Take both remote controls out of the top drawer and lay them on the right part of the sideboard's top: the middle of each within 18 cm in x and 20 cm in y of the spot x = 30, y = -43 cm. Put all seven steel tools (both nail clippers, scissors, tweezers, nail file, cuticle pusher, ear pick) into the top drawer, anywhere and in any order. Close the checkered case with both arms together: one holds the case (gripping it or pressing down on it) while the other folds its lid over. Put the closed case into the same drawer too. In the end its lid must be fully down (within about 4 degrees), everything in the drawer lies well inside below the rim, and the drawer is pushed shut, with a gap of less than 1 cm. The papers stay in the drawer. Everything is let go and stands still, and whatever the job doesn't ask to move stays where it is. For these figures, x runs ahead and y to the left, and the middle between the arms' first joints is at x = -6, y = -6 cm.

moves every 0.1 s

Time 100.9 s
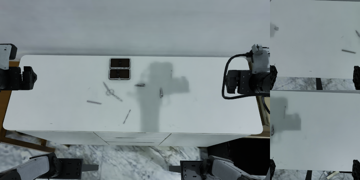C568 R583639317500587549600499500094 L409638317498588547600502500094

R492509493502496496500
R484519486504492491500
R477524479507489487500
R476517479511489485500
R480512483514490484500
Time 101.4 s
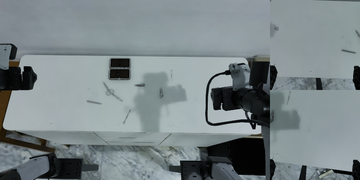C568 R574651308502587550598489515094 L409638317498588547600502500094

R482514486514491484500
R484517487513492485500
R484517487513493485500
R485516487513494485500
R485516487514495486500
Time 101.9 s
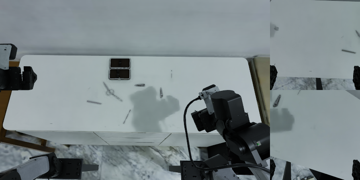C568 R563663299506581559589468534094 L409638317498588547600502500094

R487516487514497486500
R488516487514498487500
R488516487514498487500
R489517486514499488500
R491518484514499487500
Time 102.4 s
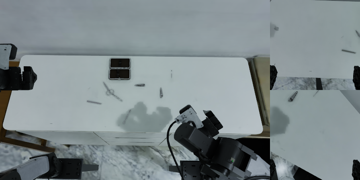C568 R551673290506572569575451545094 L409638317498588547600502500094

R492520484513499486500
R493522484513498485500
R493521484513498485500
R492519484514496486500
R490518485514495486500
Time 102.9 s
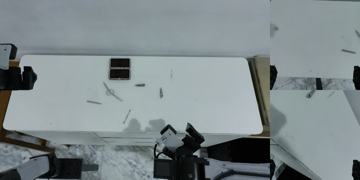C568 R542686281510564576557434548094 L409638317498588547600502500094

R489518486514494487500
R487518487513493487500
R484519489513491488500
R480521490512490488500
R478523492512488488500
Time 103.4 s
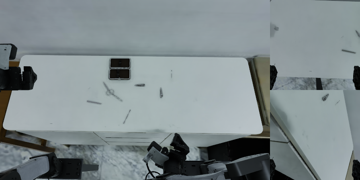C568 R535698274512553584536419546094 L409638317498588547600502500094

R475524493512487487500
R473522495510489490500
R471520496508490493500
R470519498507491495500
R471519499506491494500
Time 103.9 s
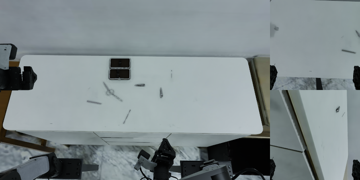C568 R527711272509546589523412543094 L409638317498588547600502500094

R473521501506491493500
R473521502506492493500
R474522505506492493500
R475522507507492492500
R477522510507493492500
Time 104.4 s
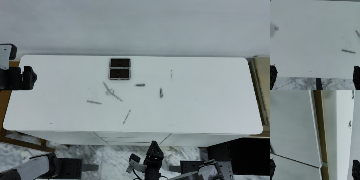C568 R518723272504543590515410542094 L409638317498588547600502500094

R477522511507493492500
R478520511507493492500
R480517510506494492500
R483513509506494493500
R489506508506496494500
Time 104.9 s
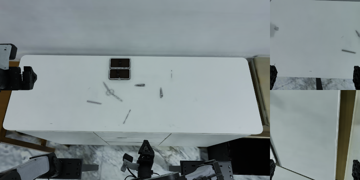C568 R511733274502541591509409541094 L409638317498588547600502500094

R492504508506496494500
R494503508506497493500
R494504508506497493500
R495503507506497493500
R496502507506497494500
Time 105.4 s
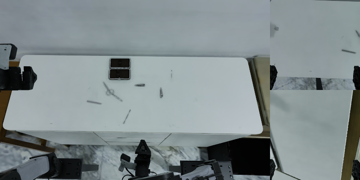C568 R508736274500540592506409540094 L409638317498588547600502500094

R496502507506497494500
R496503508505497494500
R498501507505498494500
R499498507505498494500
R500496506505499494500
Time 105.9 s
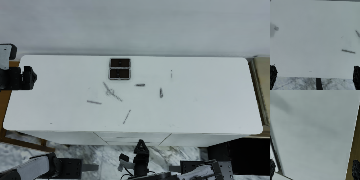C568 R507738275499540592505409540094 L409638317498588547600502500094

R501496506505499494500
R502496506505499495500
R504496506506499494500
R505496505505499494500
R504496504504499495500
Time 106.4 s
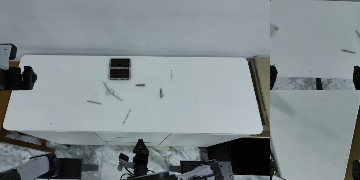C568 R506738276499537593503407537094 L409638317498588547600502500094

R503496502502499496500
R502497501
R502498500
hold
hold
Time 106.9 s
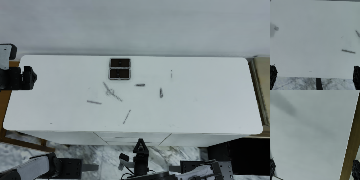C568 R507737277500535594499406535094 L409638317498588547600502500094

hold
hold
R494500505
R489501510
R483501515
R476501515499500504500
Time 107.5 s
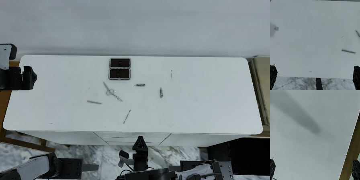C568 R507737280503536593495407536094 L409638317498588547600502500094

R471501514498499506500
R468500513498499507500
R468500514499498507500
R467499514499498507500
R473498509500498507500
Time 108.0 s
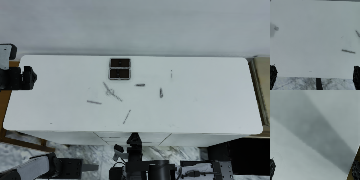C568 R501738286503537593495407538094 L409638317498588547600502500094

R478498505500498507500
R483506500498499507500
R486513499496499507500
R487519497495500507500
R490524496493500506500
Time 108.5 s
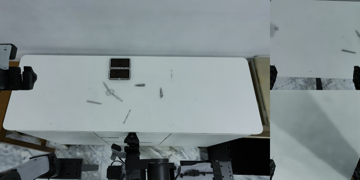C568 R498739287502537593495407537094 L409638317498588547600502500094

R491523489493500506500
R491524482491500506500
R491525473490501507500
R492526465488500506500
R493526455487500505500
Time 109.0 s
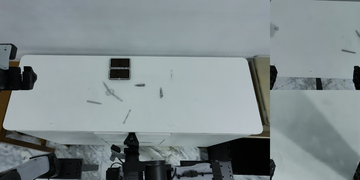C568 R497739285502534594496406534094 L409638317498588547600502500094

R494526449485499504500
R494525447483501505500
R497525447482502505500
R498524448482504504500
R500524448483504503500
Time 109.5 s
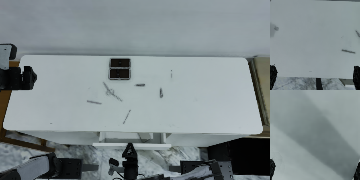C568 R495739270498539592496408539094 L409638317498588547600502500094

R501524447483504503500
R502524447483504504500
R502524447483505504500
R501523447483505504500
R502523447484506503500
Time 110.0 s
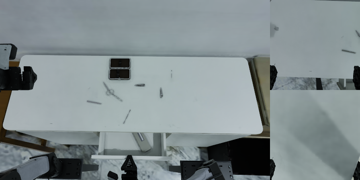C568 R495739256498546589495411546094 L409638317498588547600502500094

R502523447484505503500
R502523446484505503500
R502523446484505504500
R502523447485505504500
R502523448485505503500
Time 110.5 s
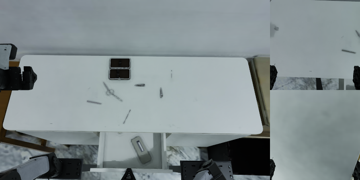C568 R494739241498551586496414551094 L409638317498588547600502500094

R502522453486505503500
R502521457487505503500
R503520461488505503500
R503519462489505503500
R503519469489505503500
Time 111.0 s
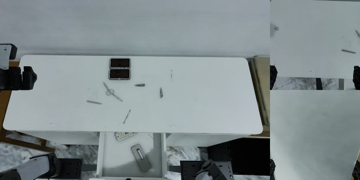C568 R494738231498556583497417556094 L409638317498588547600502500094

R504520476490504502500
R504497483491504502500
R504473486492504502500
R505453490491504502500
R505434495491503502500
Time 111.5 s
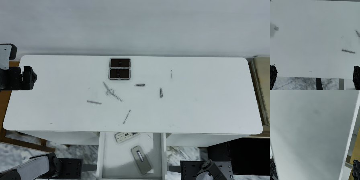C568 R494733228498560580500420560094 L409638317498588547600502500094

R508440507486501504500
R512457517481499505500
R514477527476498506500
R505489525472497510500
R496493520469496513500
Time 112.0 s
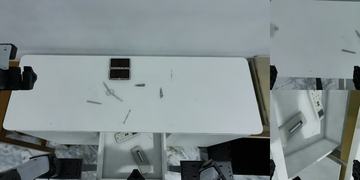C568 R502716241496573568503432573094 L409638317498588547600502500094

R491493515468494515500
R488492514467493516500
R487491513468491517500
R485491511470491517500
R483490506473490517500
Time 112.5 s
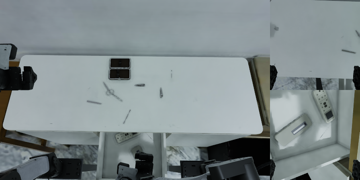C568 R506712254487590542510459591094 L409638317498588547600502500094

R482491501476490516500
R481492494482490514500
R481492493484491513500
R481491493485492513500
R482490497486494513500
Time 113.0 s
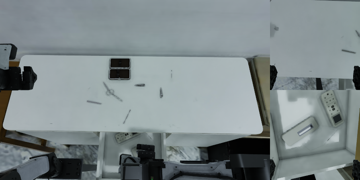C568 R506711258481595526508475597094 L409638317498588547600502500094

R483489497487494513500
R482489496488494513500
R483489496489494514500
R482488496489494514500
R482488495491495514500
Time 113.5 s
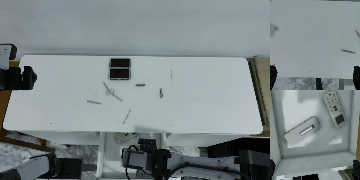C568 R507710261478596517507484598094 L409638317498588547600502500094

R480489493493495513500
R480490491494496512500
R480490491495496512500
R480490492495497512500
R481490493496497512500
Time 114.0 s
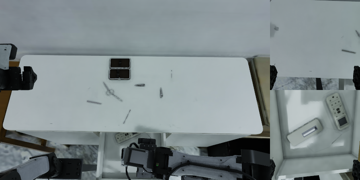C568 R506709260475596513505487599094 L409638317498588547600502500094

R482490495496498511500
R486493497498499508500
R489496498499499505500
R494498499
R497499500
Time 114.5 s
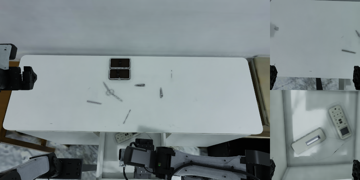C568 R502707259467594510505491599094 L409638317498588547600502500094

hold
hold
hold
R503500500498507497495
R505500499496514493495
R507500499494520490494
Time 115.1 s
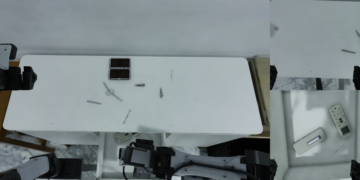C568 R502707259468594510510492599089 L409638317498588547600502500094

R509500499493524488500
R512504499492526486494
R515507498492527484495
R515509498491527483493
R515509497491527483495
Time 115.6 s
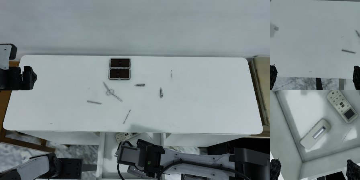C568 R502707258481598508536499593079 L409638317498588547600502500094

R515509497491528483494
R516510498491528483500
R516517498493524485500
R517524498494519488500
R516532497496513490500
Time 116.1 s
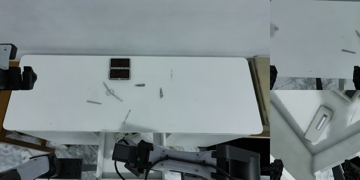C568 R504712258493600503557501582075 L409638317498588547600502500094

R515538498497509492500
R513543499498507493500
R508543501499506495500
R504542502500505497500
R503542502500505497500
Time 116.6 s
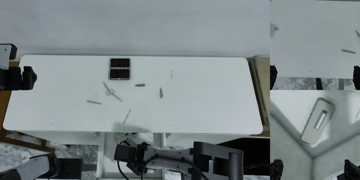C568 R506726258497600502561500579075 L409638317498588547600502500094

R503542502500505497500
R504542502500505497500
R505542502500505498500
R506542501500504498500
R506543501499504497500
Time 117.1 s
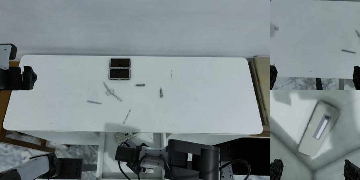C568 R505740258497600502563500578075 L409638317498588547600502500094

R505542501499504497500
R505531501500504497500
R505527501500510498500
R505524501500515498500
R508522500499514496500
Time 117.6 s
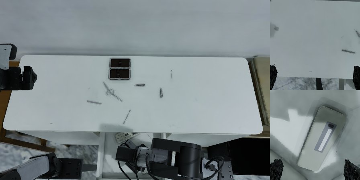C568 R504750259496600502567501574075 L409638317498588547600502500094

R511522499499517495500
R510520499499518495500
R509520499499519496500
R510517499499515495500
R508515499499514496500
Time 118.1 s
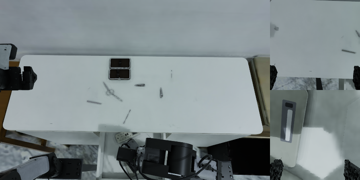C568 R504755259496600502578502562075 L409638317498588547600502500094

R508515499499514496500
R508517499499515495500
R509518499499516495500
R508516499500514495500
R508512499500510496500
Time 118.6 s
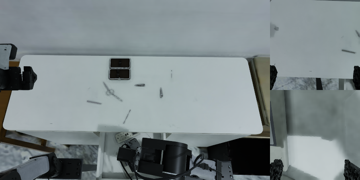C568 R504758259497600502586502551075 L409638317498588547600502500094

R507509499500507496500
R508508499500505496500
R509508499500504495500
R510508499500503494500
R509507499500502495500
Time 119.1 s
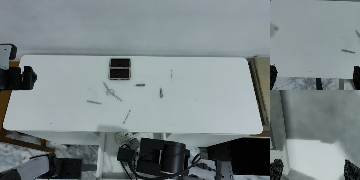C568 R504759259497600502589502547075 L409638317498588547600502500094

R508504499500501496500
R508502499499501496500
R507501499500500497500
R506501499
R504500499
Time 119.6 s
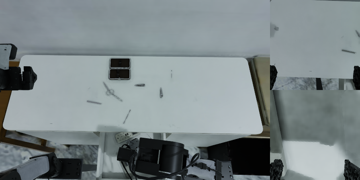C568 R505760259499600501589500545075 L409638317498588547600502500094

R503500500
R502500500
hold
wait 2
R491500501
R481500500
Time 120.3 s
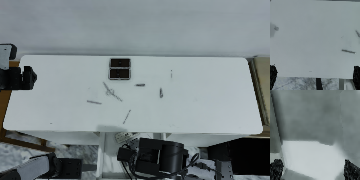C568 R505760259500600501589499545075 L409638317498588547600502500094

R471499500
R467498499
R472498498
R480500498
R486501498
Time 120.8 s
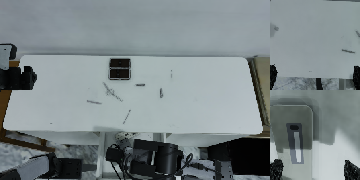C568 R492760259498600501589501546075 L409638317498588547600502500094

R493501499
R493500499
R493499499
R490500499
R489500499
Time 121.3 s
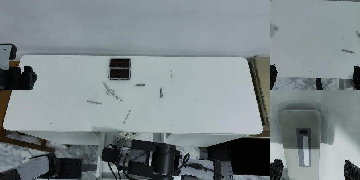C568 R489760259500600501589500545075 L409638317498588547600502500094

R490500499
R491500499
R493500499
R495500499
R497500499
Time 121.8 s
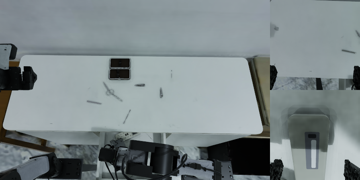C568 R486760259500600501589499545075 L409638317498588547600502500094

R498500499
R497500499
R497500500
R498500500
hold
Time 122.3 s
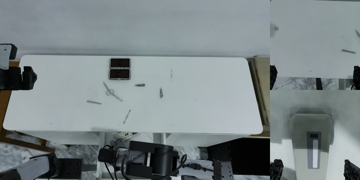C568 R486760258500600501589499546075 L409638317498588547600502500094

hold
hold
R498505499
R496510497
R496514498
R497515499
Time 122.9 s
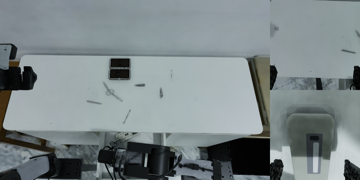C568 R486763258503600501589497546075 L409638317498588547600502500094

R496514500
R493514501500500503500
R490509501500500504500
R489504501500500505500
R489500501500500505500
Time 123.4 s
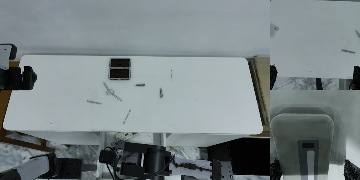C568 R488768257504600501589495546075 L409638317498588547600502500094

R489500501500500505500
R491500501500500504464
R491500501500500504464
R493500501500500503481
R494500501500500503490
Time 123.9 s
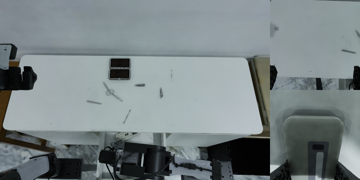C568 R487768257503600501589496546050 L409638317498588547600502500094

R494500501500500503490
R495500501500500503490
R497485502
R498470504
R499470504
R498472503
R499479502
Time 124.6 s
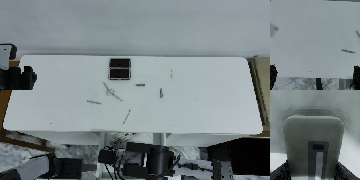C568 R485764258499600502589500546050 L409638317498588547600502500094

R504485502
R505486501
R505487501
R504491501
R506496501
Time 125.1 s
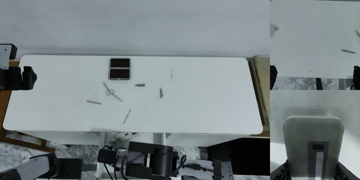C568 R484760258498600502589501546050 L409638317498588547600502500094

R507500500499500497490
R505501500
R502501499
hold
hold
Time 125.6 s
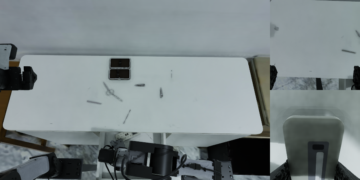C568 R486760258501600502589499546050 L409638317498588547600502500094

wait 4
R500497501500492500490
R501493503500483500490
R502489504500477500490
R503485505500473500490
R504483505500472501490
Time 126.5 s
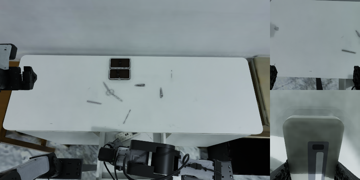C568 R487758259500600502578499563050 L409638317498588547600502500094

R505484505500471500490
R507485504500470500490
R506485504500470499490
R507485503500469499490
R505485503500469500490
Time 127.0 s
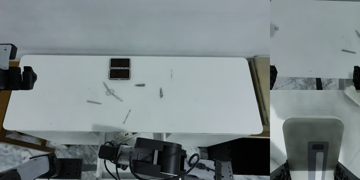C568 R488752260500600501551499586050 L409638317498588547600502500094

R506469503500475500490
R507454503500481500490
R506436502500487500490
R505428501500490499490
R508427499500493497490
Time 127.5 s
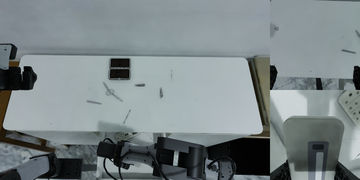C568 R489732261497600501532500595050 L409638317498588547600502500094

R509427499500494496490
R515430504500494497490
R524433509500494497490
R535451515500494496490
R539467519500494496490
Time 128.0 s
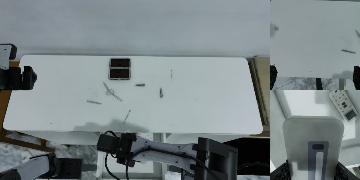C568 R495707264496600501527500596050 L409638317498588547600502500094

R541485520500494497490
R544497520500493497490
R545502520500493497490
R540502521501493498490
R538501522501493500490
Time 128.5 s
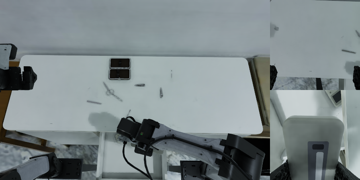C568 R512705273499600500523500597050 L409638317498588547600502500094

R537501522501492500490
R537501523501492500490
R536502523502491500490
R536502522502491500490
R537503522502491500490
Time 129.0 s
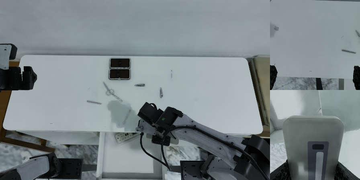C568 R528705281499600499519501598050 L409638317498588547600502500094

R536502523502491501490
R536503523502491500490
R535503523502490500490
R535503524502490500490
R536503524502490500490
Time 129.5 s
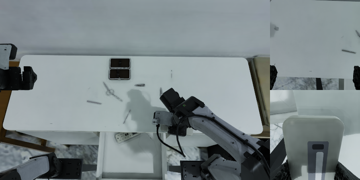C568 R544706290499600499516501599050 L409638317498588547600502500094

R536503524502490500490
R534506523502489500490
R529509521502489500490
R522511517502490500490
R513517512502492499490
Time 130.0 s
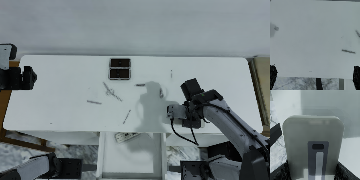C568 R557706297498600500510500600050 L409638317498588547600502500094

R507521509501494499490
R504523507500496499490
R504520508
R503518508
R502514506
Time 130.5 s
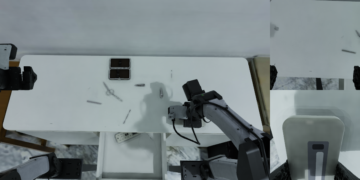C568 R558711298498600500506500600050 L409638317498588547600502500094

R501515505
R501515504
R501517504
R501515503
R501512504
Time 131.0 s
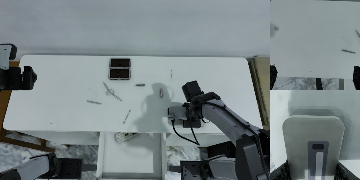C568 R559714299498600500505500600050 L409638317498588547600502500094

R501510504
R501509503
R501509502
R501508502
R501507501
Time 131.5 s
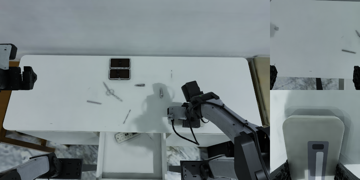C568 R559716299499600500505500600050 L409638317498588547600502500094

R501504502
R500503501
R500503501
R500502500
R500502500500500500520
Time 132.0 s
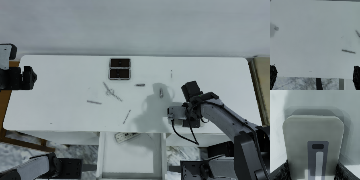C568 R559716299499600500505500600052 L409638317498588547600502500094

R500502499500500500520
R500502499500500500514
R500500498
R500500498
R500500498
R500500498
R500500498
R497477497
R494455495
R482452492505498500493
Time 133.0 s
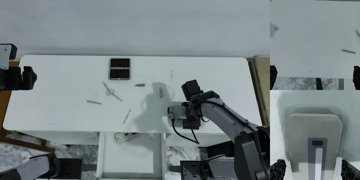C568 R558712300499600501505499600067 L409638317498588547600502500094

R470455490512496502493
R462473480514495502489
R462486477513498501493
R463495479513500501490
R461495487517502502494
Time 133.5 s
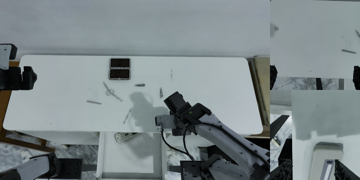C568 R543706292497599514491486599051 L409638317498588547600502500094

R459492493520503505490
R457490495521503506493
R456489497522503507490
R455489498522503508493
R456491497521503508490
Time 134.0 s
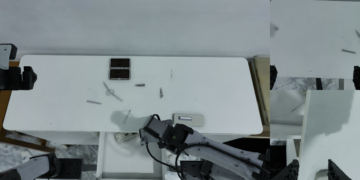C568 R527707286493594534485465592035 L409638317498588547600502500094

R457494496520503507493
R456493496521503507490
R453491496521502508493
R449487497522502510490
R444482498522501512494
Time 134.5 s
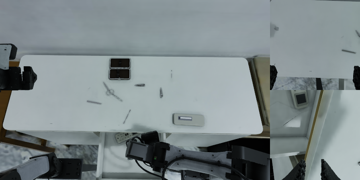C568 R514711281492585551478448583020 L409638317498588547600502500094

R441480497522501514490
R442480495522500513493
R444485494522499513491
R445489493523498513495
R451497494521499513492
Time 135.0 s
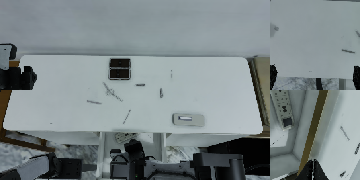C568 R497713277484572568475430567002 L409638317498588547600502500094

R454502494519499513495
R461506495514500512500
R465509495509501512500
R471512496506502512500
R475515496505502512500
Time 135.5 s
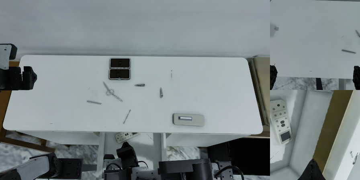C568 R489724276481564575475423559000 L409638317498588547600502500094

R479518495504502511500
R480520495504501511500
R481520495503501511500
R481521496503501511500
R481521498503501510500
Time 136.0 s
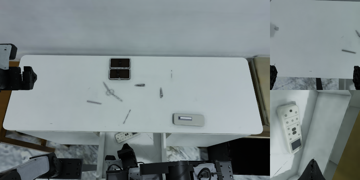C568 R489738275481563576475423558000 L409638317498588547600502500094

R481522501503501510500
R480519508503501510500
R480516515503501510500
R480513523503501509500
R481511529503501509500
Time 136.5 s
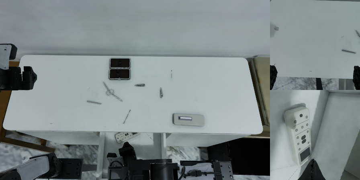C568 R489750280481562576477421558000 L409638317498588547600502500094

R480510530502500508500
R479510528502499508500
R479510526501498507500
R478508522501497507500
R479505519501497507500
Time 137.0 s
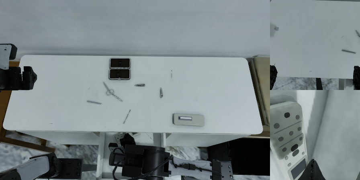C568 R489757291481561577479421558000 L409638317498588547600502500094

R479500512501498507500
R479499510502498507500
R480499509502499506500
R483500509501499506500
R486500510501500505500
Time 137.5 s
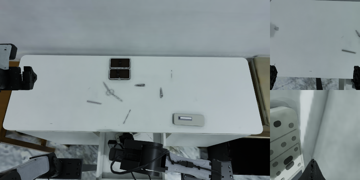C568 R488759295479561577479421557000 L409638317498588547600502500094

R486500510501500505500
R485500509501500505500
R485500509501499506500
R485498507501499506500
R485497505501500506500
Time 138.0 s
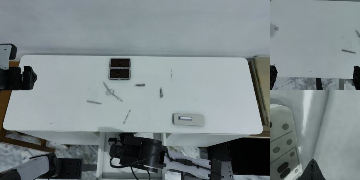C568 R488761298479561576479421557000 L408638317498588547600502500094

R485495503501500505500
R485495502501500505500
R487495501501500505500
R487495501501500505500
R489496501501500505500
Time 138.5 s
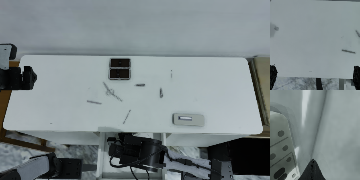C568 R486760298478560577480420557000 L408638317498588547600502500094

R492497501501500504500
R496498500
hold
hold
hold
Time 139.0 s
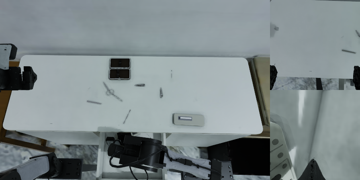C568 R484760299476559577483419557000 L408638317498588547600502500094

R500501506
R501502513
R501502518
R501502522
R499501516
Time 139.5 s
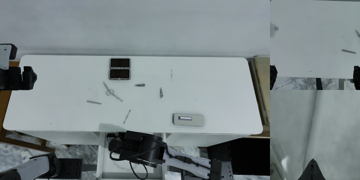C568 R485761304477559577484419557000 L408638317498588547600502500094

R498500508
R497500502
hold
R499505501
R499511501
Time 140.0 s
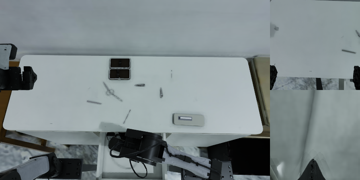C568 R484761305476559577483419556000 L408638317498588547600502500094

R500515501
R501517501
R500515501
R499515502
R498509502
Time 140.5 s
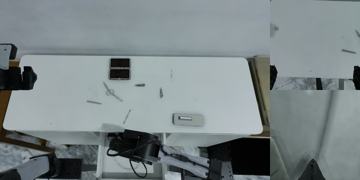C568 R484768305476559577483419556000 L408638317498588547600502500094

R499504501
R503504499
R504504499
R504504499
R504504499
R507504493497500498500
R509504487496500497500
R512504481494500497500
R516504476493500496500
R517503471492500495500
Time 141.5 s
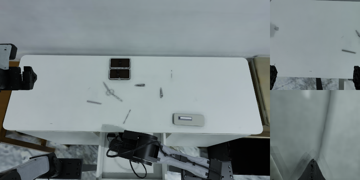C568 R484768303476558578485419556000 L408638317498588547600502500094

R517503469491500495500
R517503469490500495500
R518503468489500494500
R518503467489499494500
R518502466489499494500
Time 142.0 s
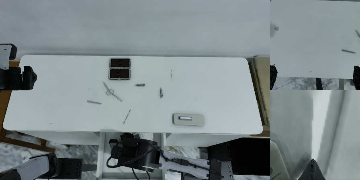C568 R488768295476563574484422561000 L408638317498588547600502500094

R518502467489500494500
R518502467489500494500
R518501469489500494500
R519501471490500494500
R517501474490500494500
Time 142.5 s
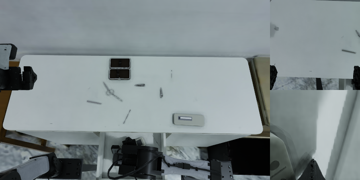C568 R491768286477568569483427566000 L408638317498588547600502500094

R515501479492500494500
R514501481492500494500
R514501481493500494500
R515501480492500494500
R516501479492499494500
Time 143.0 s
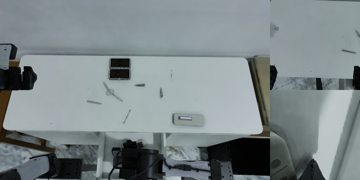C568 R492768283478571567483429569000 L408638317498588547600502500094

R516501479492499494500
R515501482493499494500
R515501484494499494500
R515501487494499494500
R515501487494499494500
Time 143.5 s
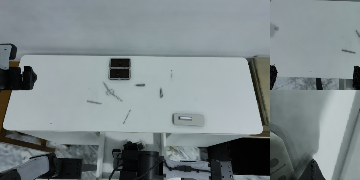C568 R492768281477572566483430570000 L408638317498588547600502500094

R514501488494499493500
R514501488495499493500
R512501490496499494500
R507499495498500496500
R503498499
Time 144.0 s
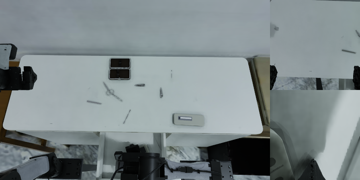C568 R496769278480576561478435573000 L408638317498588547600502500094

R500497501
R500498502
R499498502
R499498502
R499498502
R499498502
R499498502
R499498502
R499498502
R498498502
R499499502
R499499502
R499499502
R499499502
R499499501
R499499502
R499499501
R498489503497500499500
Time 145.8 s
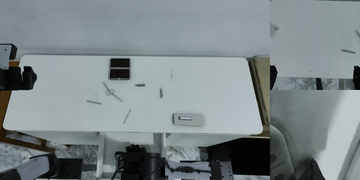C568 R497768277482577561478436574000 L408638317498588547600502500094

R497479504493500498500
R495471505489500498500
R493469505486500498500
R497482501489499498500
R503496496491498496500
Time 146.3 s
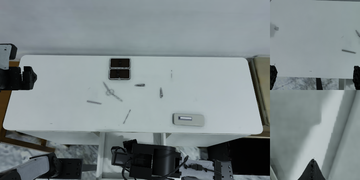C568 R493757280482582555479442579000 L408638317498588547600502500094

R510507485486498493517
R512509479480498492517
R510506475474499492531
R506502473472500493519
R502501473472500494527
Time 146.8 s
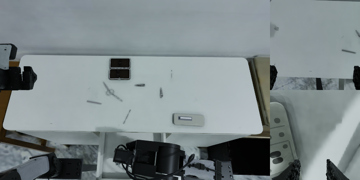C568 R499759274491593536473463589038 L408638317498588547600502500094

R499501473474500495518
R499501475476500496509
R498500481482500498500
R497499484484500499518
R495498485485500499518
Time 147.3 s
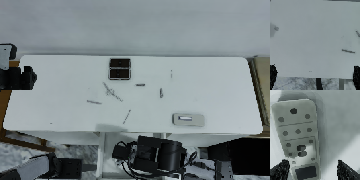C568 R502759268498598517472483594064 L408638317498588547600502500094

R493497485485500500509
R493496485485500500500
R495497485485500499500
R495497488488500500500
R493497491491500501500
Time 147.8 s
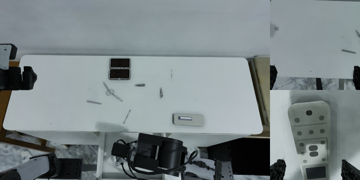C568 R502759265500600506472494596069 L408638317498588547600502500094

R493497493493500501500
R493497495494500501500
R492497495494500501500
R491497496494500502500
R493498497496501502500
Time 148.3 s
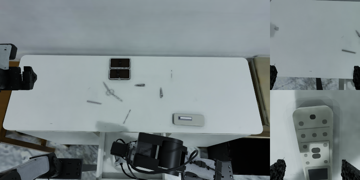C568 R501759264500600503472497596069 L408638317498588547600502500094

R497499497497500501500
R499500498
hold
hold
hold
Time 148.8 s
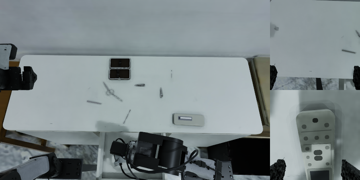C568 R500758263499600500472500596069 L408638317498588547600502500094

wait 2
R502503503501498500500
R504506506501495500500
R506509508501493500500
R507511509500492500500
R506511506501494500500
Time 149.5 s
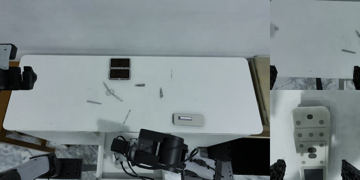C568 R501758266499600500467499594069 L408638317498588547600502500094

R506511502500495500500
R506511499500497499500
R507511498
R508515498
R508520498
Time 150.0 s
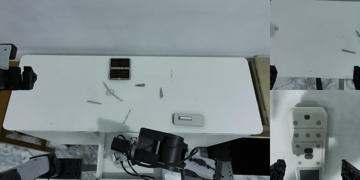C568 R501759267498600500464499593069 L408638317498588547600502500094

R508523498
R507523498
R504521499
R501521499
R500516500
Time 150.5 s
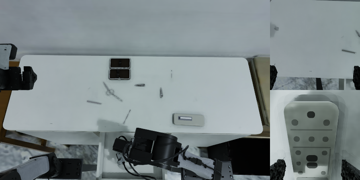C568 R503765266500600500464500593069 L408638317498588547600502500094

R499512500
R500508500
R500508500
R501508499500500500467
R501508499500500500467
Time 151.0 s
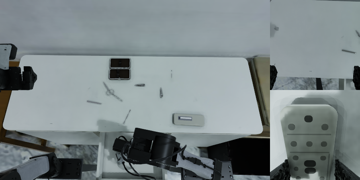C568 R502766266499600500464500593050 L408638317498588547600502500094

R502507499500500500482
R502506499500500500490
R503506499500500499490
R503506499500500499490
R503491498
R503476497
R502476497
R502478497
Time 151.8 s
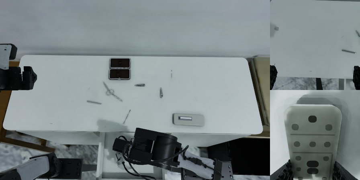C568 R502764266499600500464499593046 L408638317498588547600502500094

R502483497
R505487497
R505488497
R505488497
R503489498
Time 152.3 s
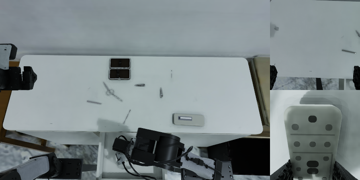C568 R502762266499600500464500593046 L408638317498588547600502500094

R502493499
R501497499
R502500499
hold
hold
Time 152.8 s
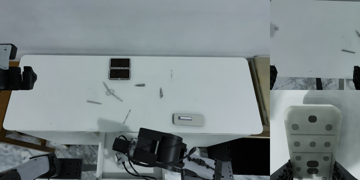C568 R503760266500600500464500593046 L408638317498588547600502500094

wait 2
R500485498
R500471495501501501490
R500458494501502501490
R498467496
R502468498
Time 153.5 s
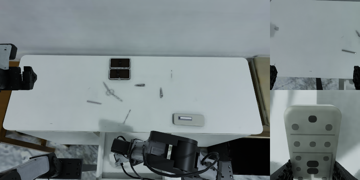C568 R501748264496600501465498594046 L408638317498588547600502500094

R508469498500501496490
R509461498500501496490
R506469499
R504468500 L507506499499501500500
R505466500500500497490 L515511498497502501500
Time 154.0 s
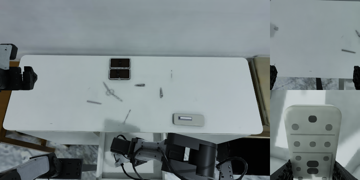C568 R503736263498600500466499594046 L410639317499589546600502499094

R503458501 L521516497496503501500
R497464502 L515511497
R494463503 L512509497500499501492
R498462503 L514509498500499501492
R500455503 L519512498499501501495
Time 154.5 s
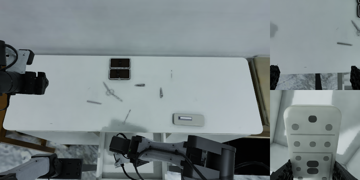C568 R504722263499600499466500594046 L417644315500591540600503493087

R497463504 L513509499
R502464510 L514511499500499500495
R511466515 L517513498500499501495
R513466517 L520513498499500501500
R515469526501501500490 L523516498498500501495
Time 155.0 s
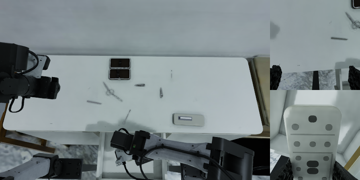C568 R507709265499600499467501594046 L426650314501593536599503488082

R518476531501502500490 L525519498498500501495
R524486535 L529524497496501501493
R526492536501501500490 L530525497496501501495
R528496535501500500490 L530525499496500501493
R530500534501499499490 L531528499495500502495
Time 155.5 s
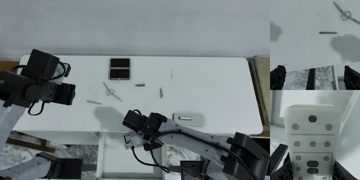C568 R516704278498600500474500597046 L439659311502595530598504480071

R530502534500499498490 L531530500495500502493
R530502534501499499490 L531529499495500502495
R530502534 L531528499495500502493
R531501534501498499490 L532528499495500502495
R529501535501498500490 L532530498495501502493
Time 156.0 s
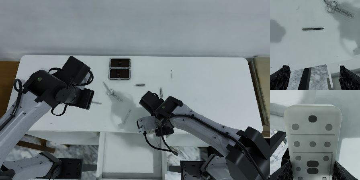C568 R529705291499600499479500598046 L452669309502598522596504474061

R529501535501498500490 L531530497494501502500
R528501536501498500490 L531530496494501502493
R527502536501498500490 L532530496494501502495
R526502538501498500490 L533530495494501501493
R525502540501498500490 L533531494493502501500
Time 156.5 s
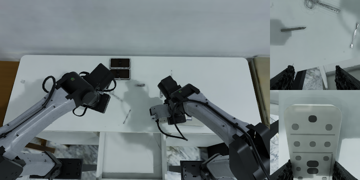C568 R541705302498600499484500599046 L465680308500599515595505468050

R524503543501498499490 L534530494493502501493
R525503542501499499490 L535530493493502501500
R526504542 L537528493493503500493
R528504541501499499490 L538524495493503499500
R529504541500499499490 L539523496493503498493
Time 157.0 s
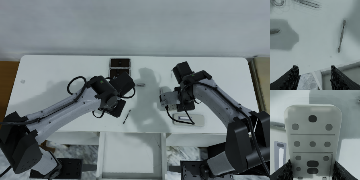C568 R552705315498600500488500599046 L478692306497600507592505461040

R529505541500499499490 L539524495493503499500
R528509538500499499490 L532527494494502499495
R525513532499499499490 L525527494494501499500
R520514525 L517522495495500499500
R514517520 L512520497497499499500
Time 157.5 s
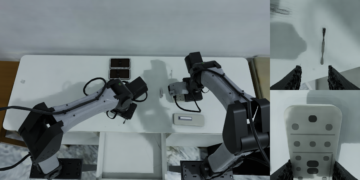C568 R561707325499600499491501600046 L488702305497600502590503457035

R509518517 L509519497
R506519516 L506519496
R506519516 L502520494497499501500
R507519514 L499521492496499502500
R507517512 L499518491496499502500
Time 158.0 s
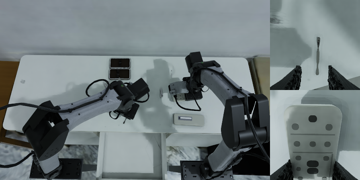C568 R561710327499600500489500599046 L490706306500600504590502457035

R506518510 L498514491496499502500
R506520508 L498511491496499502500
R506522507 L497510491496499502500
R506521505 L497510491495499503500
R506518505 L496510491495499503500
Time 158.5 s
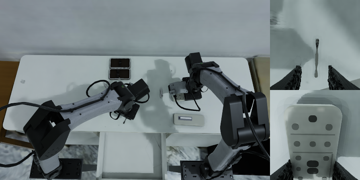C568 R561713328498600501489499599046 L491707306500600503591501458035

R506516505 L496509491496499503500
R506515505 L496504493497500502500
R506515505 L497501495
R506514504 L498500498
R506514504 L497500498
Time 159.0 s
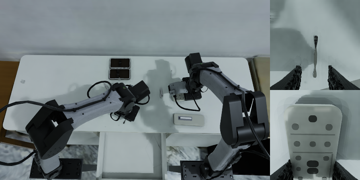C568 R562714328498600501489499599046 L490709304499600501591501458035

R505511504 L497500499
R503507503 L497500499
R503507503 L497500499
R503507503 L498500499
R503507503
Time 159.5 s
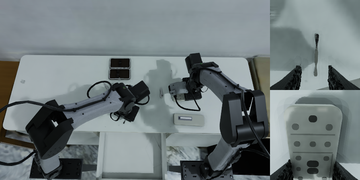C568 R562715328498600500489500599046 L490709304498600500591502458035

R503507503
R503507502
R503507502
R503507502 L502506501
R503507502 L503513502
R503507502 L503517502
R503507502 L504517503
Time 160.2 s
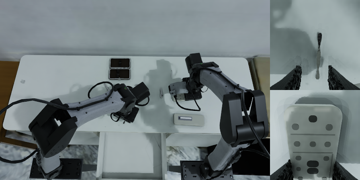C568 R562715328498600500488500599046 L489712303495600498591504458035

R503507502 L507516505502500497500
R503507502 L509514506503500496500
R502507502 L509510507503500496500
R502507502 L508507506503500496500
R503507502 L507507506503500496500
R503507502 L507507505503500497500
R502507502 L507507505503500497500
R502507502 L507507505503500497500
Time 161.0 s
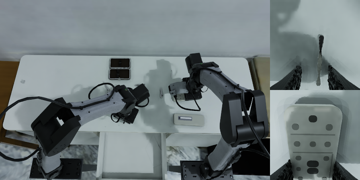C568 R562715328498600500488500599046 L488715303494600497591504458035

R503507502 L507507505503500497466
R502507502 L507507505503500497466
R502507502 L504507506503500498487
R502507502 L503506506503500498500
R503507502 L503506506503500499500
R502507502 L503506505503500499500
R502507502 L503494505503500499498
R503507502 L503481506503500499498
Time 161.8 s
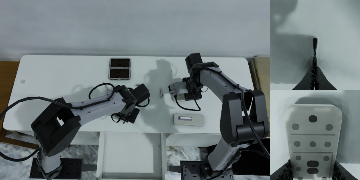C568 R562715328498600500488500599046 L490715303497600497591502458003

R503507502 L503470505503500499498
R502507502 L503458506503500498498
R502507502 L504462507504500497498
R502507502 L504469506504500497498
R503507502 L503477505504500497498
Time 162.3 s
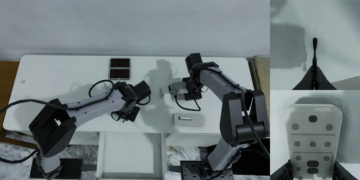C568 R562715328498600500488500599046 L490709303495600496591503458003

R502507502 L503481505504500497498
R502507502 L505482506504500496498
R503507502 L505482507505500496498
R503507502 L506483507504500496498
R502507502 L504488506504500497498
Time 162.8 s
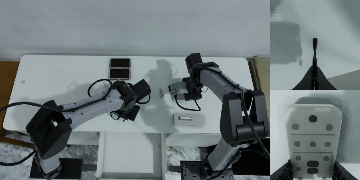C568 R562715328498600500488500599046 L491705304498600498591501458003

R502507502 L502495504
R502507502
R502507502 L499502501
R502507502 L499502501
R502507502 L499502500
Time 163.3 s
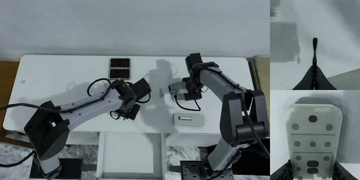C568 R562715328498600500488500599046 L491704304499600500591501458003

R502507502 L500502500
R502507502 L500502500
R503507502 L500502500
R502507502 L500502500
R502507502 L500502500
R503507502 L500502500
R503507502 L500502500
R502507502 L500502500
R502507502 L500502500
R503507502 L500502500
R503507502 L500502500
R502507502 L500502500
R502507502 L503502492499508500498
R502507502 L505503484499516500498
R502507502499501499520 L507503477499523500498
R502507502499501499520 L509502475500527500498
R502505502499501500514 L511498476501529498498
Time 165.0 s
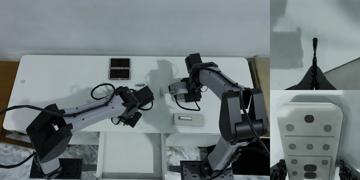C568 R563716329499600500488500599064 L492706297495600498581503441003

R500500500 L500500500500500500498
L500500500500500500498
L499499504
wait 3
R500485500 L503499496500506499498
R499470500 L505499491500511499498
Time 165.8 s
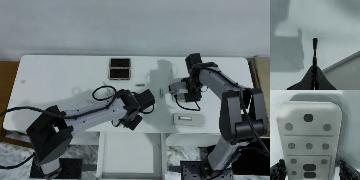C568 R563716329499600500489500599064 L492707296495600498577503437003

R499456500 L506498487500516499498
R486451502 L508498482500522499498
R475451501500502502500 L508498479500526499498
R464460499500503503495 L508499479500528498498
R456470498500504504495 L507498480501529497498
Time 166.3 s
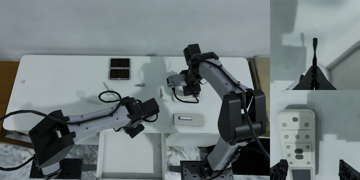C568 R558706334498600501490499599061 L495708289494600498559502419003

R453479497499506505494 L508497482501530496498
R452484498498507506500 L509497483501530496498
R451489500498507506495 L510498484501531496498
R451491500497507506500 L509500484501531496498
R450490500497507506495 L507501485501531496498
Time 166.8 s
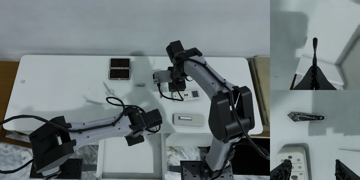C568 R542704336495600502495497600054 L497709282495600499527501404003

R450489501498508507500 L508501486501531496498
R451488501498508507495 L509505483501526496498
R451489500497507507500 L511510480501521496498
R450489500497507506495 L510520478500514497498
R450490499497507506500 L510527478500508497498
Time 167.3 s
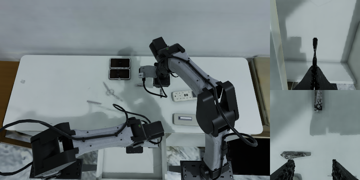C568 R525703341489599503503497600046 L499713275497600501501501400003

R450490497497507506495 L508536483500504497498
R451490497497507506500 L506545486
R455497497497506506495 L505549490
R459504497497506506500 L506549492
R470514494497504505500 L507547493
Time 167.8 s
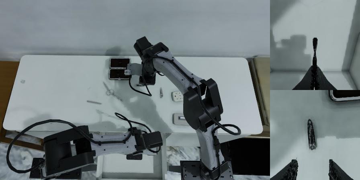C568 R511706343486599503509499600039 L499729270497600501498501400003

R477519495498503504500 L507547493
R482510497500502504500 L506547494
R485504496500501504500 L506547495
R485499495500500504500 L505547497
R486497494500499504500 L505545498
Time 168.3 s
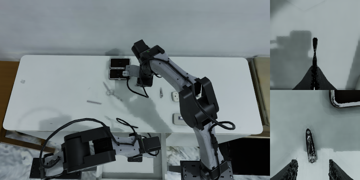C568 R509711343485599503512499599039 L500746268497600501498501400003

R487497493499499503500 L503534498
R487497492499499503500 L503529498
R489497493 L503526498
R493497496 L501526498
R498497499 L500524497
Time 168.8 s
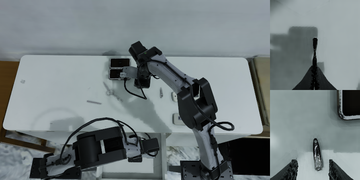C568 R505711341483599501511501599039 L500756268498600501498501400003

R500497501 L502518498
R501497501 L503516498
R501497501 L503515498
R501497501 L503515498
R501497501 L503515498
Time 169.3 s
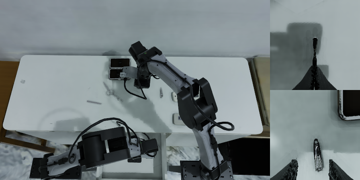C568 R505711341483598501511501599039 L499760268498600501498501400003

R501498501 L504514499
R501498501 L505512499
R501498501 L505509499
R500497501 L504507499
R500497501 L504505499
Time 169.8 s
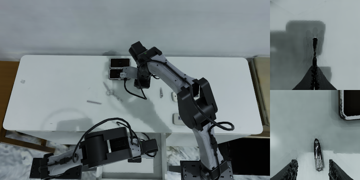C568 R505711341483599501511501599039 L499762268499600501498501400003

R500497501 L503505498
R500497501 L502505498
R500497501 L501503498
R500497501 L501502499
R500497501
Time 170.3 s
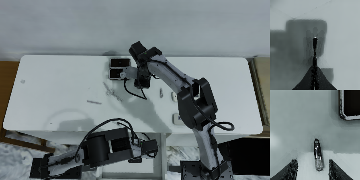C568 R505711341483599501511501599039 L500764268499600501499501400003

R500497501
R500497501
R500497501
R499497501
R500498501
R500498501
R500497501
R500498501
R500498501
R500498501
R499498500
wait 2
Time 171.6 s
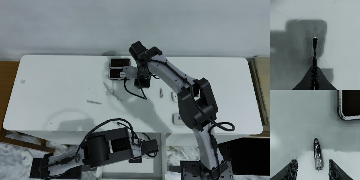C568 R505710341483598501511501599039 L500764268499600501499501400003

hold
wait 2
R498507503500492500500 L499500500500500501516
R495513505500484500500 L500500500500500501516
R495517505500485500500 L500500500500500501512
R495523504499489500500
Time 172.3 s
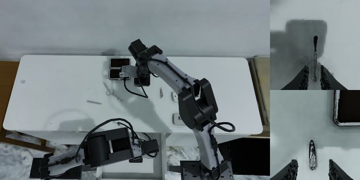C568 R504708343481598504501497600039 L501764268500600501499501400017

R498532499497494499500 L497484499
R499535497495496498500 L497469499
R500537496495497498500 L497455499
R501537494494498497500 L500456500
R502535493494498497500 L499454499
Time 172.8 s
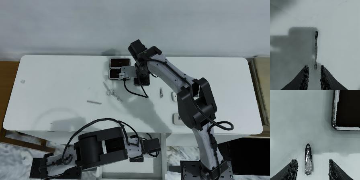C568 R504710344480598505498495600039 L502754269500600502499502400017

R502532493494499497500 L493455498
R503531493494499497500 L489450497
R503531493493499497500 L491458497
R504530493493499497500 L492457497
R503527492494499497500 L490456497
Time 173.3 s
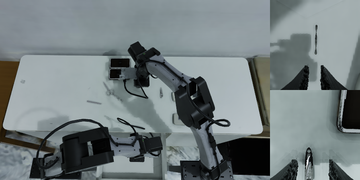C568 R504715344482598502498498600039 L502741268499600501498501400017

R501516494496499499500 L492449498
R500508496 L497455499
R501508497 L499452500
R501508497 L497451499
R501508497 L496445499
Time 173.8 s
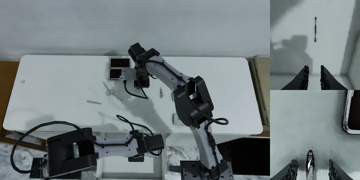C568 R504716343482598501497498600039 L501727268498600501498501400017

R501508497 L498453499
R500508497498500500460 L494453502
R500508496498500500460 L487454505
R501508498499500499483 L485448508
R502507498499500499491 L489456508
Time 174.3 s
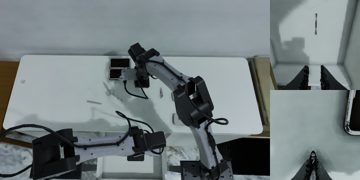C568 R504716343481598500497499600009 L500712269498600502499502400017

R502507499499500499491 L483462516500502499500
R502507499499500499491 L475469521499504500500
R502507498 L468474528499505500505
R502507498 L465478531499506499505
R502507498 L463484530499508500505
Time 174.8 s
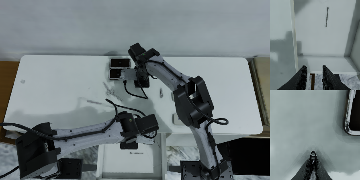C568 R504716343481598500497499600009 L493704280499600502500502400022

R502507498 L461490528499509501500
R502495498 L462492527499509501500
R502483498 L462491527499509500500
R502471499 L463490527500509499500
R501459499 L463490527500509499500
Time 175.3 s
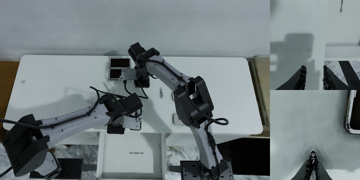C568 R504714343482598500497500600009 L481703294498600502496501400023

R500462500 L463491526499509499505
R501471498 L464492526499509500505
R504480496 L463492526499510500505
R503482497 L464491525499510500500
R502481499 L465491526500510499500
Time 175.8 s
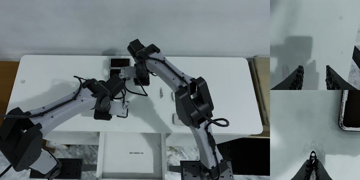C568 R504710343482598499497501600009 L467702307498600501492501400030

R501481500 L467490527500510499500
R500482501 L469490529500510499500
R500485502 L471490529500509499500
R500488501 L479493519499508500500
R500490501 L481501513498508500506
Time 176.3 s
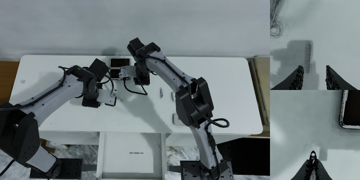C568 R504708342483599497497502600009 L457701318499600502487502401031

R499491502 L484505509498508500506
R499491503 L484507511498506500500
R499494503 L488505510500505499500
R500497502 L494506508501504499500
L498506507502504498500
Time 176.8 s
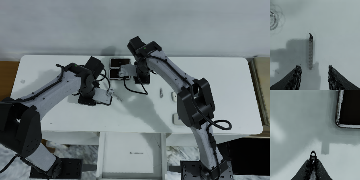C568 R504706343482598499497500600009 L452704320498600499482499402035

L498508506502503498500
L497510505
L496511503
L496513501
L496513501
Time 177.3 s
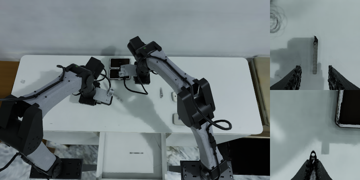C568 R504706343482598499497500600009 L453707322498600501481500402035

L496509501
L497506501
L497504500
L496503499
L496503499
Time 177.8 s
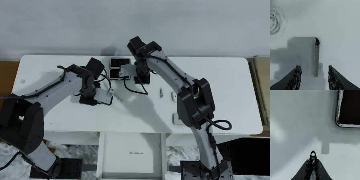C568 R504706343482598499497500600009 L453708322499600501481501402035

L496503499
L497502499
hold
hold
L501498500
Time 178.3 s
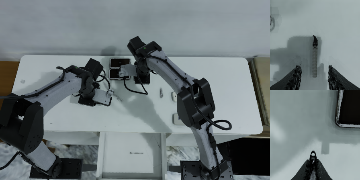C568 R504706343482598499497500600009 L451709322498600501480500402035

L501498500
hold
hold
L501498500
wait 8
R501500486 L500505500500498500500
R503500473 L499511500500497500500
R505498462500501500491 L499516500500497500500
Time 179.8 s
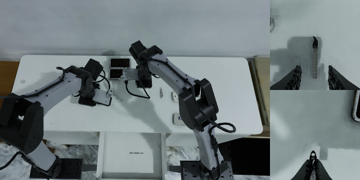C568 R507708337484599496496503600009 L451710322499600501480501402035

R499492462502502502491 L499519500
R495490465504503503491 L501520502
R496493466504503503491 L501522502
R498496466503504502491 L500520501
R499497465502504502491 L500517499498498501500
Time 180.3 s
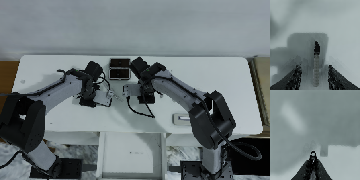C568 R509707319484599497496502600009 L452713322500600502480502402035

R499497465502504502491 L499513499498498501500
R499497465502504502491 L499512498498498501500
R499497464502504502491 L499512498497498502500
R499497464502504502491 L499512497497498502500
R499498464502505502491 L499510498498498502465
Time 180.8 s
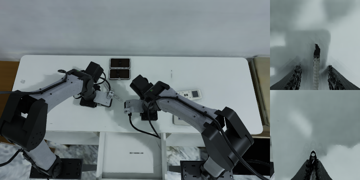C568 R511706302484599498496502600009 L451715322500600502481502402025

R499498464502505501491 L500506499499498501465
R500498464501505501491 L499504498499499501486
R501499463501505501491 L499504497
R502500463501505501491 L499504497
R502501462501506501491 L499504497
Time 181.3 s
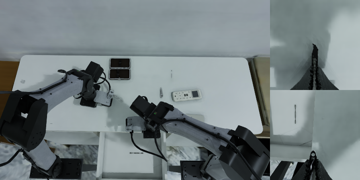C568 R513706285483599499496501600009 L452715323500600502482502402006

R501503463501506501491 L499504497
R501506464501506501491 L499504497
R500511466501506501491 L499492497
R500516467501507501491 L499480497
R499522472501507501491 L499468497
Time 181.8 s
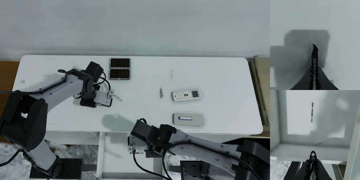C568 R515711268484599499496501600009 L451714322499600501482501402006

R498525476501507502491 L499456498
R495529483501506503491 L500461499
R492533487501506503491 L499470497
R490537492501505503491 L498482494
R491542495501505502491 L498486494
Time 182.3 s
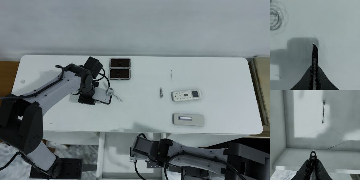C568 R516723260484599498499501600009 L452707323499600501482501402006

R492543496501504502491 L499486497
R491543497502503502491 L500486498
R489543498502503503491 L500487499
R489543498502503503491 L501490500
R489543499502503504491 L501495500
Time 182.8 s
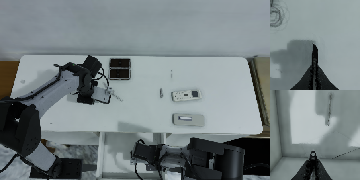C568 R517739258485599499499501600009 L451704322499600501483501402006

R490543500502503504491
R490543501501503504491
R491541502501502503491
R491530502501502503491
R490525502501502504491
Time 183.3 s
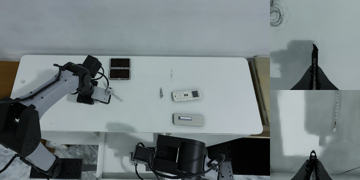C568 R517754257485599499500501600009 L451704322499600500483500401006

R489523502501502504491
R491524502501502503491
R493522501
R491517501
R492515501
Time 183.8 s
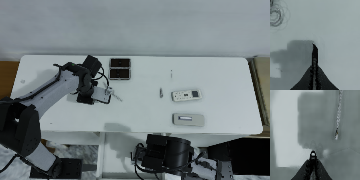C568 R516760258482598500500500600009 L451704322499600501483500401006

R493515501
R496516500
R498516500
R498517500
R498514500
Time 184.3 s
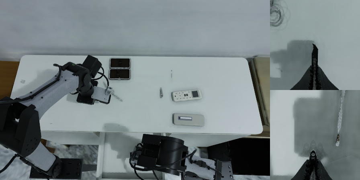C568 R515763258481598500500500600009 L451703322499600501483500401006

R498511500
R499509499
R500508499
R500508499
R501509499
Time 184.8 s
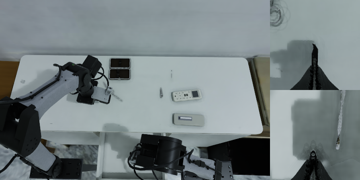C568 R514764258481598500501500600009 L451703322499600501483500401006

R501507499
R501504500
hold
hold
hold
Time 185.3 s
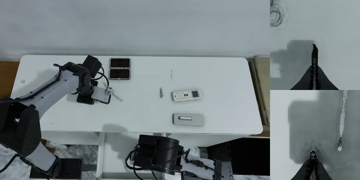C568 R514765258481598500502500600009 L451704322499600500483500401006

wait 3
R500500500500500499514
R500500500500500499513
R501500500500500499511
R504501499
R504501499
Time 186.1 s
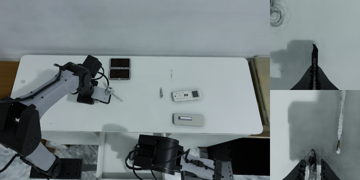C568 R513765258481598501502499600021 L451704322499600501483501401006

R504501499
R504500499
R503500499
R503485499
R503470499
R501456500
R497461501
R501462500
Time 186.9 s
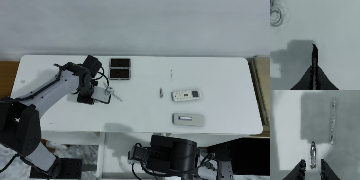C568 R512755258480598501502499600021 L451704322499600501483501401006

R506462499
R507454498
R505464499
R508465499
R511464498499499496500
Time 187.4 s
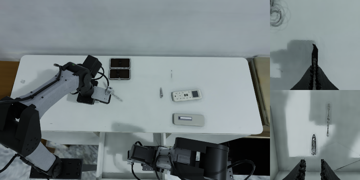C568 R513742258481598501502500600021 L451704322499600501483501401006

R507454499
R501461500
R500461501
R502460501
R501451501
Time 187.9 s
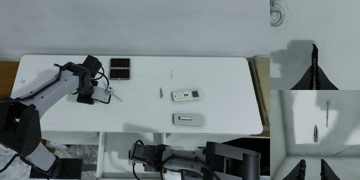C568 R514728257483598500503500600021 L451704322499600501483501401006

R498459502
R501459505
R506459507
R505451510
R501459510
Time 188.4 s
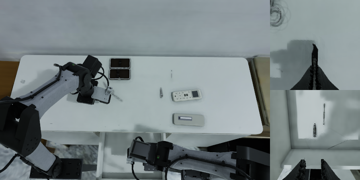C568 R513713259482598500502500600021 L451704322499600501483501401006

R504466515500506501500
R509472520499512499500
R509473529499518499500
R506473533499522501500
R506478537499525501505
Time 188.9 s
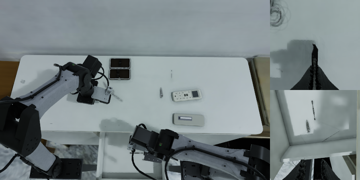C568 R516706268486599501520501598022 L451704322499600501483501401006

R508483539499526500505
R508487541499526500500
R508491541498526499500
R509493541498526499500 L509500489
R508493542498526499500 L518500477500498500496
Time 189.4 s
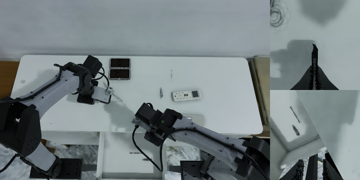C568 R519704284489599503552503585025 L452704322499600501483501401006

R508492542499526499505 L525501467
R508492543499526499505 L526500461500496500496
R509492543499526499500 L525497462501494499496
R510492543498527499500 L525496464502493499496
R511493542498527498500 L525497464502493499496
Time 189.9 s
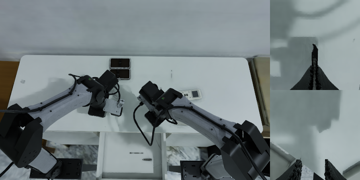C568 R521703301492600504577503564030 L465705308498600500483499401006

R512493542498527498500 L524498464501493499496
R512493541498527498505 L523498464501493499496
R513493541498527498505 L523498464501493499496
R513493541498528497500 L523497464501493499496
R514493540498528497500 L523497464501492499496
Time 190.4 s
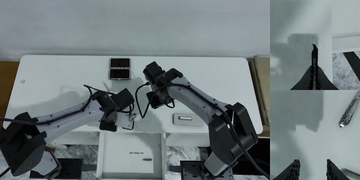C568 R524703318496600504594503535034 L476705294497600500486500401006

R514494539497528497500 L523498464501492499496
R516495538497528497500 L523498465501492498496
R515502532497526497500 L524498466501492498496
R514509526497523497500 L525499467501492498496
R512519516497516498500 L527501467501492499496
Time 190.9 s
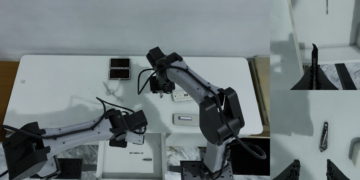C568 R527705332499600501600501506034 L486705279497600501490501401006

R510525510498510498500 L529503468501492499496
R507517508500506499500 L528508469501492499496
R505510508502503500500 L526512469501492499496
R505505506502503500500 L524518472500493499496
R506504505 L523522474500494498496
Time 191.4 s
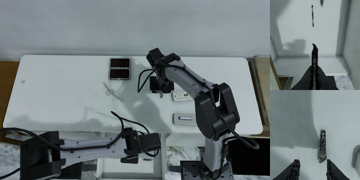C568 R527710333500600500600500501034 L495710266496600501494501400006

R506503504 L519528479500495497496
R507503504 L516532481501496497496
R506502503 L511538485501497497496
R505502502 L503543488500497499496
R502501501 L499546490
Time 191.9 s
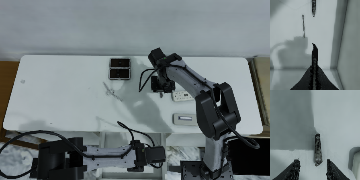C568 R529711334501600500600499499034 L500723259497600501497501400006

L499545492
L501544492
L501544492
L501545494
L500545495
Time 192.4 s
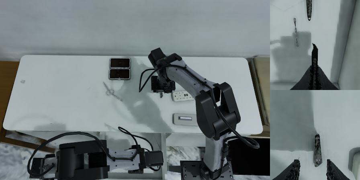C568 R529711334501600501600499498034 L500740257496600501498501400006

L499545496
L499542497
L498530497
L498526498
L498522498
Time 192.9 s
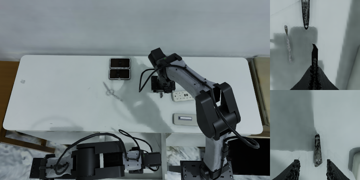C568 R529711334501600501600499498034 L501754257498600501499501400006

L497523498
L495521498
L497515498
L499511498
L500510498
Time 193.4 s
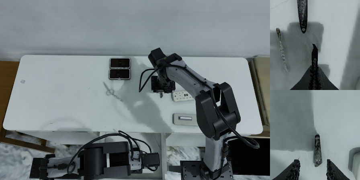C568 R529711334501600501600499498034 L500760256498600501499501400006

L499511498
L499512498
L500511498
L500508499
L500505499
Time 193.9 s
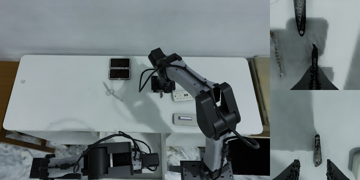C568 R529711334501600501600499498034 L500763256498600501499501400006

L500503499
L499502499
L499502499
L498502499
L498502499
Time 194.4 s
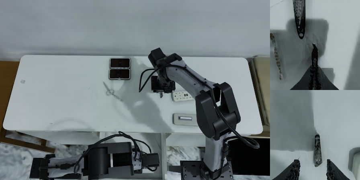C568 R529711334501600501600499498034 L500764256499600501498501400006

L497501499
L498501500
L498500500
L498500500
L497501500
L497501500
L498500500
L498500500
L497500500
L498500500
L498500500
hold
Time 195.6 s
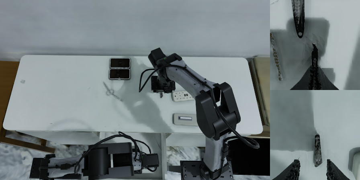C568 R529711334501600501600499498034 L500764256498600501498501400006

hold
R502506501500498500500 L499500500500500500515
R504512503500497500500 L499500500500500500515
R504517503 L500500500500500500512
R503519504
R501519504 L501485500
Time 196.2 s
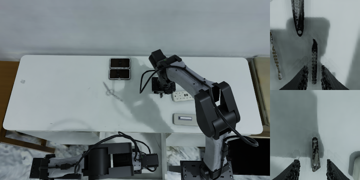C568 R530714334501600500600499499034 L499764256498600501498501400019

R500517504 L501470500
R500516504 L501455500
R500513504 L505455500
R501510503 L505452500
R501508503 L498453500
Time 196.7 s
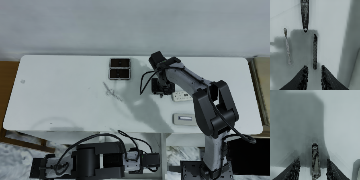C568 R530716334501600500600499499034 L501752256501600501498501400019

R501508502 L494449499
R501509502 L495457499
R501508502 L495456499
R501508502 L494454498
R501508502 L496446499
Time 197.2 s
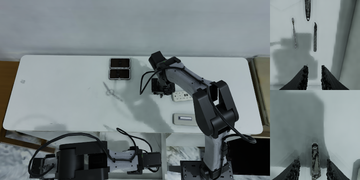C568 R530716334501600500600499499034 L499739256498600501498501400019

R501508502 L501452499
R501509502 L503450499
R501508502 L500450499
R501508502 L498444499
R501508502 L500451499
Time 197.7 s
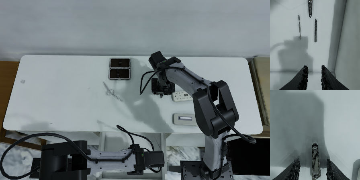C568 R530716334501600500600499499034 L500723257499600502498502400019

R501508502500498500465 L497451504
R501508502500498500465 L492451508500499501500
R502508501500498500485 L491447512
R502508501499499500491 L491451519500491499500
R502508500499499500491 L489458525499483499500
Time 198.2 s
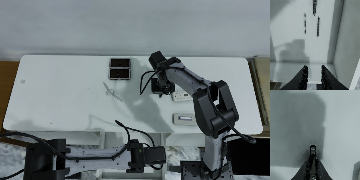C568 R529716334500600501600500501009 L499710260499600502503502400019

R502508500499500500491 L483469530499477501500
R502508500 L483475532499474501500
R502508500 L483478535500472499500
R502508500 L484479537500472498500
R502496500 L484480538500472497506
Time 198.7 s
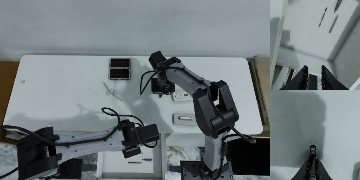C568 R529716334500600501600500501009 L493706274497600501535502406020

R502484500 L482483538500472498506
R502472501 L482484537500472498500
R502460501 L482484537500472498500
R500462502 L482484537500473498500
R500469501 L483483538500473498500
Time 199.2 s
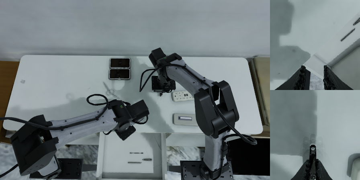C568 R530712335501600499600499500009 L486705289496600500566502425024

R501475499 L485483539500473498500
R500477500 L486484539500472498500
R499477502503499501491 L485487538500472499505
R499477503503499501491 L483491536499472500505
R498478504504500502491 L482493536498472500505
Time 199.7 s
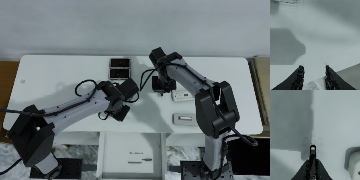C568 R530710334502600498600498501009 L480703305498600501588502453029

R498482504503500502491 L482492537498472500500
R499490502 L482492538498472500500
L483491537498472500500
R501504499 L482492536498472500500
R501504499 L482492535498472500500
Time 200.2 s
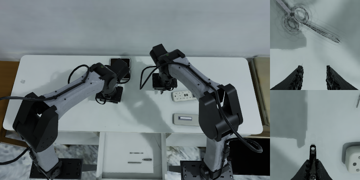C568 R530705335500600501600500501009 L474702321498600501599502487031

R500504500 L481492535498472500500
R500504499 L481492536498472500500
R500504499 L481492535498471500505
R500504499 L482493532498472500505
R499504499 L486494520497479500500
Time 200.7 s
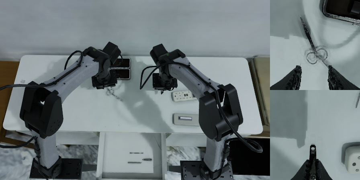C568 R530705335500600501600500501009 L468702337499600501598501521035

R499504499 L488499515497483500500
R500504499 L490503512497485500500
R500503499 L491505512497486500500
R500503499 L492506509498490500500
R500503499 L495506505499493499500
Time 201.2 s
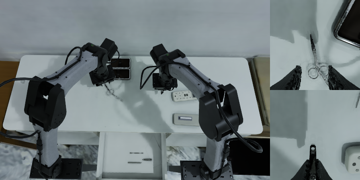C568 R530705335500600501600500501009 L465705341498600499593503536035

R500503499 L497505504499496499500
R500503499 L498506504
R500503499 L497509504
R500503500 L497510505
R500503500 L497510504
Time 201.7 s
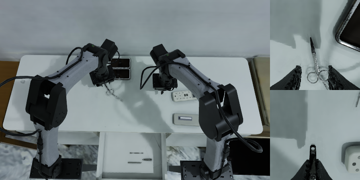C568 R530706335500600501600500501009 L465707342498600498593503537035

R500502500 L497508503
R500502500 L497506503
L498503503
L497502503
L497502502
L497502502
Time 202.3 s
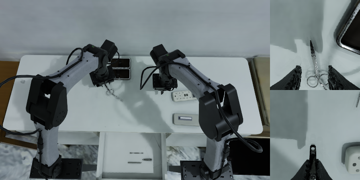C568 R530706335500600501600500501009 L464709342498600498593503538035

L498502502
hold
hold
hold
hold
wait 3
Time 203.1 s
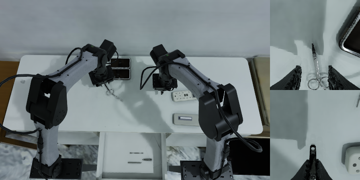C568 R530706335501600500600499501009 L464709343498600498592503539035

R497500489500492500491 L499505502
R495500477500484500491 L497511505
R492498466501477500491 L497516504
R487488465504473502491 L497519502
R482478470507471504491 L498518500
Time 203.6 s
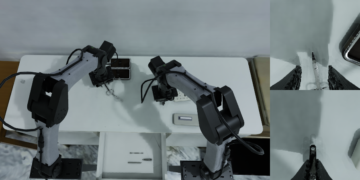C568 R531712322504600494598497520009 L463713344498600498592503540035

R482476474508470505491 L500517501
R484480473507471505491 L500511501
R486484470505471504491 L500509500
R486485468505471504491 L499509499
R485484469505471504491 L499509499
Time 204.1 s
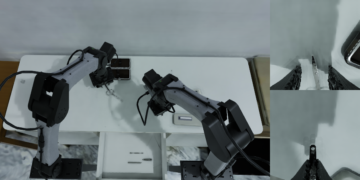C568 R527710308503600496585499553009 L463715344498600497592503540035

R485484469505471505491 L499509499
R485484469505471505491 L499509499
R486485468505471505491 L499509499500501500465
R486486468504471504491 L499509499500501500465
R487487468504471504491 L498509498500501501486
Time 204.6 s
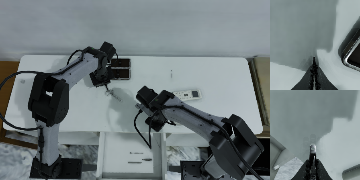C568 R524709293503600497561500579009 L463715344499600499592501540005

R487488468504472504491 L498509497
R489490469504472504491 L498509496
R488491471504472505491 L498509496
R489494473503472505491 L498509496
R489496475503472505491 L497509496
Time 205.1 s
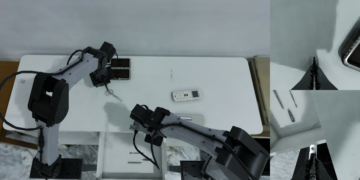C568 R522710279504600497530501595009 L463715344499600499592501540005

R489498477503472505491 L498496496
R489500478503472505491 L498484496
R488506477503479506491 L498472497
R488512476503487506491 L498460498
R488519479503494506491 L499462499
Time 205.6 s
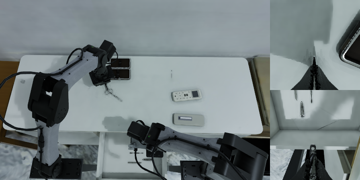C568 R521716269504600498502502600009 L464712345499600498592502540005

R487524483504498506491 L498470497
R487531489503501506491 L497477494
R489536492502502505491 L497479495
R488537494502502505491 L498479496
R486536495503502506491 L499479498
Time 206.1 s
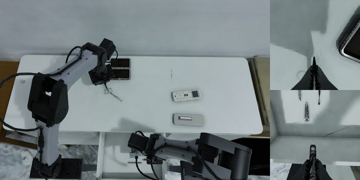C568 R522731264505600499500501600009 L463709344498600497592503540005

R484536495503502506491 L499480499
R485537496502502506491 L500485501
R485537498502502506491 L500492500
R485537499502501507491
R484537499502501507491 L501503499
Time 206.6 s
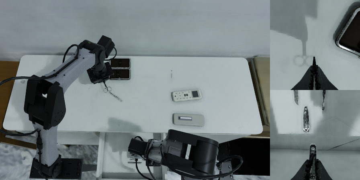C568 R522747262505600499501501600009 L463704344499600499592501540005

R484535500502501507491 L501503500
R484524500502501507491 L501503500
R483520500502501507491 L501503500
R483516500502500506491 L501503500
R486517499501500505491 L500503500
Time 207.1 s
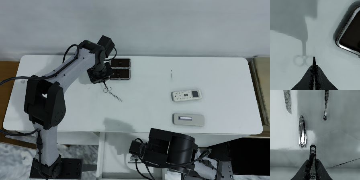C568 R522758262503600500501500600009 L463704344499600498592502539005

R487515500501500504491 L500502501
R484510501501501505491 L500503501
R482507501501501505491 L500503500
R483506501501501505491 L501502500
R485507501501501504491 L500502500
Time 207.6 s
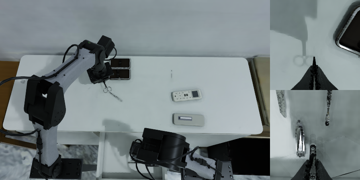C568 R521763262502600500501500600009 L463704344499600498592502539005

R487508500501501504491 L500502501
R487508500501501503491 L500502501
R486505500501501504491 L501502500
R485502500501500504491 L501502500
R486499500501500504491 L500502501
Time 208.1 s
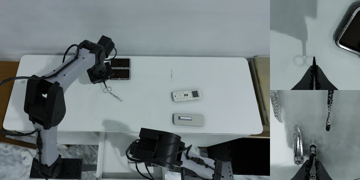C568 R521766262501600501501499600009 L463704344499600498592502539005

R488499499 L500502501
R489499499 L500502501
R489499499 L501502500
R490499499 L500502500
R493499500
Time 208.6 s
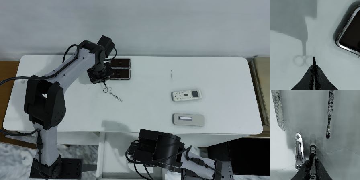C568 R519766262499600501501499600009 L463704344499600498592502539005

R497499500
hold
hold
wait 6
R500499500499500500514
R500499500499500500513
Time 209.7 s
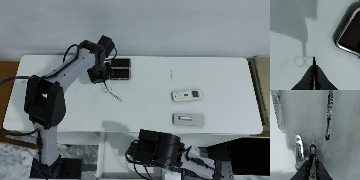C568 R518766262499600501502499600016 L463704344499600499592501539005

R500499500499500500511
hold
hold
hold
hold
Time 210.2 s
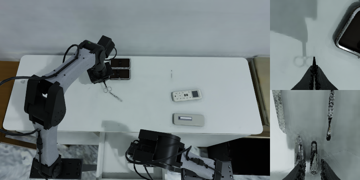C568 R518766262499600501502499600021 L463705344499600499592501539005

hold
R500484500
R500469500
R500456500
R504465499
R512468497499500496500
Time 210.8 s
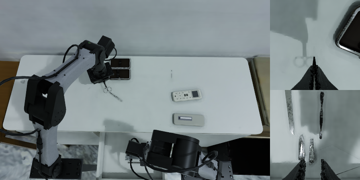C568 R513754263493600502502498600021 L463705344499600498592502539005

R519468496499500493500
R519460496499500493500
R514467497499500495500
R515468497499499494500
R516467497499499493500
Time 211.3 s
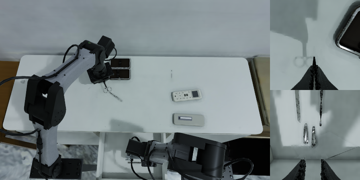C568 R516741262496600501502499600021 L463705344499600498592502539005

R513458498499499495500
R507465500500500497500
R505464501500500497500
R508464500500500495500
R508456500500500496500
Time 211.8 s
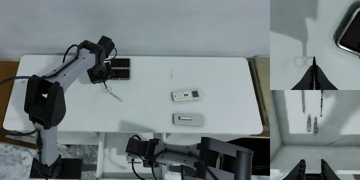C568 R516726261497600500502500600021 L463705344499600498592502539005

R505464501
R508464505501500497500
R511464507500500495500
R511457511500500496500
R507465510
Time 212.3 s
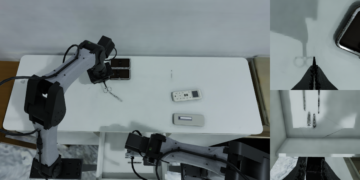C568 R516712263496600500503500600021 L463705344499600498592502539005

R511471516501506497500
R516476523500512495500
R517479534500519496500
R515481540501522498500
R515488541501522499500 L506500490500509500497
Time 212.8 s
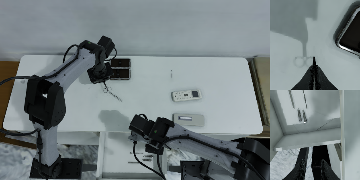C568 R520704274498600500522501598021 L463705344499600498592502539005

R515492541501522498500 L511500480500517500497
R514494541501522498500 L515499473500523500497
R513497542501522498500 L521490473503527498497
R514500542500522497500 L523480477506529496497
R515501542500522497500 L522477479507529495497
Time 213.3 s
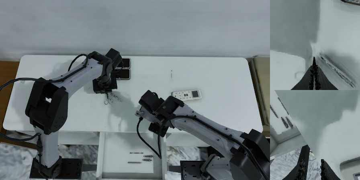C568 R525702291497600501549500587021 L468710331495600493599506513005

R514501543499522497500 L521479479506529495497
R514500543499522497500 L520483477505529496497
R514501543499523497505 L520485476505529496497
R514501542499523497505 L521485476505529496497
R515502541499523497500 L521484476505529496497
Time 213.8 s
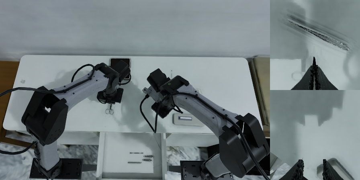C568 R529701309497600502571500570026 L474709319495600494598504478005

R515502541499523497500 L522484477505529495497
R516502541498524497500 L521484476505529496497
R516503541498524497500 L520485476505529496497
R517503541498524497500 L520485476504529495497
R517504539497524497500 L520485476504529495497
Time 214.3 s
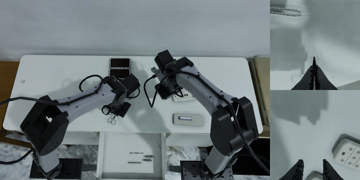C568 R533700327497600504588501547026 L481709307494600495584502446005

R517504539497524497500 L520485476504529495497
R517504539497525497500 L521486475504529495497
R517505538497525497500 L521486474504529495497
R518506537496525497500 L521486474503529495497
R518507537496525497500 L520486475503529495497
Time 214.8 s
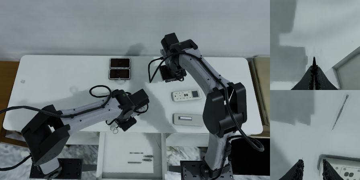C568 R538699345498600505598501520026 L487709295494600497560501420005

R519508536495526497500 L520487475503529495497
R518515531495524497505 L519489475503529495497
R517522526495523497505 L518490476503529495497
R514533514494516496500 L517491478503528495497
R510541507495510496500 L517493480502528495497
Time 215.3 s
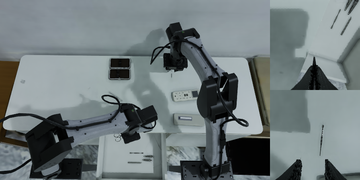C568 R542703358499600503600502496030 L493710284494600498529500404005

R508533502496506497500 L516495482502529495497
R506524503498504498500 L515498483502529495497
R506518503499503498500 L515506481502523496497
R506517503499503498500 L515513479502516496497
R507517502498503497500 L514523480502509497497
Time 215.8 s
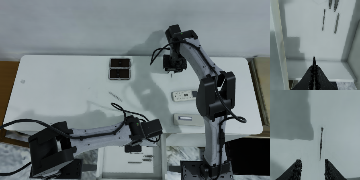C568 R542706358499600502600501494030 L497713275496600500501500400005

R507517501498503497500 L512531482502505498497
R506516500498502498500 L510536488501502498497
R505511500 L510537492502500497497
R503505501 L510537496502498495497
R501500502 L511537496502498495497
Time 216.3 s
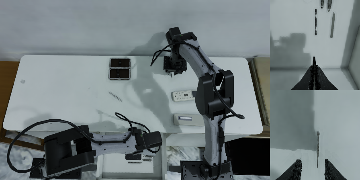C568 R543711358500600500600500492030 L497729269494600499497499400005

L511537496502499495497
L512538497502499495497
L512538498502499495497
L511538499502498495497
L512538501503499495497
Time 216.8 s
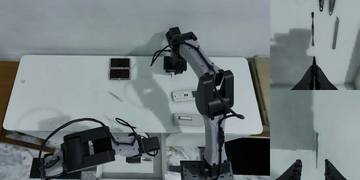C568 R543711358500600501600500492030 L497746267494600499497499400005

L511536501503499495497
L511525502503499495497
L511520503502499496497
L511517503502499496497
L510517503502499497497
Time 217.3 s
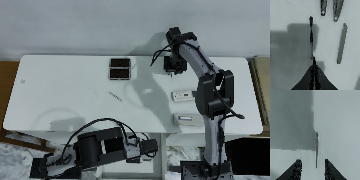C568 R543711358500600501600500492030 L497757267495600499497499400005

L511515503502499497497
L513509504502499496497
L515506504502499495497
L516505504502499495497
L514506504502499496497
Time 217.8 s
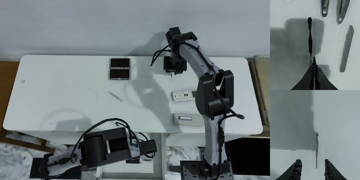C568 R543711358500600501600500492030 L496762267496600499497499400005

L513507504502499497497
L513506504502499497497
L513504504502499496497
L513501504502499496497
L512499504502499497497
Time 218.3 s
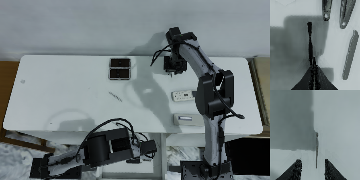C568 R543711358500600501600500492030 L497765267496600500497499400005

L511498503502499497497
L510498503502499498497
L510498503502499498497
L509498503
L506499502
L502500500
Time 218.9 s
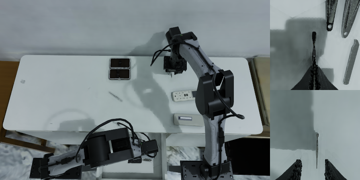C568 R543710358500600501600500492030 L500764268498600501498501400005

hold
hold
hold
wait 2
R502507499 L500500500500500500515
R504513499 L500500500500500500515
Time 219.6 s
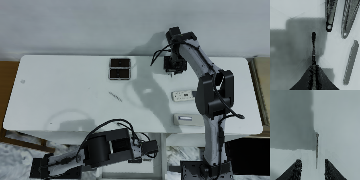C568 R543710358500600501600500492030 L500764268498600501498501400012

R503518498 L500500500500500500511
R503522498
R502522499 L500485500
R502520501 L500470500
R502518502 L500455500
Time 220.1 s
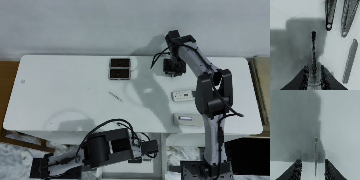C568 R544715357501600500600499492030 L500762268498600501498501400018

R502514502 L500456500
R502512501 L497453500
R502509501 L489455498499500503500
R502508500 L485450496499500504500
R502508500 L487458497499500504500
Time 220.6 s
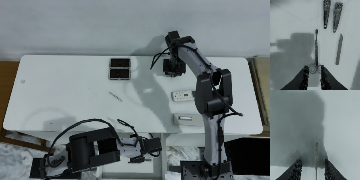C568 R543716358500600500600500492030 L503746269502600502498502400018

R502508500 L487457497499500504500
R502508500 L486456496498500504500
R502508500 L488449497499500504500
R502508500 L493454498
R502508500 L495453498
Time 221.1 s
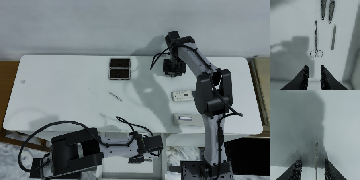C568 R543716358500600500600500492030 L502732268500600502498502400018

R502508500 L493452497
R502508500 L492446497
R502508500 L495453498
R502508500500500500469 L492453503
R502508500500500500469 L487453507
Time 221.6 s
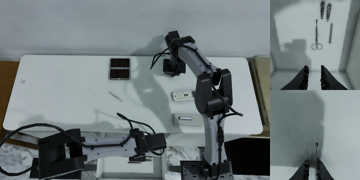C568 R543716358500600500600500492007 L502718269500600502498502400018

R502508500500500500488 L484448511
R502508499 L487456510
R502508498 L483463518499507501500
R502508498 L478470525498513502500
R502508498 L475475534498516502505
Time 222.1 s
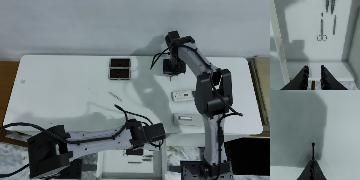C568 R543716358500600500600500492001 L499708276498600502495502400018

R502508498 L477476539499517500505
R502508498 L478478539499519499505
R502508498 L479480538500520499500
R502496498 L479482538500520499500
R502484498 L479483538500520499500
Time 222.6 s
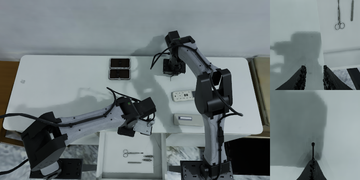C568 R543716358500600500600500492001 L492705293498600502480502402024

R502472498 L479485538499520499505
R502460499 L479486538499520500505
R502462500 L478489538499520501505
R502470499 L477493536498520502500
R503479496 L476496535497520503500
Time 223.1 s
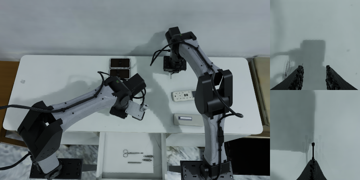C568 R543711358500600500600500492001 L487701310501600504464504407030

R503481496 L476496535497520503500
R503481499 L476496534497520502500
R502481500 L477495532497519502500
R502482501 L481496520497515502500
R501484501 L484501515496514502506
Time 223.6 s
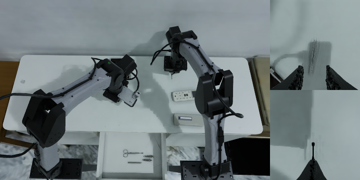C568 R544710357501600498600499492001 L481701326501600505449505414031

R501487501 L485506510496513503506
R500488502 L485509511496512502500
R500489503503500501499 L486506508496509502500
R500493503 L490506505497507501500
R500498502 L494506502498505500500
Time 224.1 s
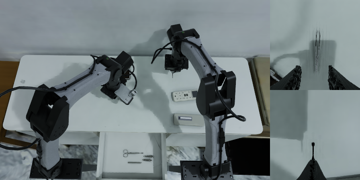C568 R544706358500600500600500492001 L478704330499600502441501419035

R499502501 L495507500498504500500
R499503500 L495509501499503500500
R499503500 L495511501
R499503500 L494513500
R499503500 L493514499
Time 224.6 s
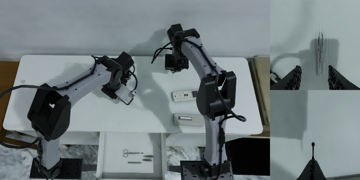C568 R544706358500600500600500492002 L478706331500600503440502420035

R499503500 L492512498
R499503500 L492508499
R499503500 L492506498
R499503500 L492505498
R499503500 L492505498
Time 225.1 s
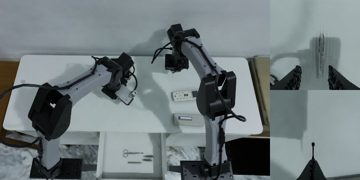C568 R544706358500600500600500492002 L478708331500600503440502420035

R499503500 L492505497
R499503500 L494504497
R499503500 L497502498
R499503500
R499502500
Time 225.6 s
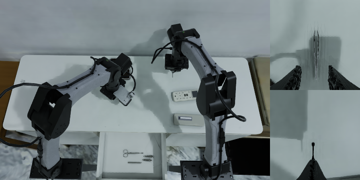C568 R544706358500600501600500492002 L476709330499600502439501421035

R500502499
R500502499
R500502499
R500502499
R500502499
R500502499
R500502499
R500502499
R500502499
R500502499
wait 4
L501506498499498500500
L502512497500497500500
L502516498
L503518500
L504517502
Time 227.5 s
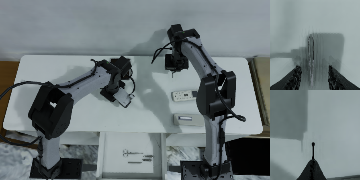C568 R544706358500600501600500492002 L476713329498600501440499420035

L504517502
L504512502
L504508502
L504508502
L504508502
L504508502
L504508502
L504508502501499499465
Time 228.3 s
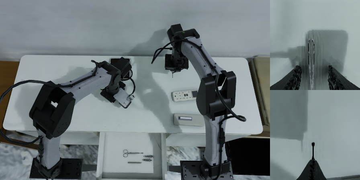C568 R544706358500600501600500492001 L476715329499600501440500420025

L504508502501499499465
L502508499499499500486
L500508497
L500508497
L500508497
L500495497
L500483497
L500471497
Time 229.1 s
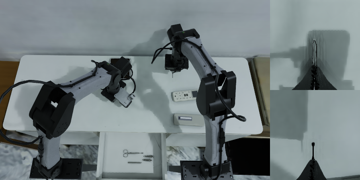C568 R544706358500600501600500492001 L477714330500600502440501420003

L501460497
L501464498
L500471497
L498478495
L500479497
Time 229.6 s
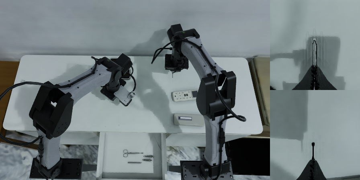C568 R544706358500600501600500492001 L476710330498600500440499420003

L501479499
L502479500
L502480501
L502485501
L501493500
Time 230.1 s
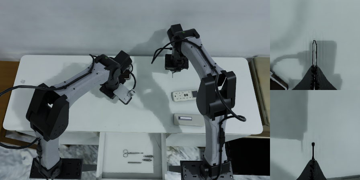C568 R544706358500600501600500492001 L477705330500600501441501419003

hold
L500503499
L500503500
L500503500
L500503500
L500503500
L500502500
L500502500
L500502500
L500502500
L500502500
L500502500
L500502500
L500502500
L500502500
L500502500
L505502487500496500498
L510502473500493500498
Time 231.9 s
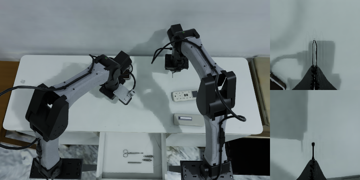C568 R544706358500600500600500492001 L476706328498600500442499418003

L515501462501490500498
L519494460503488499498
L521490464505486497498
L519491466505485497498
L518493466504484497498
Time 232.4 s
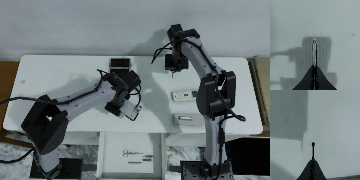C568 R544706358500600500600500492001 L482706310496600498452497413003

L518494465504484498498
L518494464503484498498
L518494464503484497498
L517495464503484497498
L518495464503484497498
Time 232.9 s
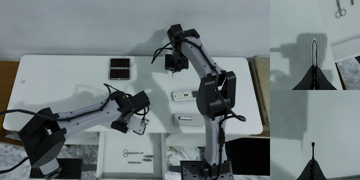C568 R544706358500600500600500492001 L488706293496600499465498406003

L519495463503483497498
L519495463503483497498
L518497463503483497498
L518498463503482497498
L517502464503481496498
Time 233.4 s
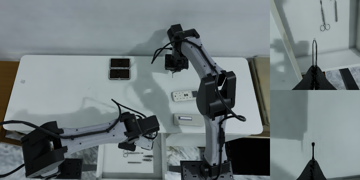C568 R544706358500600500600500492001 L494707276495600500480499402003

L517506464502480496498
L516513467502483496498
L517518470502486496498
L515527475502490497498
L512536479501493498498
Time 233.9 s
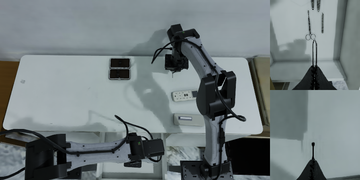C568 R544706358500600500600500492001 L498713262497600501494501400003

L509543485501495498498
L508545490501496498498
L509545493501497497498
L510545494501498496498
L509546494502499496498
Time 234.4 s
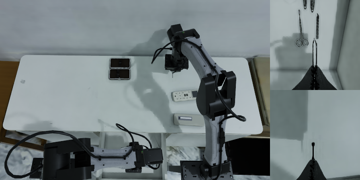C568 R544706358500600500600500492001 L497730258495600500498500400003

L510545494502500496498
L510546496502500495498
L510546498502500495498
L509546500502499496498
L509543501502500496498
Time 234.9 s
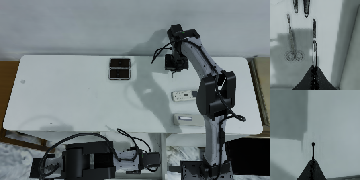C568 R544706358500600500600500492001 L498747256495600500498500400003

L509532501502500496498
L509526501502500496498
L509523501502500496498
L507524501502500497498
L506523501502500497498
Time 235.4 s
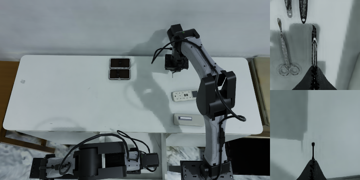C568 R544706358500600500600500492001 L498757256496600500498500400003

L508517502502500497498
L509514502502501497498
L509512502502501497498
L509513502502501497498
L509513502502501497498
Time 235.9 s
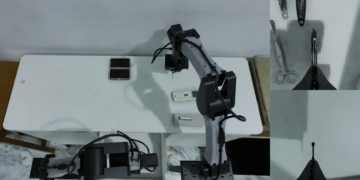C568 R544706358500600500600500492001 L497761256496600500499500400003

L509513502502501497498
L509511502502501497498
L508508502502501498498
L508506502502501498498
L508504502
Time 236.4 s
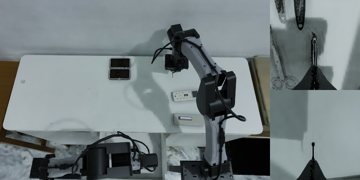C568 R544706358500600500600500492001 L498763256497600500499500400003

L507504502
L506505502
L505504502
L503503501
L502501501
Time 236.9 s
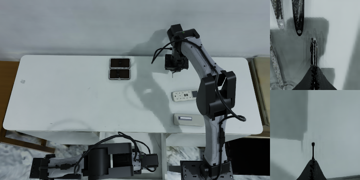C568 R544706358500600500600500492001 L499764255498600500498500400003

L502500502
L501500502
hold
hold
hold
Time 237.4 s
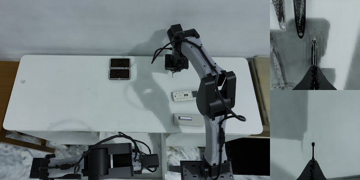C568 R544706358500600500600500492001 L500764256498600501498501400003

hold
L499500500500500500518
L499500500500500500518
L499500500500500500513
hold
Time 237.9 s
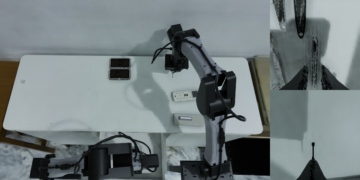C568 R544706358500600500600500492001 L500764256499600502498501400019

hold
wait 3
L499485500
L498470500
L498456500
L500456500
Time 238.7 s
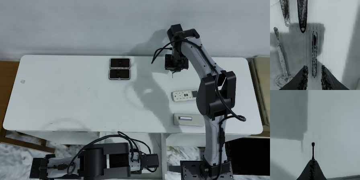C568 R544706358500600500600500492001 L500758256500600502498502400019

L500453500
L493454499499500503500
L489449499499500504500
L490457499499500504500
R497500492500496500499 L489456498499500504500
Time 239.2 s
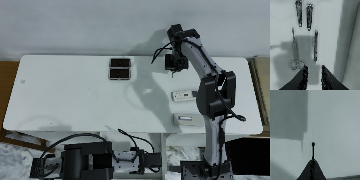C568 R544707358500600500600500492001 L503743256502600502498502400019

R495500483500492500499 L488456498499500505500
R493498477501488500499 L490448498499499504500
R491485485505488501499 L495453498
R487472492509486503499 L498451499
R486468494511485503499 L496451498
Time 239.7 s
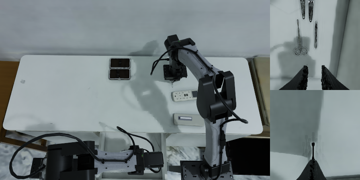C568 R543713347502600493600498503001 L501730256500600502498502400019

R487473487509484503499 L494445498
R489477489507487502499 L496452498
R489479488507486502499 L491452501
R489480487507486503499 L484452504
R488479481507484503499 L480447506
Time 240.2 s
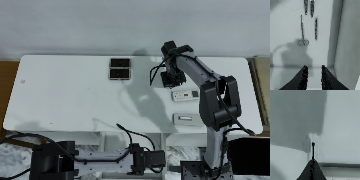C568 R541712338503600494598499519001 L500715257499600502498502400019

R489478490508487503499 L485455505
R487478486508484503499 L480461512500493499500
R485480479508481503499 L471466517500487499500
R484481468506477503499 L462470523501482499500
R482480466506475503499 L456475525501480499500
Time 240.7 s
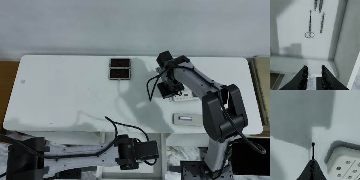C568 R537711326503600494592500539002 L494703263503600503509503400019

R482480469507475504499 L454482525501480500500
R483482469507475504499 L454486525501480500500
R483484468506475504499 L455486525501481499500
R482485467506475504499 L456486525502481499500
R482485467506475504499 L456486525502482499500
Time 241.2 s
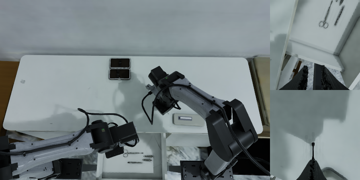C568 R532710309503600495576501565002 L479698274506600506532504406019

R483485466506475504499 L456487524502482499500
R483486466506475504499 L455488523501482499500
R483486466505475504499 L456488522501483499500
R483487466505475504499 L456489522501484499500
R484488465504476505499 L457489521501485499500
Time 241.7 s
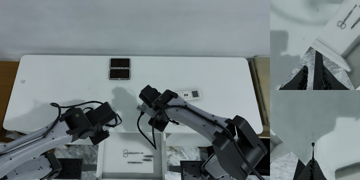C568 R526709293503600497552501586001 L464694286507599511557505418019

R485489464504476505499 L457490519501486499500
R485490464504476505499 L458490518501487498500
R484493465504475505499 L459490517501487498500
R484496466503474505499 L460490517500487497500
R486501470503474504499 L462490517500488497500
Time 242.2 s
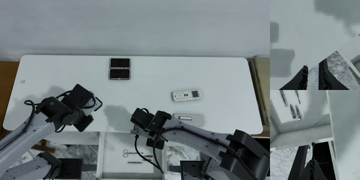C568 R522710276504600498521501598001 L448692297505598517575507434019

R486504473503474505499 L464489516500488496500
R487510475503482505499 L467487517501489495500
R486515476503489506499 L470485519502489494500
R487522481503495506499 L471482522503489494500
R487528485503499505499 L472482524503489494500
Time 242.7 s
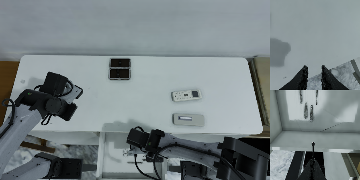C568 R521717265503600499500501600001 L432689306504598519588506453019

R489534490502502505499 L472484525503488494500
R489537493502503505499 L472484525503488494500
R488537495502503506499 L484486517503493494500
R486537496502502506499 L495488510503498495500
R485537497502502507499 L504490504503502496500
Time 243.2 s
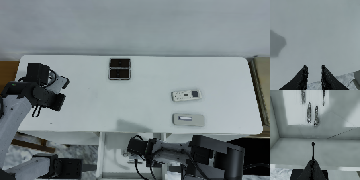C568 R522734261505600499500501600001 L422687313503598520594504465019

R485537497502501507499 L505491503503502496500
R485537498502501507499 L504491503503501496500
R484537499502501507499 L504491503503501496500
R484538500502501507499 L503491503503501497500
R485535501502501507499 L502492502
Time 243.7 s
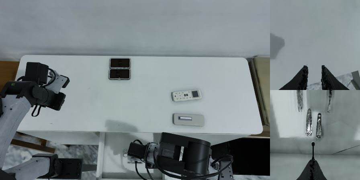C568 R522751260505600500501500600001 L424686313506598521593502464019

R485524501501501507499 L501495501
R485519502501501507499 L500497499
R485517502501501507499 L499498499
R488517501501501505499
R488515501501501504499
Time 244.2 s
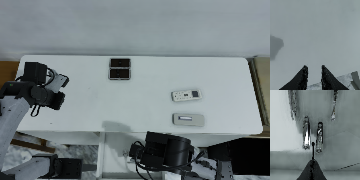C568 R522760260504600500501500600001 L424685314507597523593502464019

R486509501501501505499
R484507502501501505499
R484506502501501505499
R485508501500501504499
R487508501500501504499
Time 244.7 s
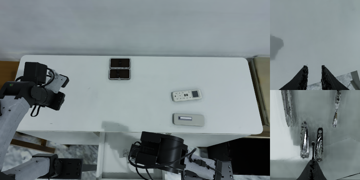C568 R521764260503600501501499600001 L424685313507597522593501464019

R487508501500501504499
R487505501500501504499
R487502501500501504499
R487499501500501504499
R487499501500501504499
R487499500500501504499
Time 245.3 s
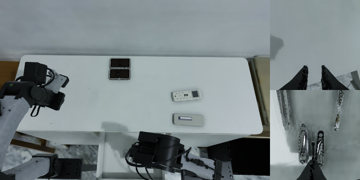C568 R521766260502600501501499600001 L424685313507597522593501464019

R487499500500501504499
R488499500500500503499
R491499500
R496499499
R501500498
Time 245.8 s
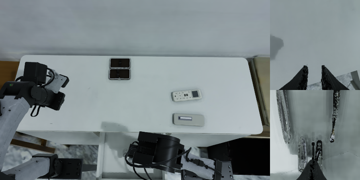C568 R517766260499600501502499600001 L424685313507597522593501464019

R503500498
R503500499
R503500500
R503500500
R503500500
R503500500
R503500500
R503500500
R503500500
R503500500
R503500500
R503500500
R503500500
R503500499
R503500499
R502500499
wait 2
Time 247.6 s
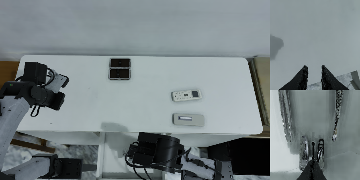C568 R518766260499600501501499600001 L424685313507597522593501464019

hold
R500500500500500501514
R500500500500500501514
R499500500500500501511
R497499501
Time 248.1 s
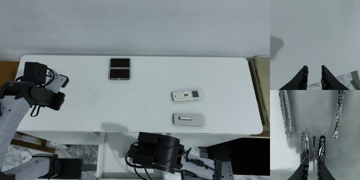C568 R519766260500600500501500600014 L424685313507597522593501464019

R496499501
R496500501
R496499501
R496499501
R496484501
R496470501
R496455501
R497460500
R502461499
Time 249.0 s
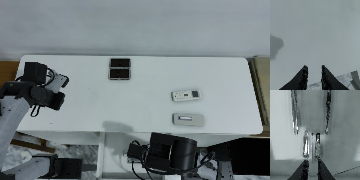C568 R515755261495600502502498600014 L424685313507597522593501464019

R510462497499500495500
R512455497499500495500
R510463498499500496500
R511463498499500495500
R513462497499500494500
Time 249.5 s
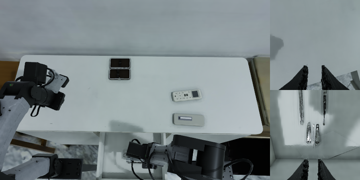C568 R516741260496600501502499600014 L424685313507597522593501464019

R510453498499500495500
R504459500
R502458501
R504457500500499496500
R504450500500499497500
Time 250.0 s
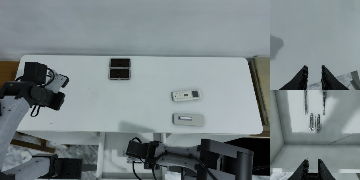C568 R517727260497600500502500600014 L424685313507597522593501464019

R502457501
R503458506
R505458510500499496500
R502452515501500497500
R501459513
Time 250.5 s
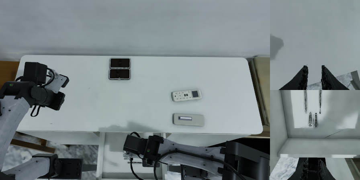C568 R515712262497600500502500600014 L424685313507597522593501464019

R501466520502500503500
R501472528502501507500
R496476539502503510500
R487478544503502514500
R482482545503500515500
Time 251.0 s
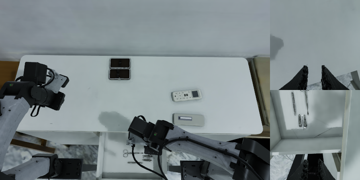C568 R517706274491600501509500600014 L424685313507597522593501464019

R478484546504499517500
R474486548504499518496
R472488550504499518500
R472490551504499517500
R473490551505499517500
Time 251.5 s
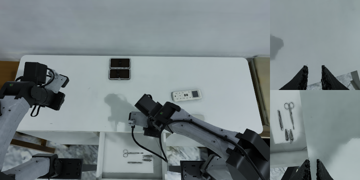C568 R513705290476597503514501599011 L424685313507597522593501464019

R473489551505499518500
R473488552506500518500
R472488554506500518500 L510503510501497500500
R472488554506500518500 L520506520503495500500
R473487555506500518500 L528509529504493499500
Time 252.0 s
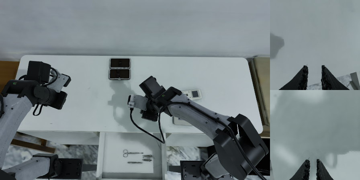C568 R507705307461592506518502598011 L427686315506597521594502465019

R474487555506501518500 L532511536506491498500
R474486555506501518500 L531509541508489498500
R474486555506501518500 L531507543510488498500
R475486555506501518500 L532507544510487498505
R476486556507501518500 L532507544510487498505
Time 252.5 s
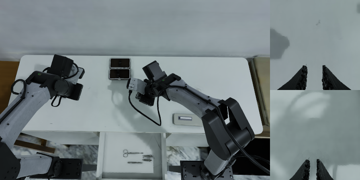C568 R502705325448585509522503597011 L439691326505597526596502473022

R477486556507501518500 L532507544510487498500
R477486556507501518500 L532508543510488498500
R477485556507501518495 L533508542510488498500
R478485556506502518495 L533508542510488498500
R479484556506502518500 L534508542510488498500
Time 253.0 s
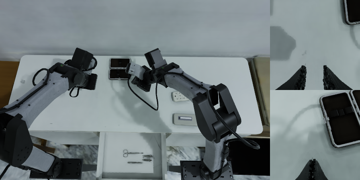C568 R496705343435575514525504597003 L450695339502595533599504484023

R480485556505503518500 L533508542510488498500
R480485555505503517500 L533509541510488497506
R481485553505503517500 L532509539509489497506
R485485540505502514500 L524507529508491498500
R487486536504502513496 L520510524507492498500
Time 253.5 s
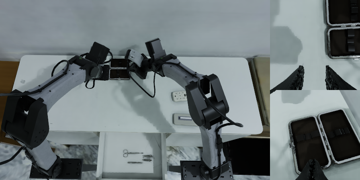C568 R491704359426564518528505596001 L461698351500592539600503494029

R488487534504502513500 L517512520507493499500
R488488537504502513500 L518515521506493499500
R491490532504502511500 L517513518506494499500
R493493527504502509500 L513513515505496499500
R494495522504501508500 L510512511505497499500
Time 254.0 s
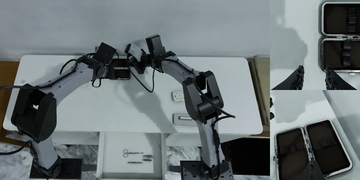C568 R489704366421558520530508595000 L465702355497591541600503499029

R494496520504501507500 L508512510504498499500
R495497519504501506500 L508513509504498499500
R496497520505501506500 L508515507503499499500
R496496520505501506500 L508516506503499499500
R496496520505501506500 L507517505
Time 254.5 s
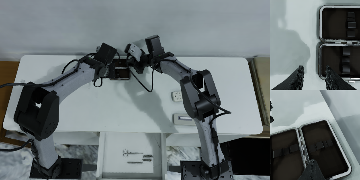C568 R488707368420556521530508595000 L466704357498590543600502500029

R496494518505501505500 L506516503
R497492516505500505500 L505515502
R497490515505500505500 L504514500
R497490515505500505500 L504514499
R498491514504500505500 L504514499
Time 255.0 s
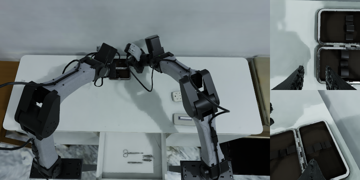C568 R487708369419555521530508595000 L466705358499589545600502500029

R498491514504501504500 L504514498
R499493511503501503500 L503513498
R499495507502500502500 L502508498
R498497503 L501502501
hold
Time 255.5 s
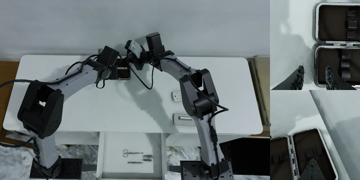C568 R487705373418552523530506595000 L467708358498589545600502501029

hold
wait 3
L499504500
L499507501500501500500
L499511501
L499513501
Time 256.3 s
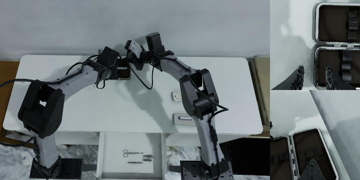C568 R487705373417552523530506595000 L467710358498589545600502501029

L499512501
L499510501
L499509502
L499510502
L499508502
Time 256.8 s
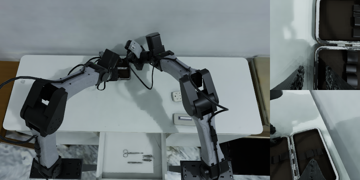C568 R487705373417552523530506595000 L467713358498589545600502501029

L499505501
L499504501
L498505500
L498504500
L498504500
L499504499
L499504499499501501471
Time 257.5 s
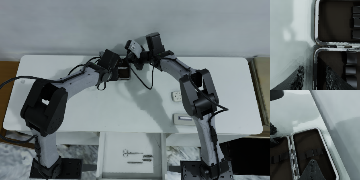C568 R487705373417552523530506595000 L468714359499589546600501501020

L500504499499501501471
L498504498498501501489
L498504497
L498504497
L498504497
L498504497
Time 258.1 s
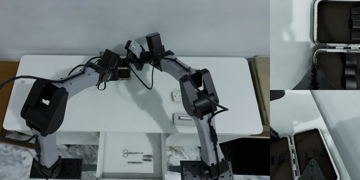C568 R487706373418552523530506595000 L468714359499589547600501500004

L498504497
L498504497
L498504497
L498504497
L498504497
L498504497
L498504497
L498503486500500501498
L498503476502500501498
L498503465504500501498
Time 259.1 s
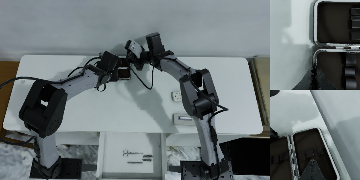C568 R487706373418552523530506595000 L468713358500586551600500500004

L497502458503500502498
L497503454505500502498
L497502456508499502498
L497500465512498501498
L498499474515498500498
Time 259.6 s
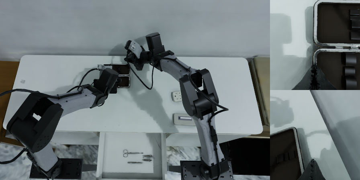C568 R487706373418552523530506595000 L467712347499576565600502500004

L498499482518499500498
L498498485519499500498
R501502493499497501500 L499498486520500501498
R502505485497493501500 L499498486520501502498
R503506478495490502500 L500500489514501502498
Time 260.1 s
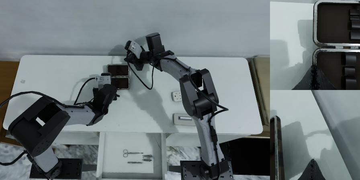C568 R487706372417552521528507596000 L467711344499554584600499502004

R504508473493487502500 L500501493507501502498
R504507474493488502500 L500502494
R504505476494490501500 L500504493
R503501478495491501500 L499505493
R502498479496492502500 L499505493
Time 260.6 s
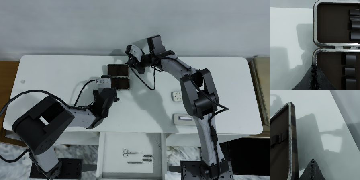C568 R488707366415552510519512597000 L467710344499550587600500501004

R501497476495492502500 L499507495490500501498
R500495474494491502500 L499508496481500501498
R499494471493491502500 L500509498474500501498
R499493468492490502500 L500510497470501500498
R497491467492490502500 L500511497468501499498
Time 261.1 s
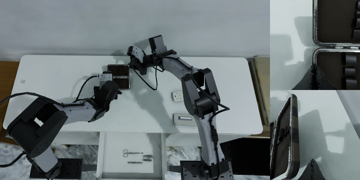C568 R490708363415553505515514598000 L467711345497565576600503501004

R496490467493490502500 L499511495467501499498
R495487472495491503500 L499511493467501498498
R494484474497492503500 L499512491467500499498
R493483475498492503500 L499509490476500499498
R493482475498492503500 L499507490484499498498
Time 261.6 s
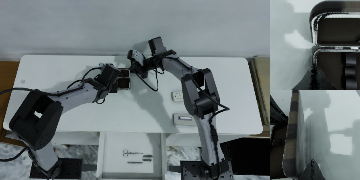C568 R490709358415553498510520598000 L468713346498585552600503499004

R494480475498492503500 L499505490491499499498
R495479475498492503500 L499504492493499499498
R495479479499493504500 L499504492493499499498
R495478482499495504500 L499503492493500499498
R494478483499495504500 L499503493494499499498
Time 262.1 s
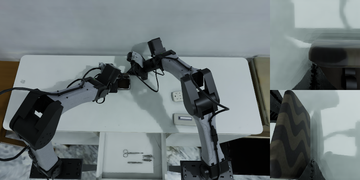C568 R490710355415553494506521598000 L468714345498587550600503499004

R494478485499496503500 L499503493494500499498
R495478485500496503500 L499503494496499499498
R495478486500496503500 L499503495496499499498
R495480488500497503500 L499503496
R496484492500498503500 L499503496
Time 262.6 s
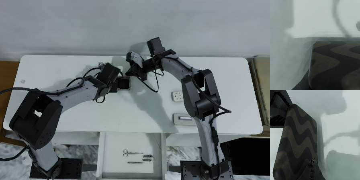C568 R489705352414551491503522598000 L468713345498588547600502500004

R499492496 L498503496
L498503496
R503504501 L499503496
R502504501 L498503496
R502504501 L498503496
R502504501 L498503496
R502504501 L498503496
R502504500 L498503496
R501503500 L498503496
R501503500 L498503496
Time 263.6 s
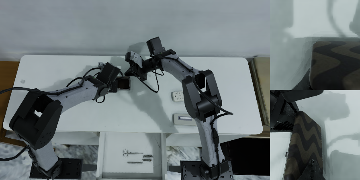C568 R488704351414550490501522598000 L468713345498588547600502500004

R500502500 L498503496
R500502500 L498503496
R500502500 L498503496
R501502500 L498503496
R501502500 L498503496
R500502500 L498503496
L498503496
L499502498499501500520
R501502500 L499501500499500500520
L499500501500500500515
L505500502
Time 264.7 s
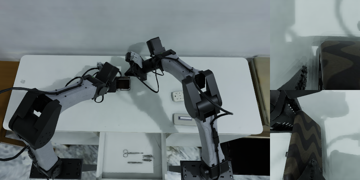C568 R488704351414550490501521598000 L466714344496589546600503501022

L505490501
L505480499
L505468491
L505456485503501499500
R499499502 L505445482505501498500
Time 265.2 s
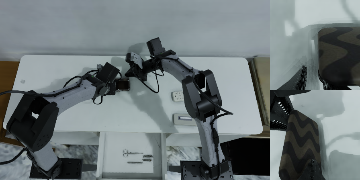C568 R488704350414550490501523597000 L465711337496593537600505499022

R499499502 L507436487509500497500
R499499502 L500437492511501496500
R500499502 L494443494511502496500
R500499502 L485453498510504496500
R499498502 L479463499508506497500
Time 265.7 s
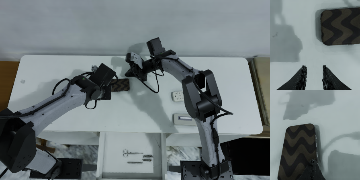C568 R488704350414550490502523597000 L462698327497594534600504496022

R496497495504499497500 L474470501507508498500
R493495489508498493500 L473472503508509498500
R491496484510498487500 L475472503508510498500
R488493480512497483500 L476471504509511497500
R488492482514496480500 L476472505509512498500
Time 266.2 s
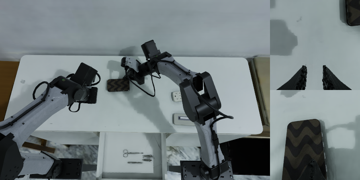C568 R486706346422562492503517598000 L449695321499597526599503490022

R492496484514496477500 L475473504509513498500
R496501486513497475500 L475474504509513499500
R497502489513498474500 L474475503509513499500
R498501495512498481500 L474476503509513499500
R499501500510499488500 L473476503509514500500
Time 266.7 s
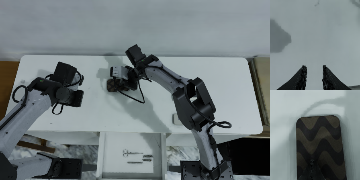C568 R482710340441581497502506600000 L437692316503598519598500481022

R502505502507499493500 L475477503509514500500
R502509502505499495500 L478479505510513501500
R502511502504499496500 L481480507510512501500
R502511501504499496500 L488482511512510501500
R501513501504499496500 L490482512512509501500
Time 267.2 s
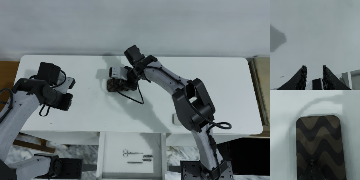C568 R482710340443582498502504600000 L429690311506599513596498473022

R501515501504499496500 L491481514513508501500
R501516501503499497500 L489481515513507502500
R501518501503499497500 L489481516514506502500
R501519501503499497500 L489480517514506502500
R501520501503499497500 L489480517515506502500
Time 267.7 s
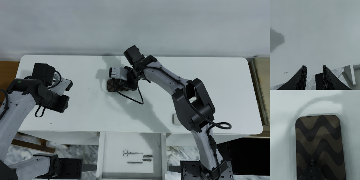C568 R482710340443582499502503600000 L426690309508599510595496469022

R500521501503499497500 L489480518515505502500
R500520501503499497500 L491480520515505502500
R500520501503499497500 L494481520515504502500
R500520501503499497500 L496481522516504503500
R500520501503499497500 L496481523516503503500
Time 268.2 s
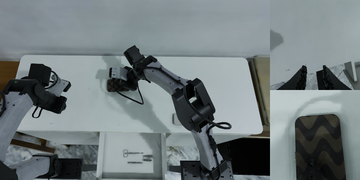C568 R482711340443582499502503600000 L425690308509599508594495467022

R500520501503499497500 L496481523516503503500
R500520501503499497500 L496481523516503503500
R500520501503499497500 L496483523515502503500
R500520501503499497500 L496487522513501502500
R500520501503499497500 L496492519510500502500
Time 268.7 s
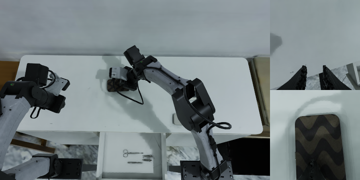C568 R482711340443582499502503600000 L424686310508598516593498464022

R500520501503499497500 L497495515507500502500
R500520501503499497500 L497497510505500502500
R500520501503499497500 L498498506503499501500
R500520501503499497500 L499499503
R500520501503499497500
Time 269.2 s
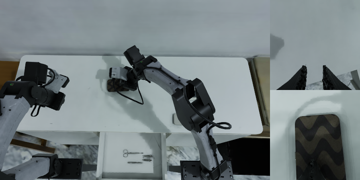C568 R482711340443582499502503600000 L424685313507597522593502464022

R500520501503499497500
R500520501503499497500
R500520501503499497500
R500509501503499497500
R500498501503499497500
R499494502503498497514
R497489503503498497513
R495489504503497498536
R493491504503496499527
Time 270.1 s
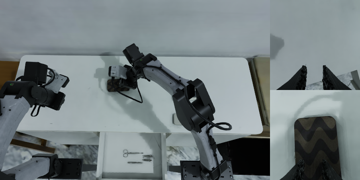C568 R482708341445583500503502600031 L424685313507597522593502464022

R493496503502495499540
R493501502501494498527
R492505502501494498540
R493511500500494498528
R495519497499495498515
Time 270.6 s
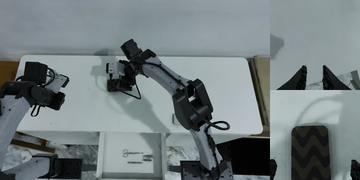C568 R480704343444583500499500600091 L424685313507597522593502464022

R496524497499495498500
R496527498499496499500
R496529498500496499500
R495527499500497500500
R495527499501497500500
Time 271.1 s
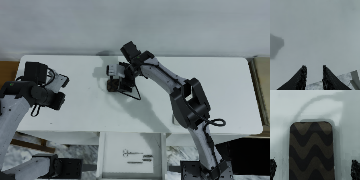C568 R480709343446584498498501600091 L424685313507597522593501464022

R495529499501497500500
R496530498
R496527498
R496522498
R495518498501497500500
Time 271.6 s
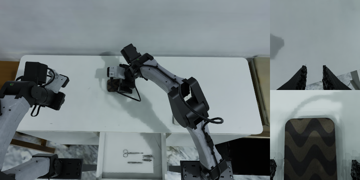C568 R480713343446584498498501600091 L424685313507597522593502464022

R496516498501497500500
R496517498
R496517497
R497516497500498500461
R499510497500498500461
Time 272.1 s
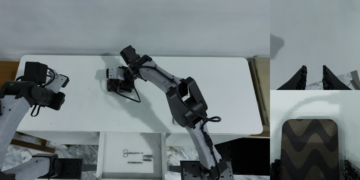C568 R479715343445583498496499600068 L424685313507597522593502464022

R500506498499499499479
R501506498499499499491
R501506498499500499491
R501506498499500499491
R501482498
R501458498
R501459498
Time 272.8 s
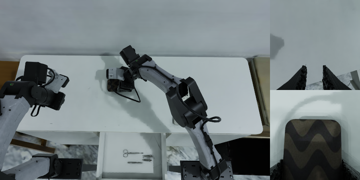C568 R479714342446584496495501600063 L424685313507597522593502464022

R500461501
R500469503
R500471503
R499470506503501502490
R498470507503501503490
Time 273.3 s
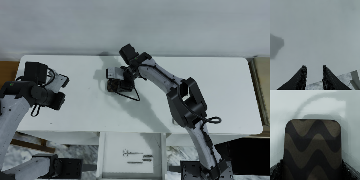C568 R480712341448585494495504600063 L424685313507597522593502464022

R497471507504501503490
R498476505503501503490
R500480504503501502490
R499481504503501502490
R499484504503501502490
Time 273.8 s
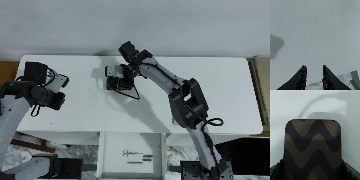C568 R479707341447585495495502600063 L424685313507597522593502464022

R499490504
R500498502
R500503501
R500504501
R500504501
R500504501
R499504500
R499504500
R499504501
R500503501
R500503501
R499503501
R499503500
R499503500
R500503486
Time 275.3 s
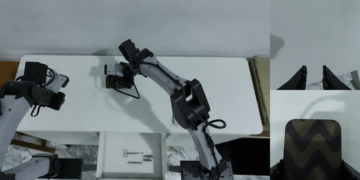C568 R479705342446584497496500600063 L424685313507597522593502464022

R500504472
R501503458
R497494452501500501490
R492484456504501503490
R493483459504502504490
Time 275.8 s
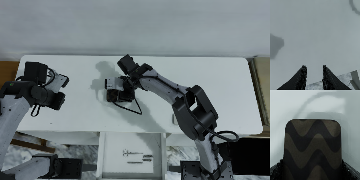C568 R480708325448585495495504600063 L424685313507597522593502464022

R495487461504503504490
R497492460503503503490
R498495459502503502490
R497494459502502502490
R497493459503503502490
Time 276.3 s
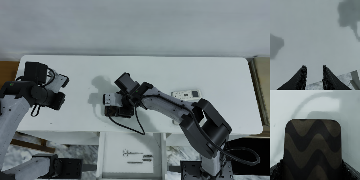C568 R479708307447585496497503600063 L424685313507597522593502464022

R498493459503503502490
R499494459502503502490
R499495460502503502490
R500496460502504502490
R500497459502504502490
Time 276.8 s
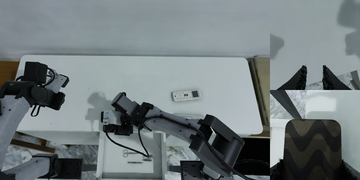C568 R479707289447585497497502600063 L424685313507597522593502464022

R500499460502504502490
R499501461502504502490
R500506463502505502490
R500510464502505502490
R500516468502505502490
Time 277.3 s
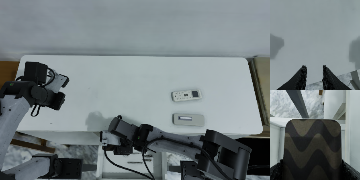C568 R479711271448586497498502600063 L424685313507597522593502464022

R499520472503505503490
R499525479503504504490
R498531484503504503490
R498539491502503502490
R499546494502503501490
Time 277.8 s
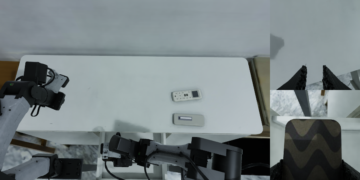C568 R478721262446584499500502600063 L424685313507597522593502464022

R502549495502502501490
R501547494502502502490
R499545495502501502490
R498544496503501503490
R499544497503501503490
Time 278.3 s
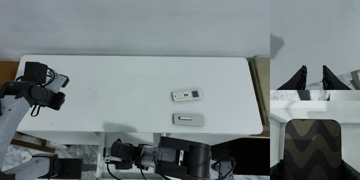C568 R478739260447585499501502600063 L424685313507597522593502464022

R501544497502501503490
R502544499502501502490
R502541500502501502490
R500529501503501503490
R495522501503500504490
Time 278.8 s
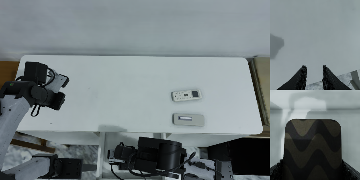C568 R480755259449586499502502600063 L424685313507597522593502464022

R492518502503500504490
R494519501503500503490
R499520501
R503517500
R502515500
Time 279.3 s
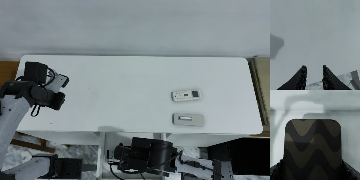C568 R478760259446584500502501600063 L424685313507597522593502464022

R502513500
R502514500
R504515500
R504516499
R504513499
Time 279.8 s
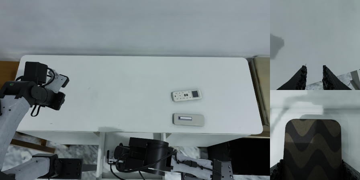C568 R478764259446584500502501600063 L424685313507597522593502464022

R504510499
R504507500
R505507500
R506508500
R506508500
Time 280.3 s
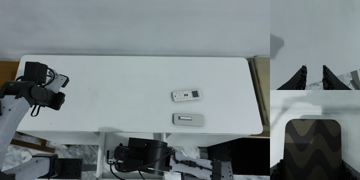C568 R477764259445584500502501600063 L424685313507597522593502464022

R506507499
R504504499
R503502500
R504502500
R504502500
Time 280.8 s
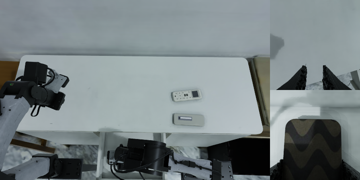C568 R477765259445583501502499600063 L424685313507597522593502464022

R504502500
R504502500
R504502500
R504502500
R504502500
R504502500
R504502500
R504502500
R504502500
R503502500
R503502500
R503502500
R503502500
R503502500
R503502499
R502502499499500499516
R502502499499500499516
R502501500499500499511
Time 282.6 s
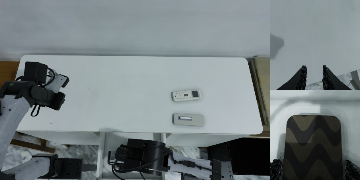C568 R479767259447585501502500600077 L424685313507597522593502464022

R497497500
R494495500
R494495500
R494495500
R494495501
R495472501
R495448501
R497427500501500503485
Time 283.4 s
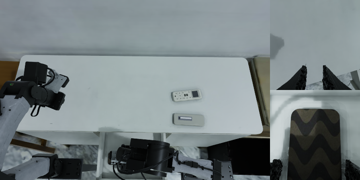C568 R481760258448586501502500600074 L424685313507597522593502464022

R494416500501500504485
R501421499500500502479
R512430497500500498487
R519435496499500495480
R521436494499500494486
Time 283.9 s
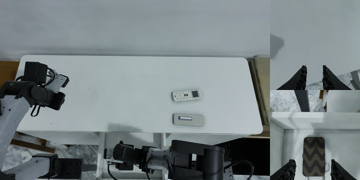C568 R478727259441581502502499600041 L424685313507597522593502464022

R526448484501500491481
R528459475503500489488
R527477465504501487489
R525487464505503487494
R522493467507505488492
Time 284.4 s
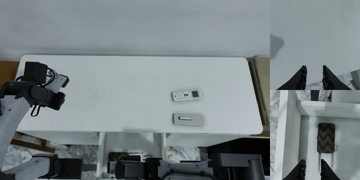C568 R488716246453588502497496600019 L424685313507597522593502464022

R520494469508506490494
R517491470508507492492
R515490470508508493494
R515491470508508493494
R517494470508508492500
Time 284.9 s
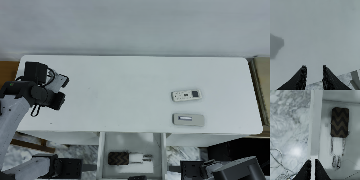C568 R496715229464593510496488599006 L424685313507597522593502464022

R519506474509508490492
R520516478510508489495
R515524489508507492500
R510528497506507496500
R504530504504506499500
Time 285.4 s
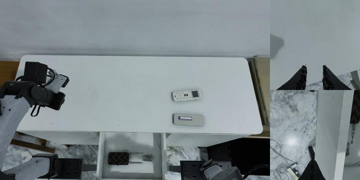C568 R502723221475595518498481598000 L424685313507597522593502464022

R500533507503504501500
R499533511502502502500
R497529515501502503500
R494518520501501504500
R493510526501501504500
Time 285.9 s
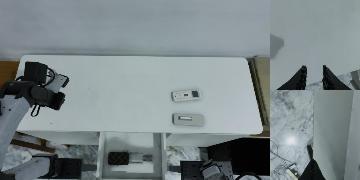C568 R504734226477595520501480598000 L424685313507597522593502464022

R493505531504500502500
R495502534507500501500
R495500536510499499500
R499500544515500498500
R501500549518501497500
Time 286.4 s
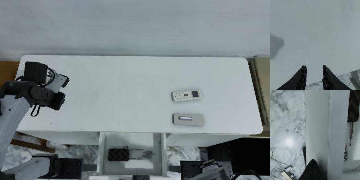C568 R501735235477594524503476597000 L424685313507597522593502464022

R503501552520501496500
R504501554521501495500
R505500554522501494500
R504499555523502494500
R503498555523502494500
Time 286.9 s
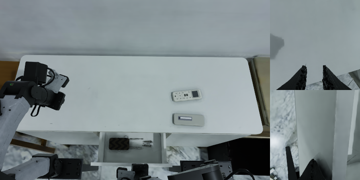C568 R502736250481590539503461592000 L424685313507597522593502464022

R503497554522502494500
R500495553522501495500
R499494553522501495500
R499494552522501495500
R499494552522501495500
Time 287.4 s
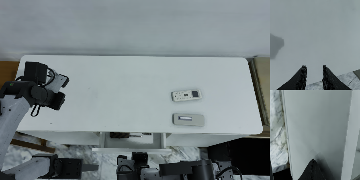C568 R503737266487583555502445583000 L424685313507597522593502464022

R498493550522502496500
R498492540518501497500
R497492535515501498500
R496492532512500498500
R497493526510501499500
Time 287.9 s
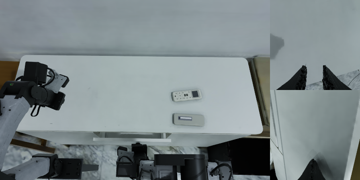C568 R504737277491576564500435576000 L424685313507597522593502464022

R497493526509501500500
R497494524508501500500
R497495522507501500500
R498495519507501500500
R499496518507501500500
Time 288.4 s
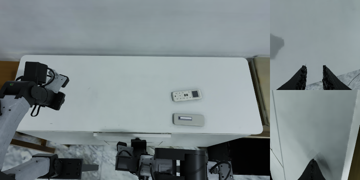C568 R503737282491575566500434575000 L424685313507597522593502464022

R499496518506501500500
R500496519506501500500
R501496520506501500500
R501497516506501500500
R502497512505501500500
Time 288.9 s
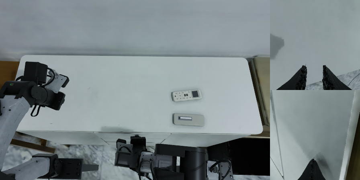C568 R502736285490574567500433574000 L424685313507597522593502464022

R502498510505501500500
R503498509505502499500
R503498509504502499500
R503498509504502499500
R503498508504502499500
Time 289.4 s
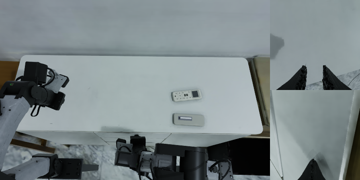C568 R502736286490573568500432573000 L424685313507597522593502464022

R503498507504502499500
R502498505503501499500
R502498505503501499500
R502493494503501499500
R502489483503501499500
R502483474503501499514
R501479466501501500509
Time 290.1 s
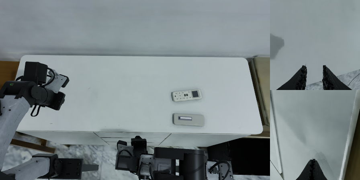C568 R504735283492570571498429570006 L424685313507597522593502464022

R497473464499501502516
R496468465499502503508
R496466466498503503517
R500467465498503502512
R503475474498503501506
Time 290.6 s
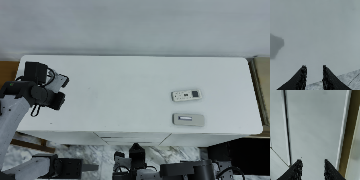C568 R501727271490569571499428570029 L424685313507597522593502464022

R506482484498502500500
R506487492498502500500
R503488493
R501488493
R500488493
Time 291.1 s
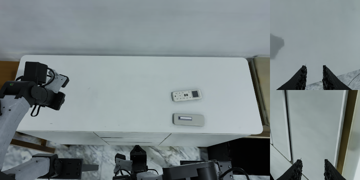C568 R503725270492569572500428570029 L424685313507597522593502464022

R499490493
R499495494
R500500495
R500502497
R500502498
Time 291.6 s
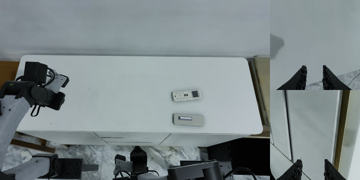C568 R503723269492570571501429570029 L424685313507597522593502464022

R499502498
R499501499
hold
hold
hold
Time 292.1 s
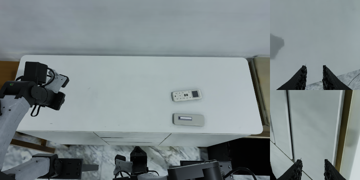C568 R503723268492571570501429571029 L424685313507597522593502464022

hold
hold
hold
hold
hold
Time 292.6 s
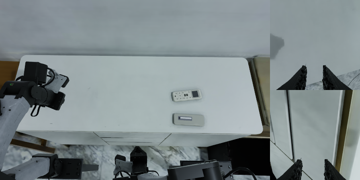C568 R503723268492571570501429571029 L424685313507597522593502464022

hold
hold
hold
hold
hold
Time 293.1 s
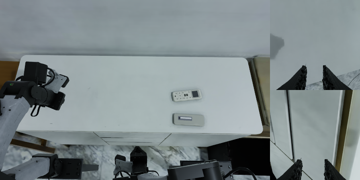C568 R503723268492571570501429571029 L424685313507597522593502464022

done
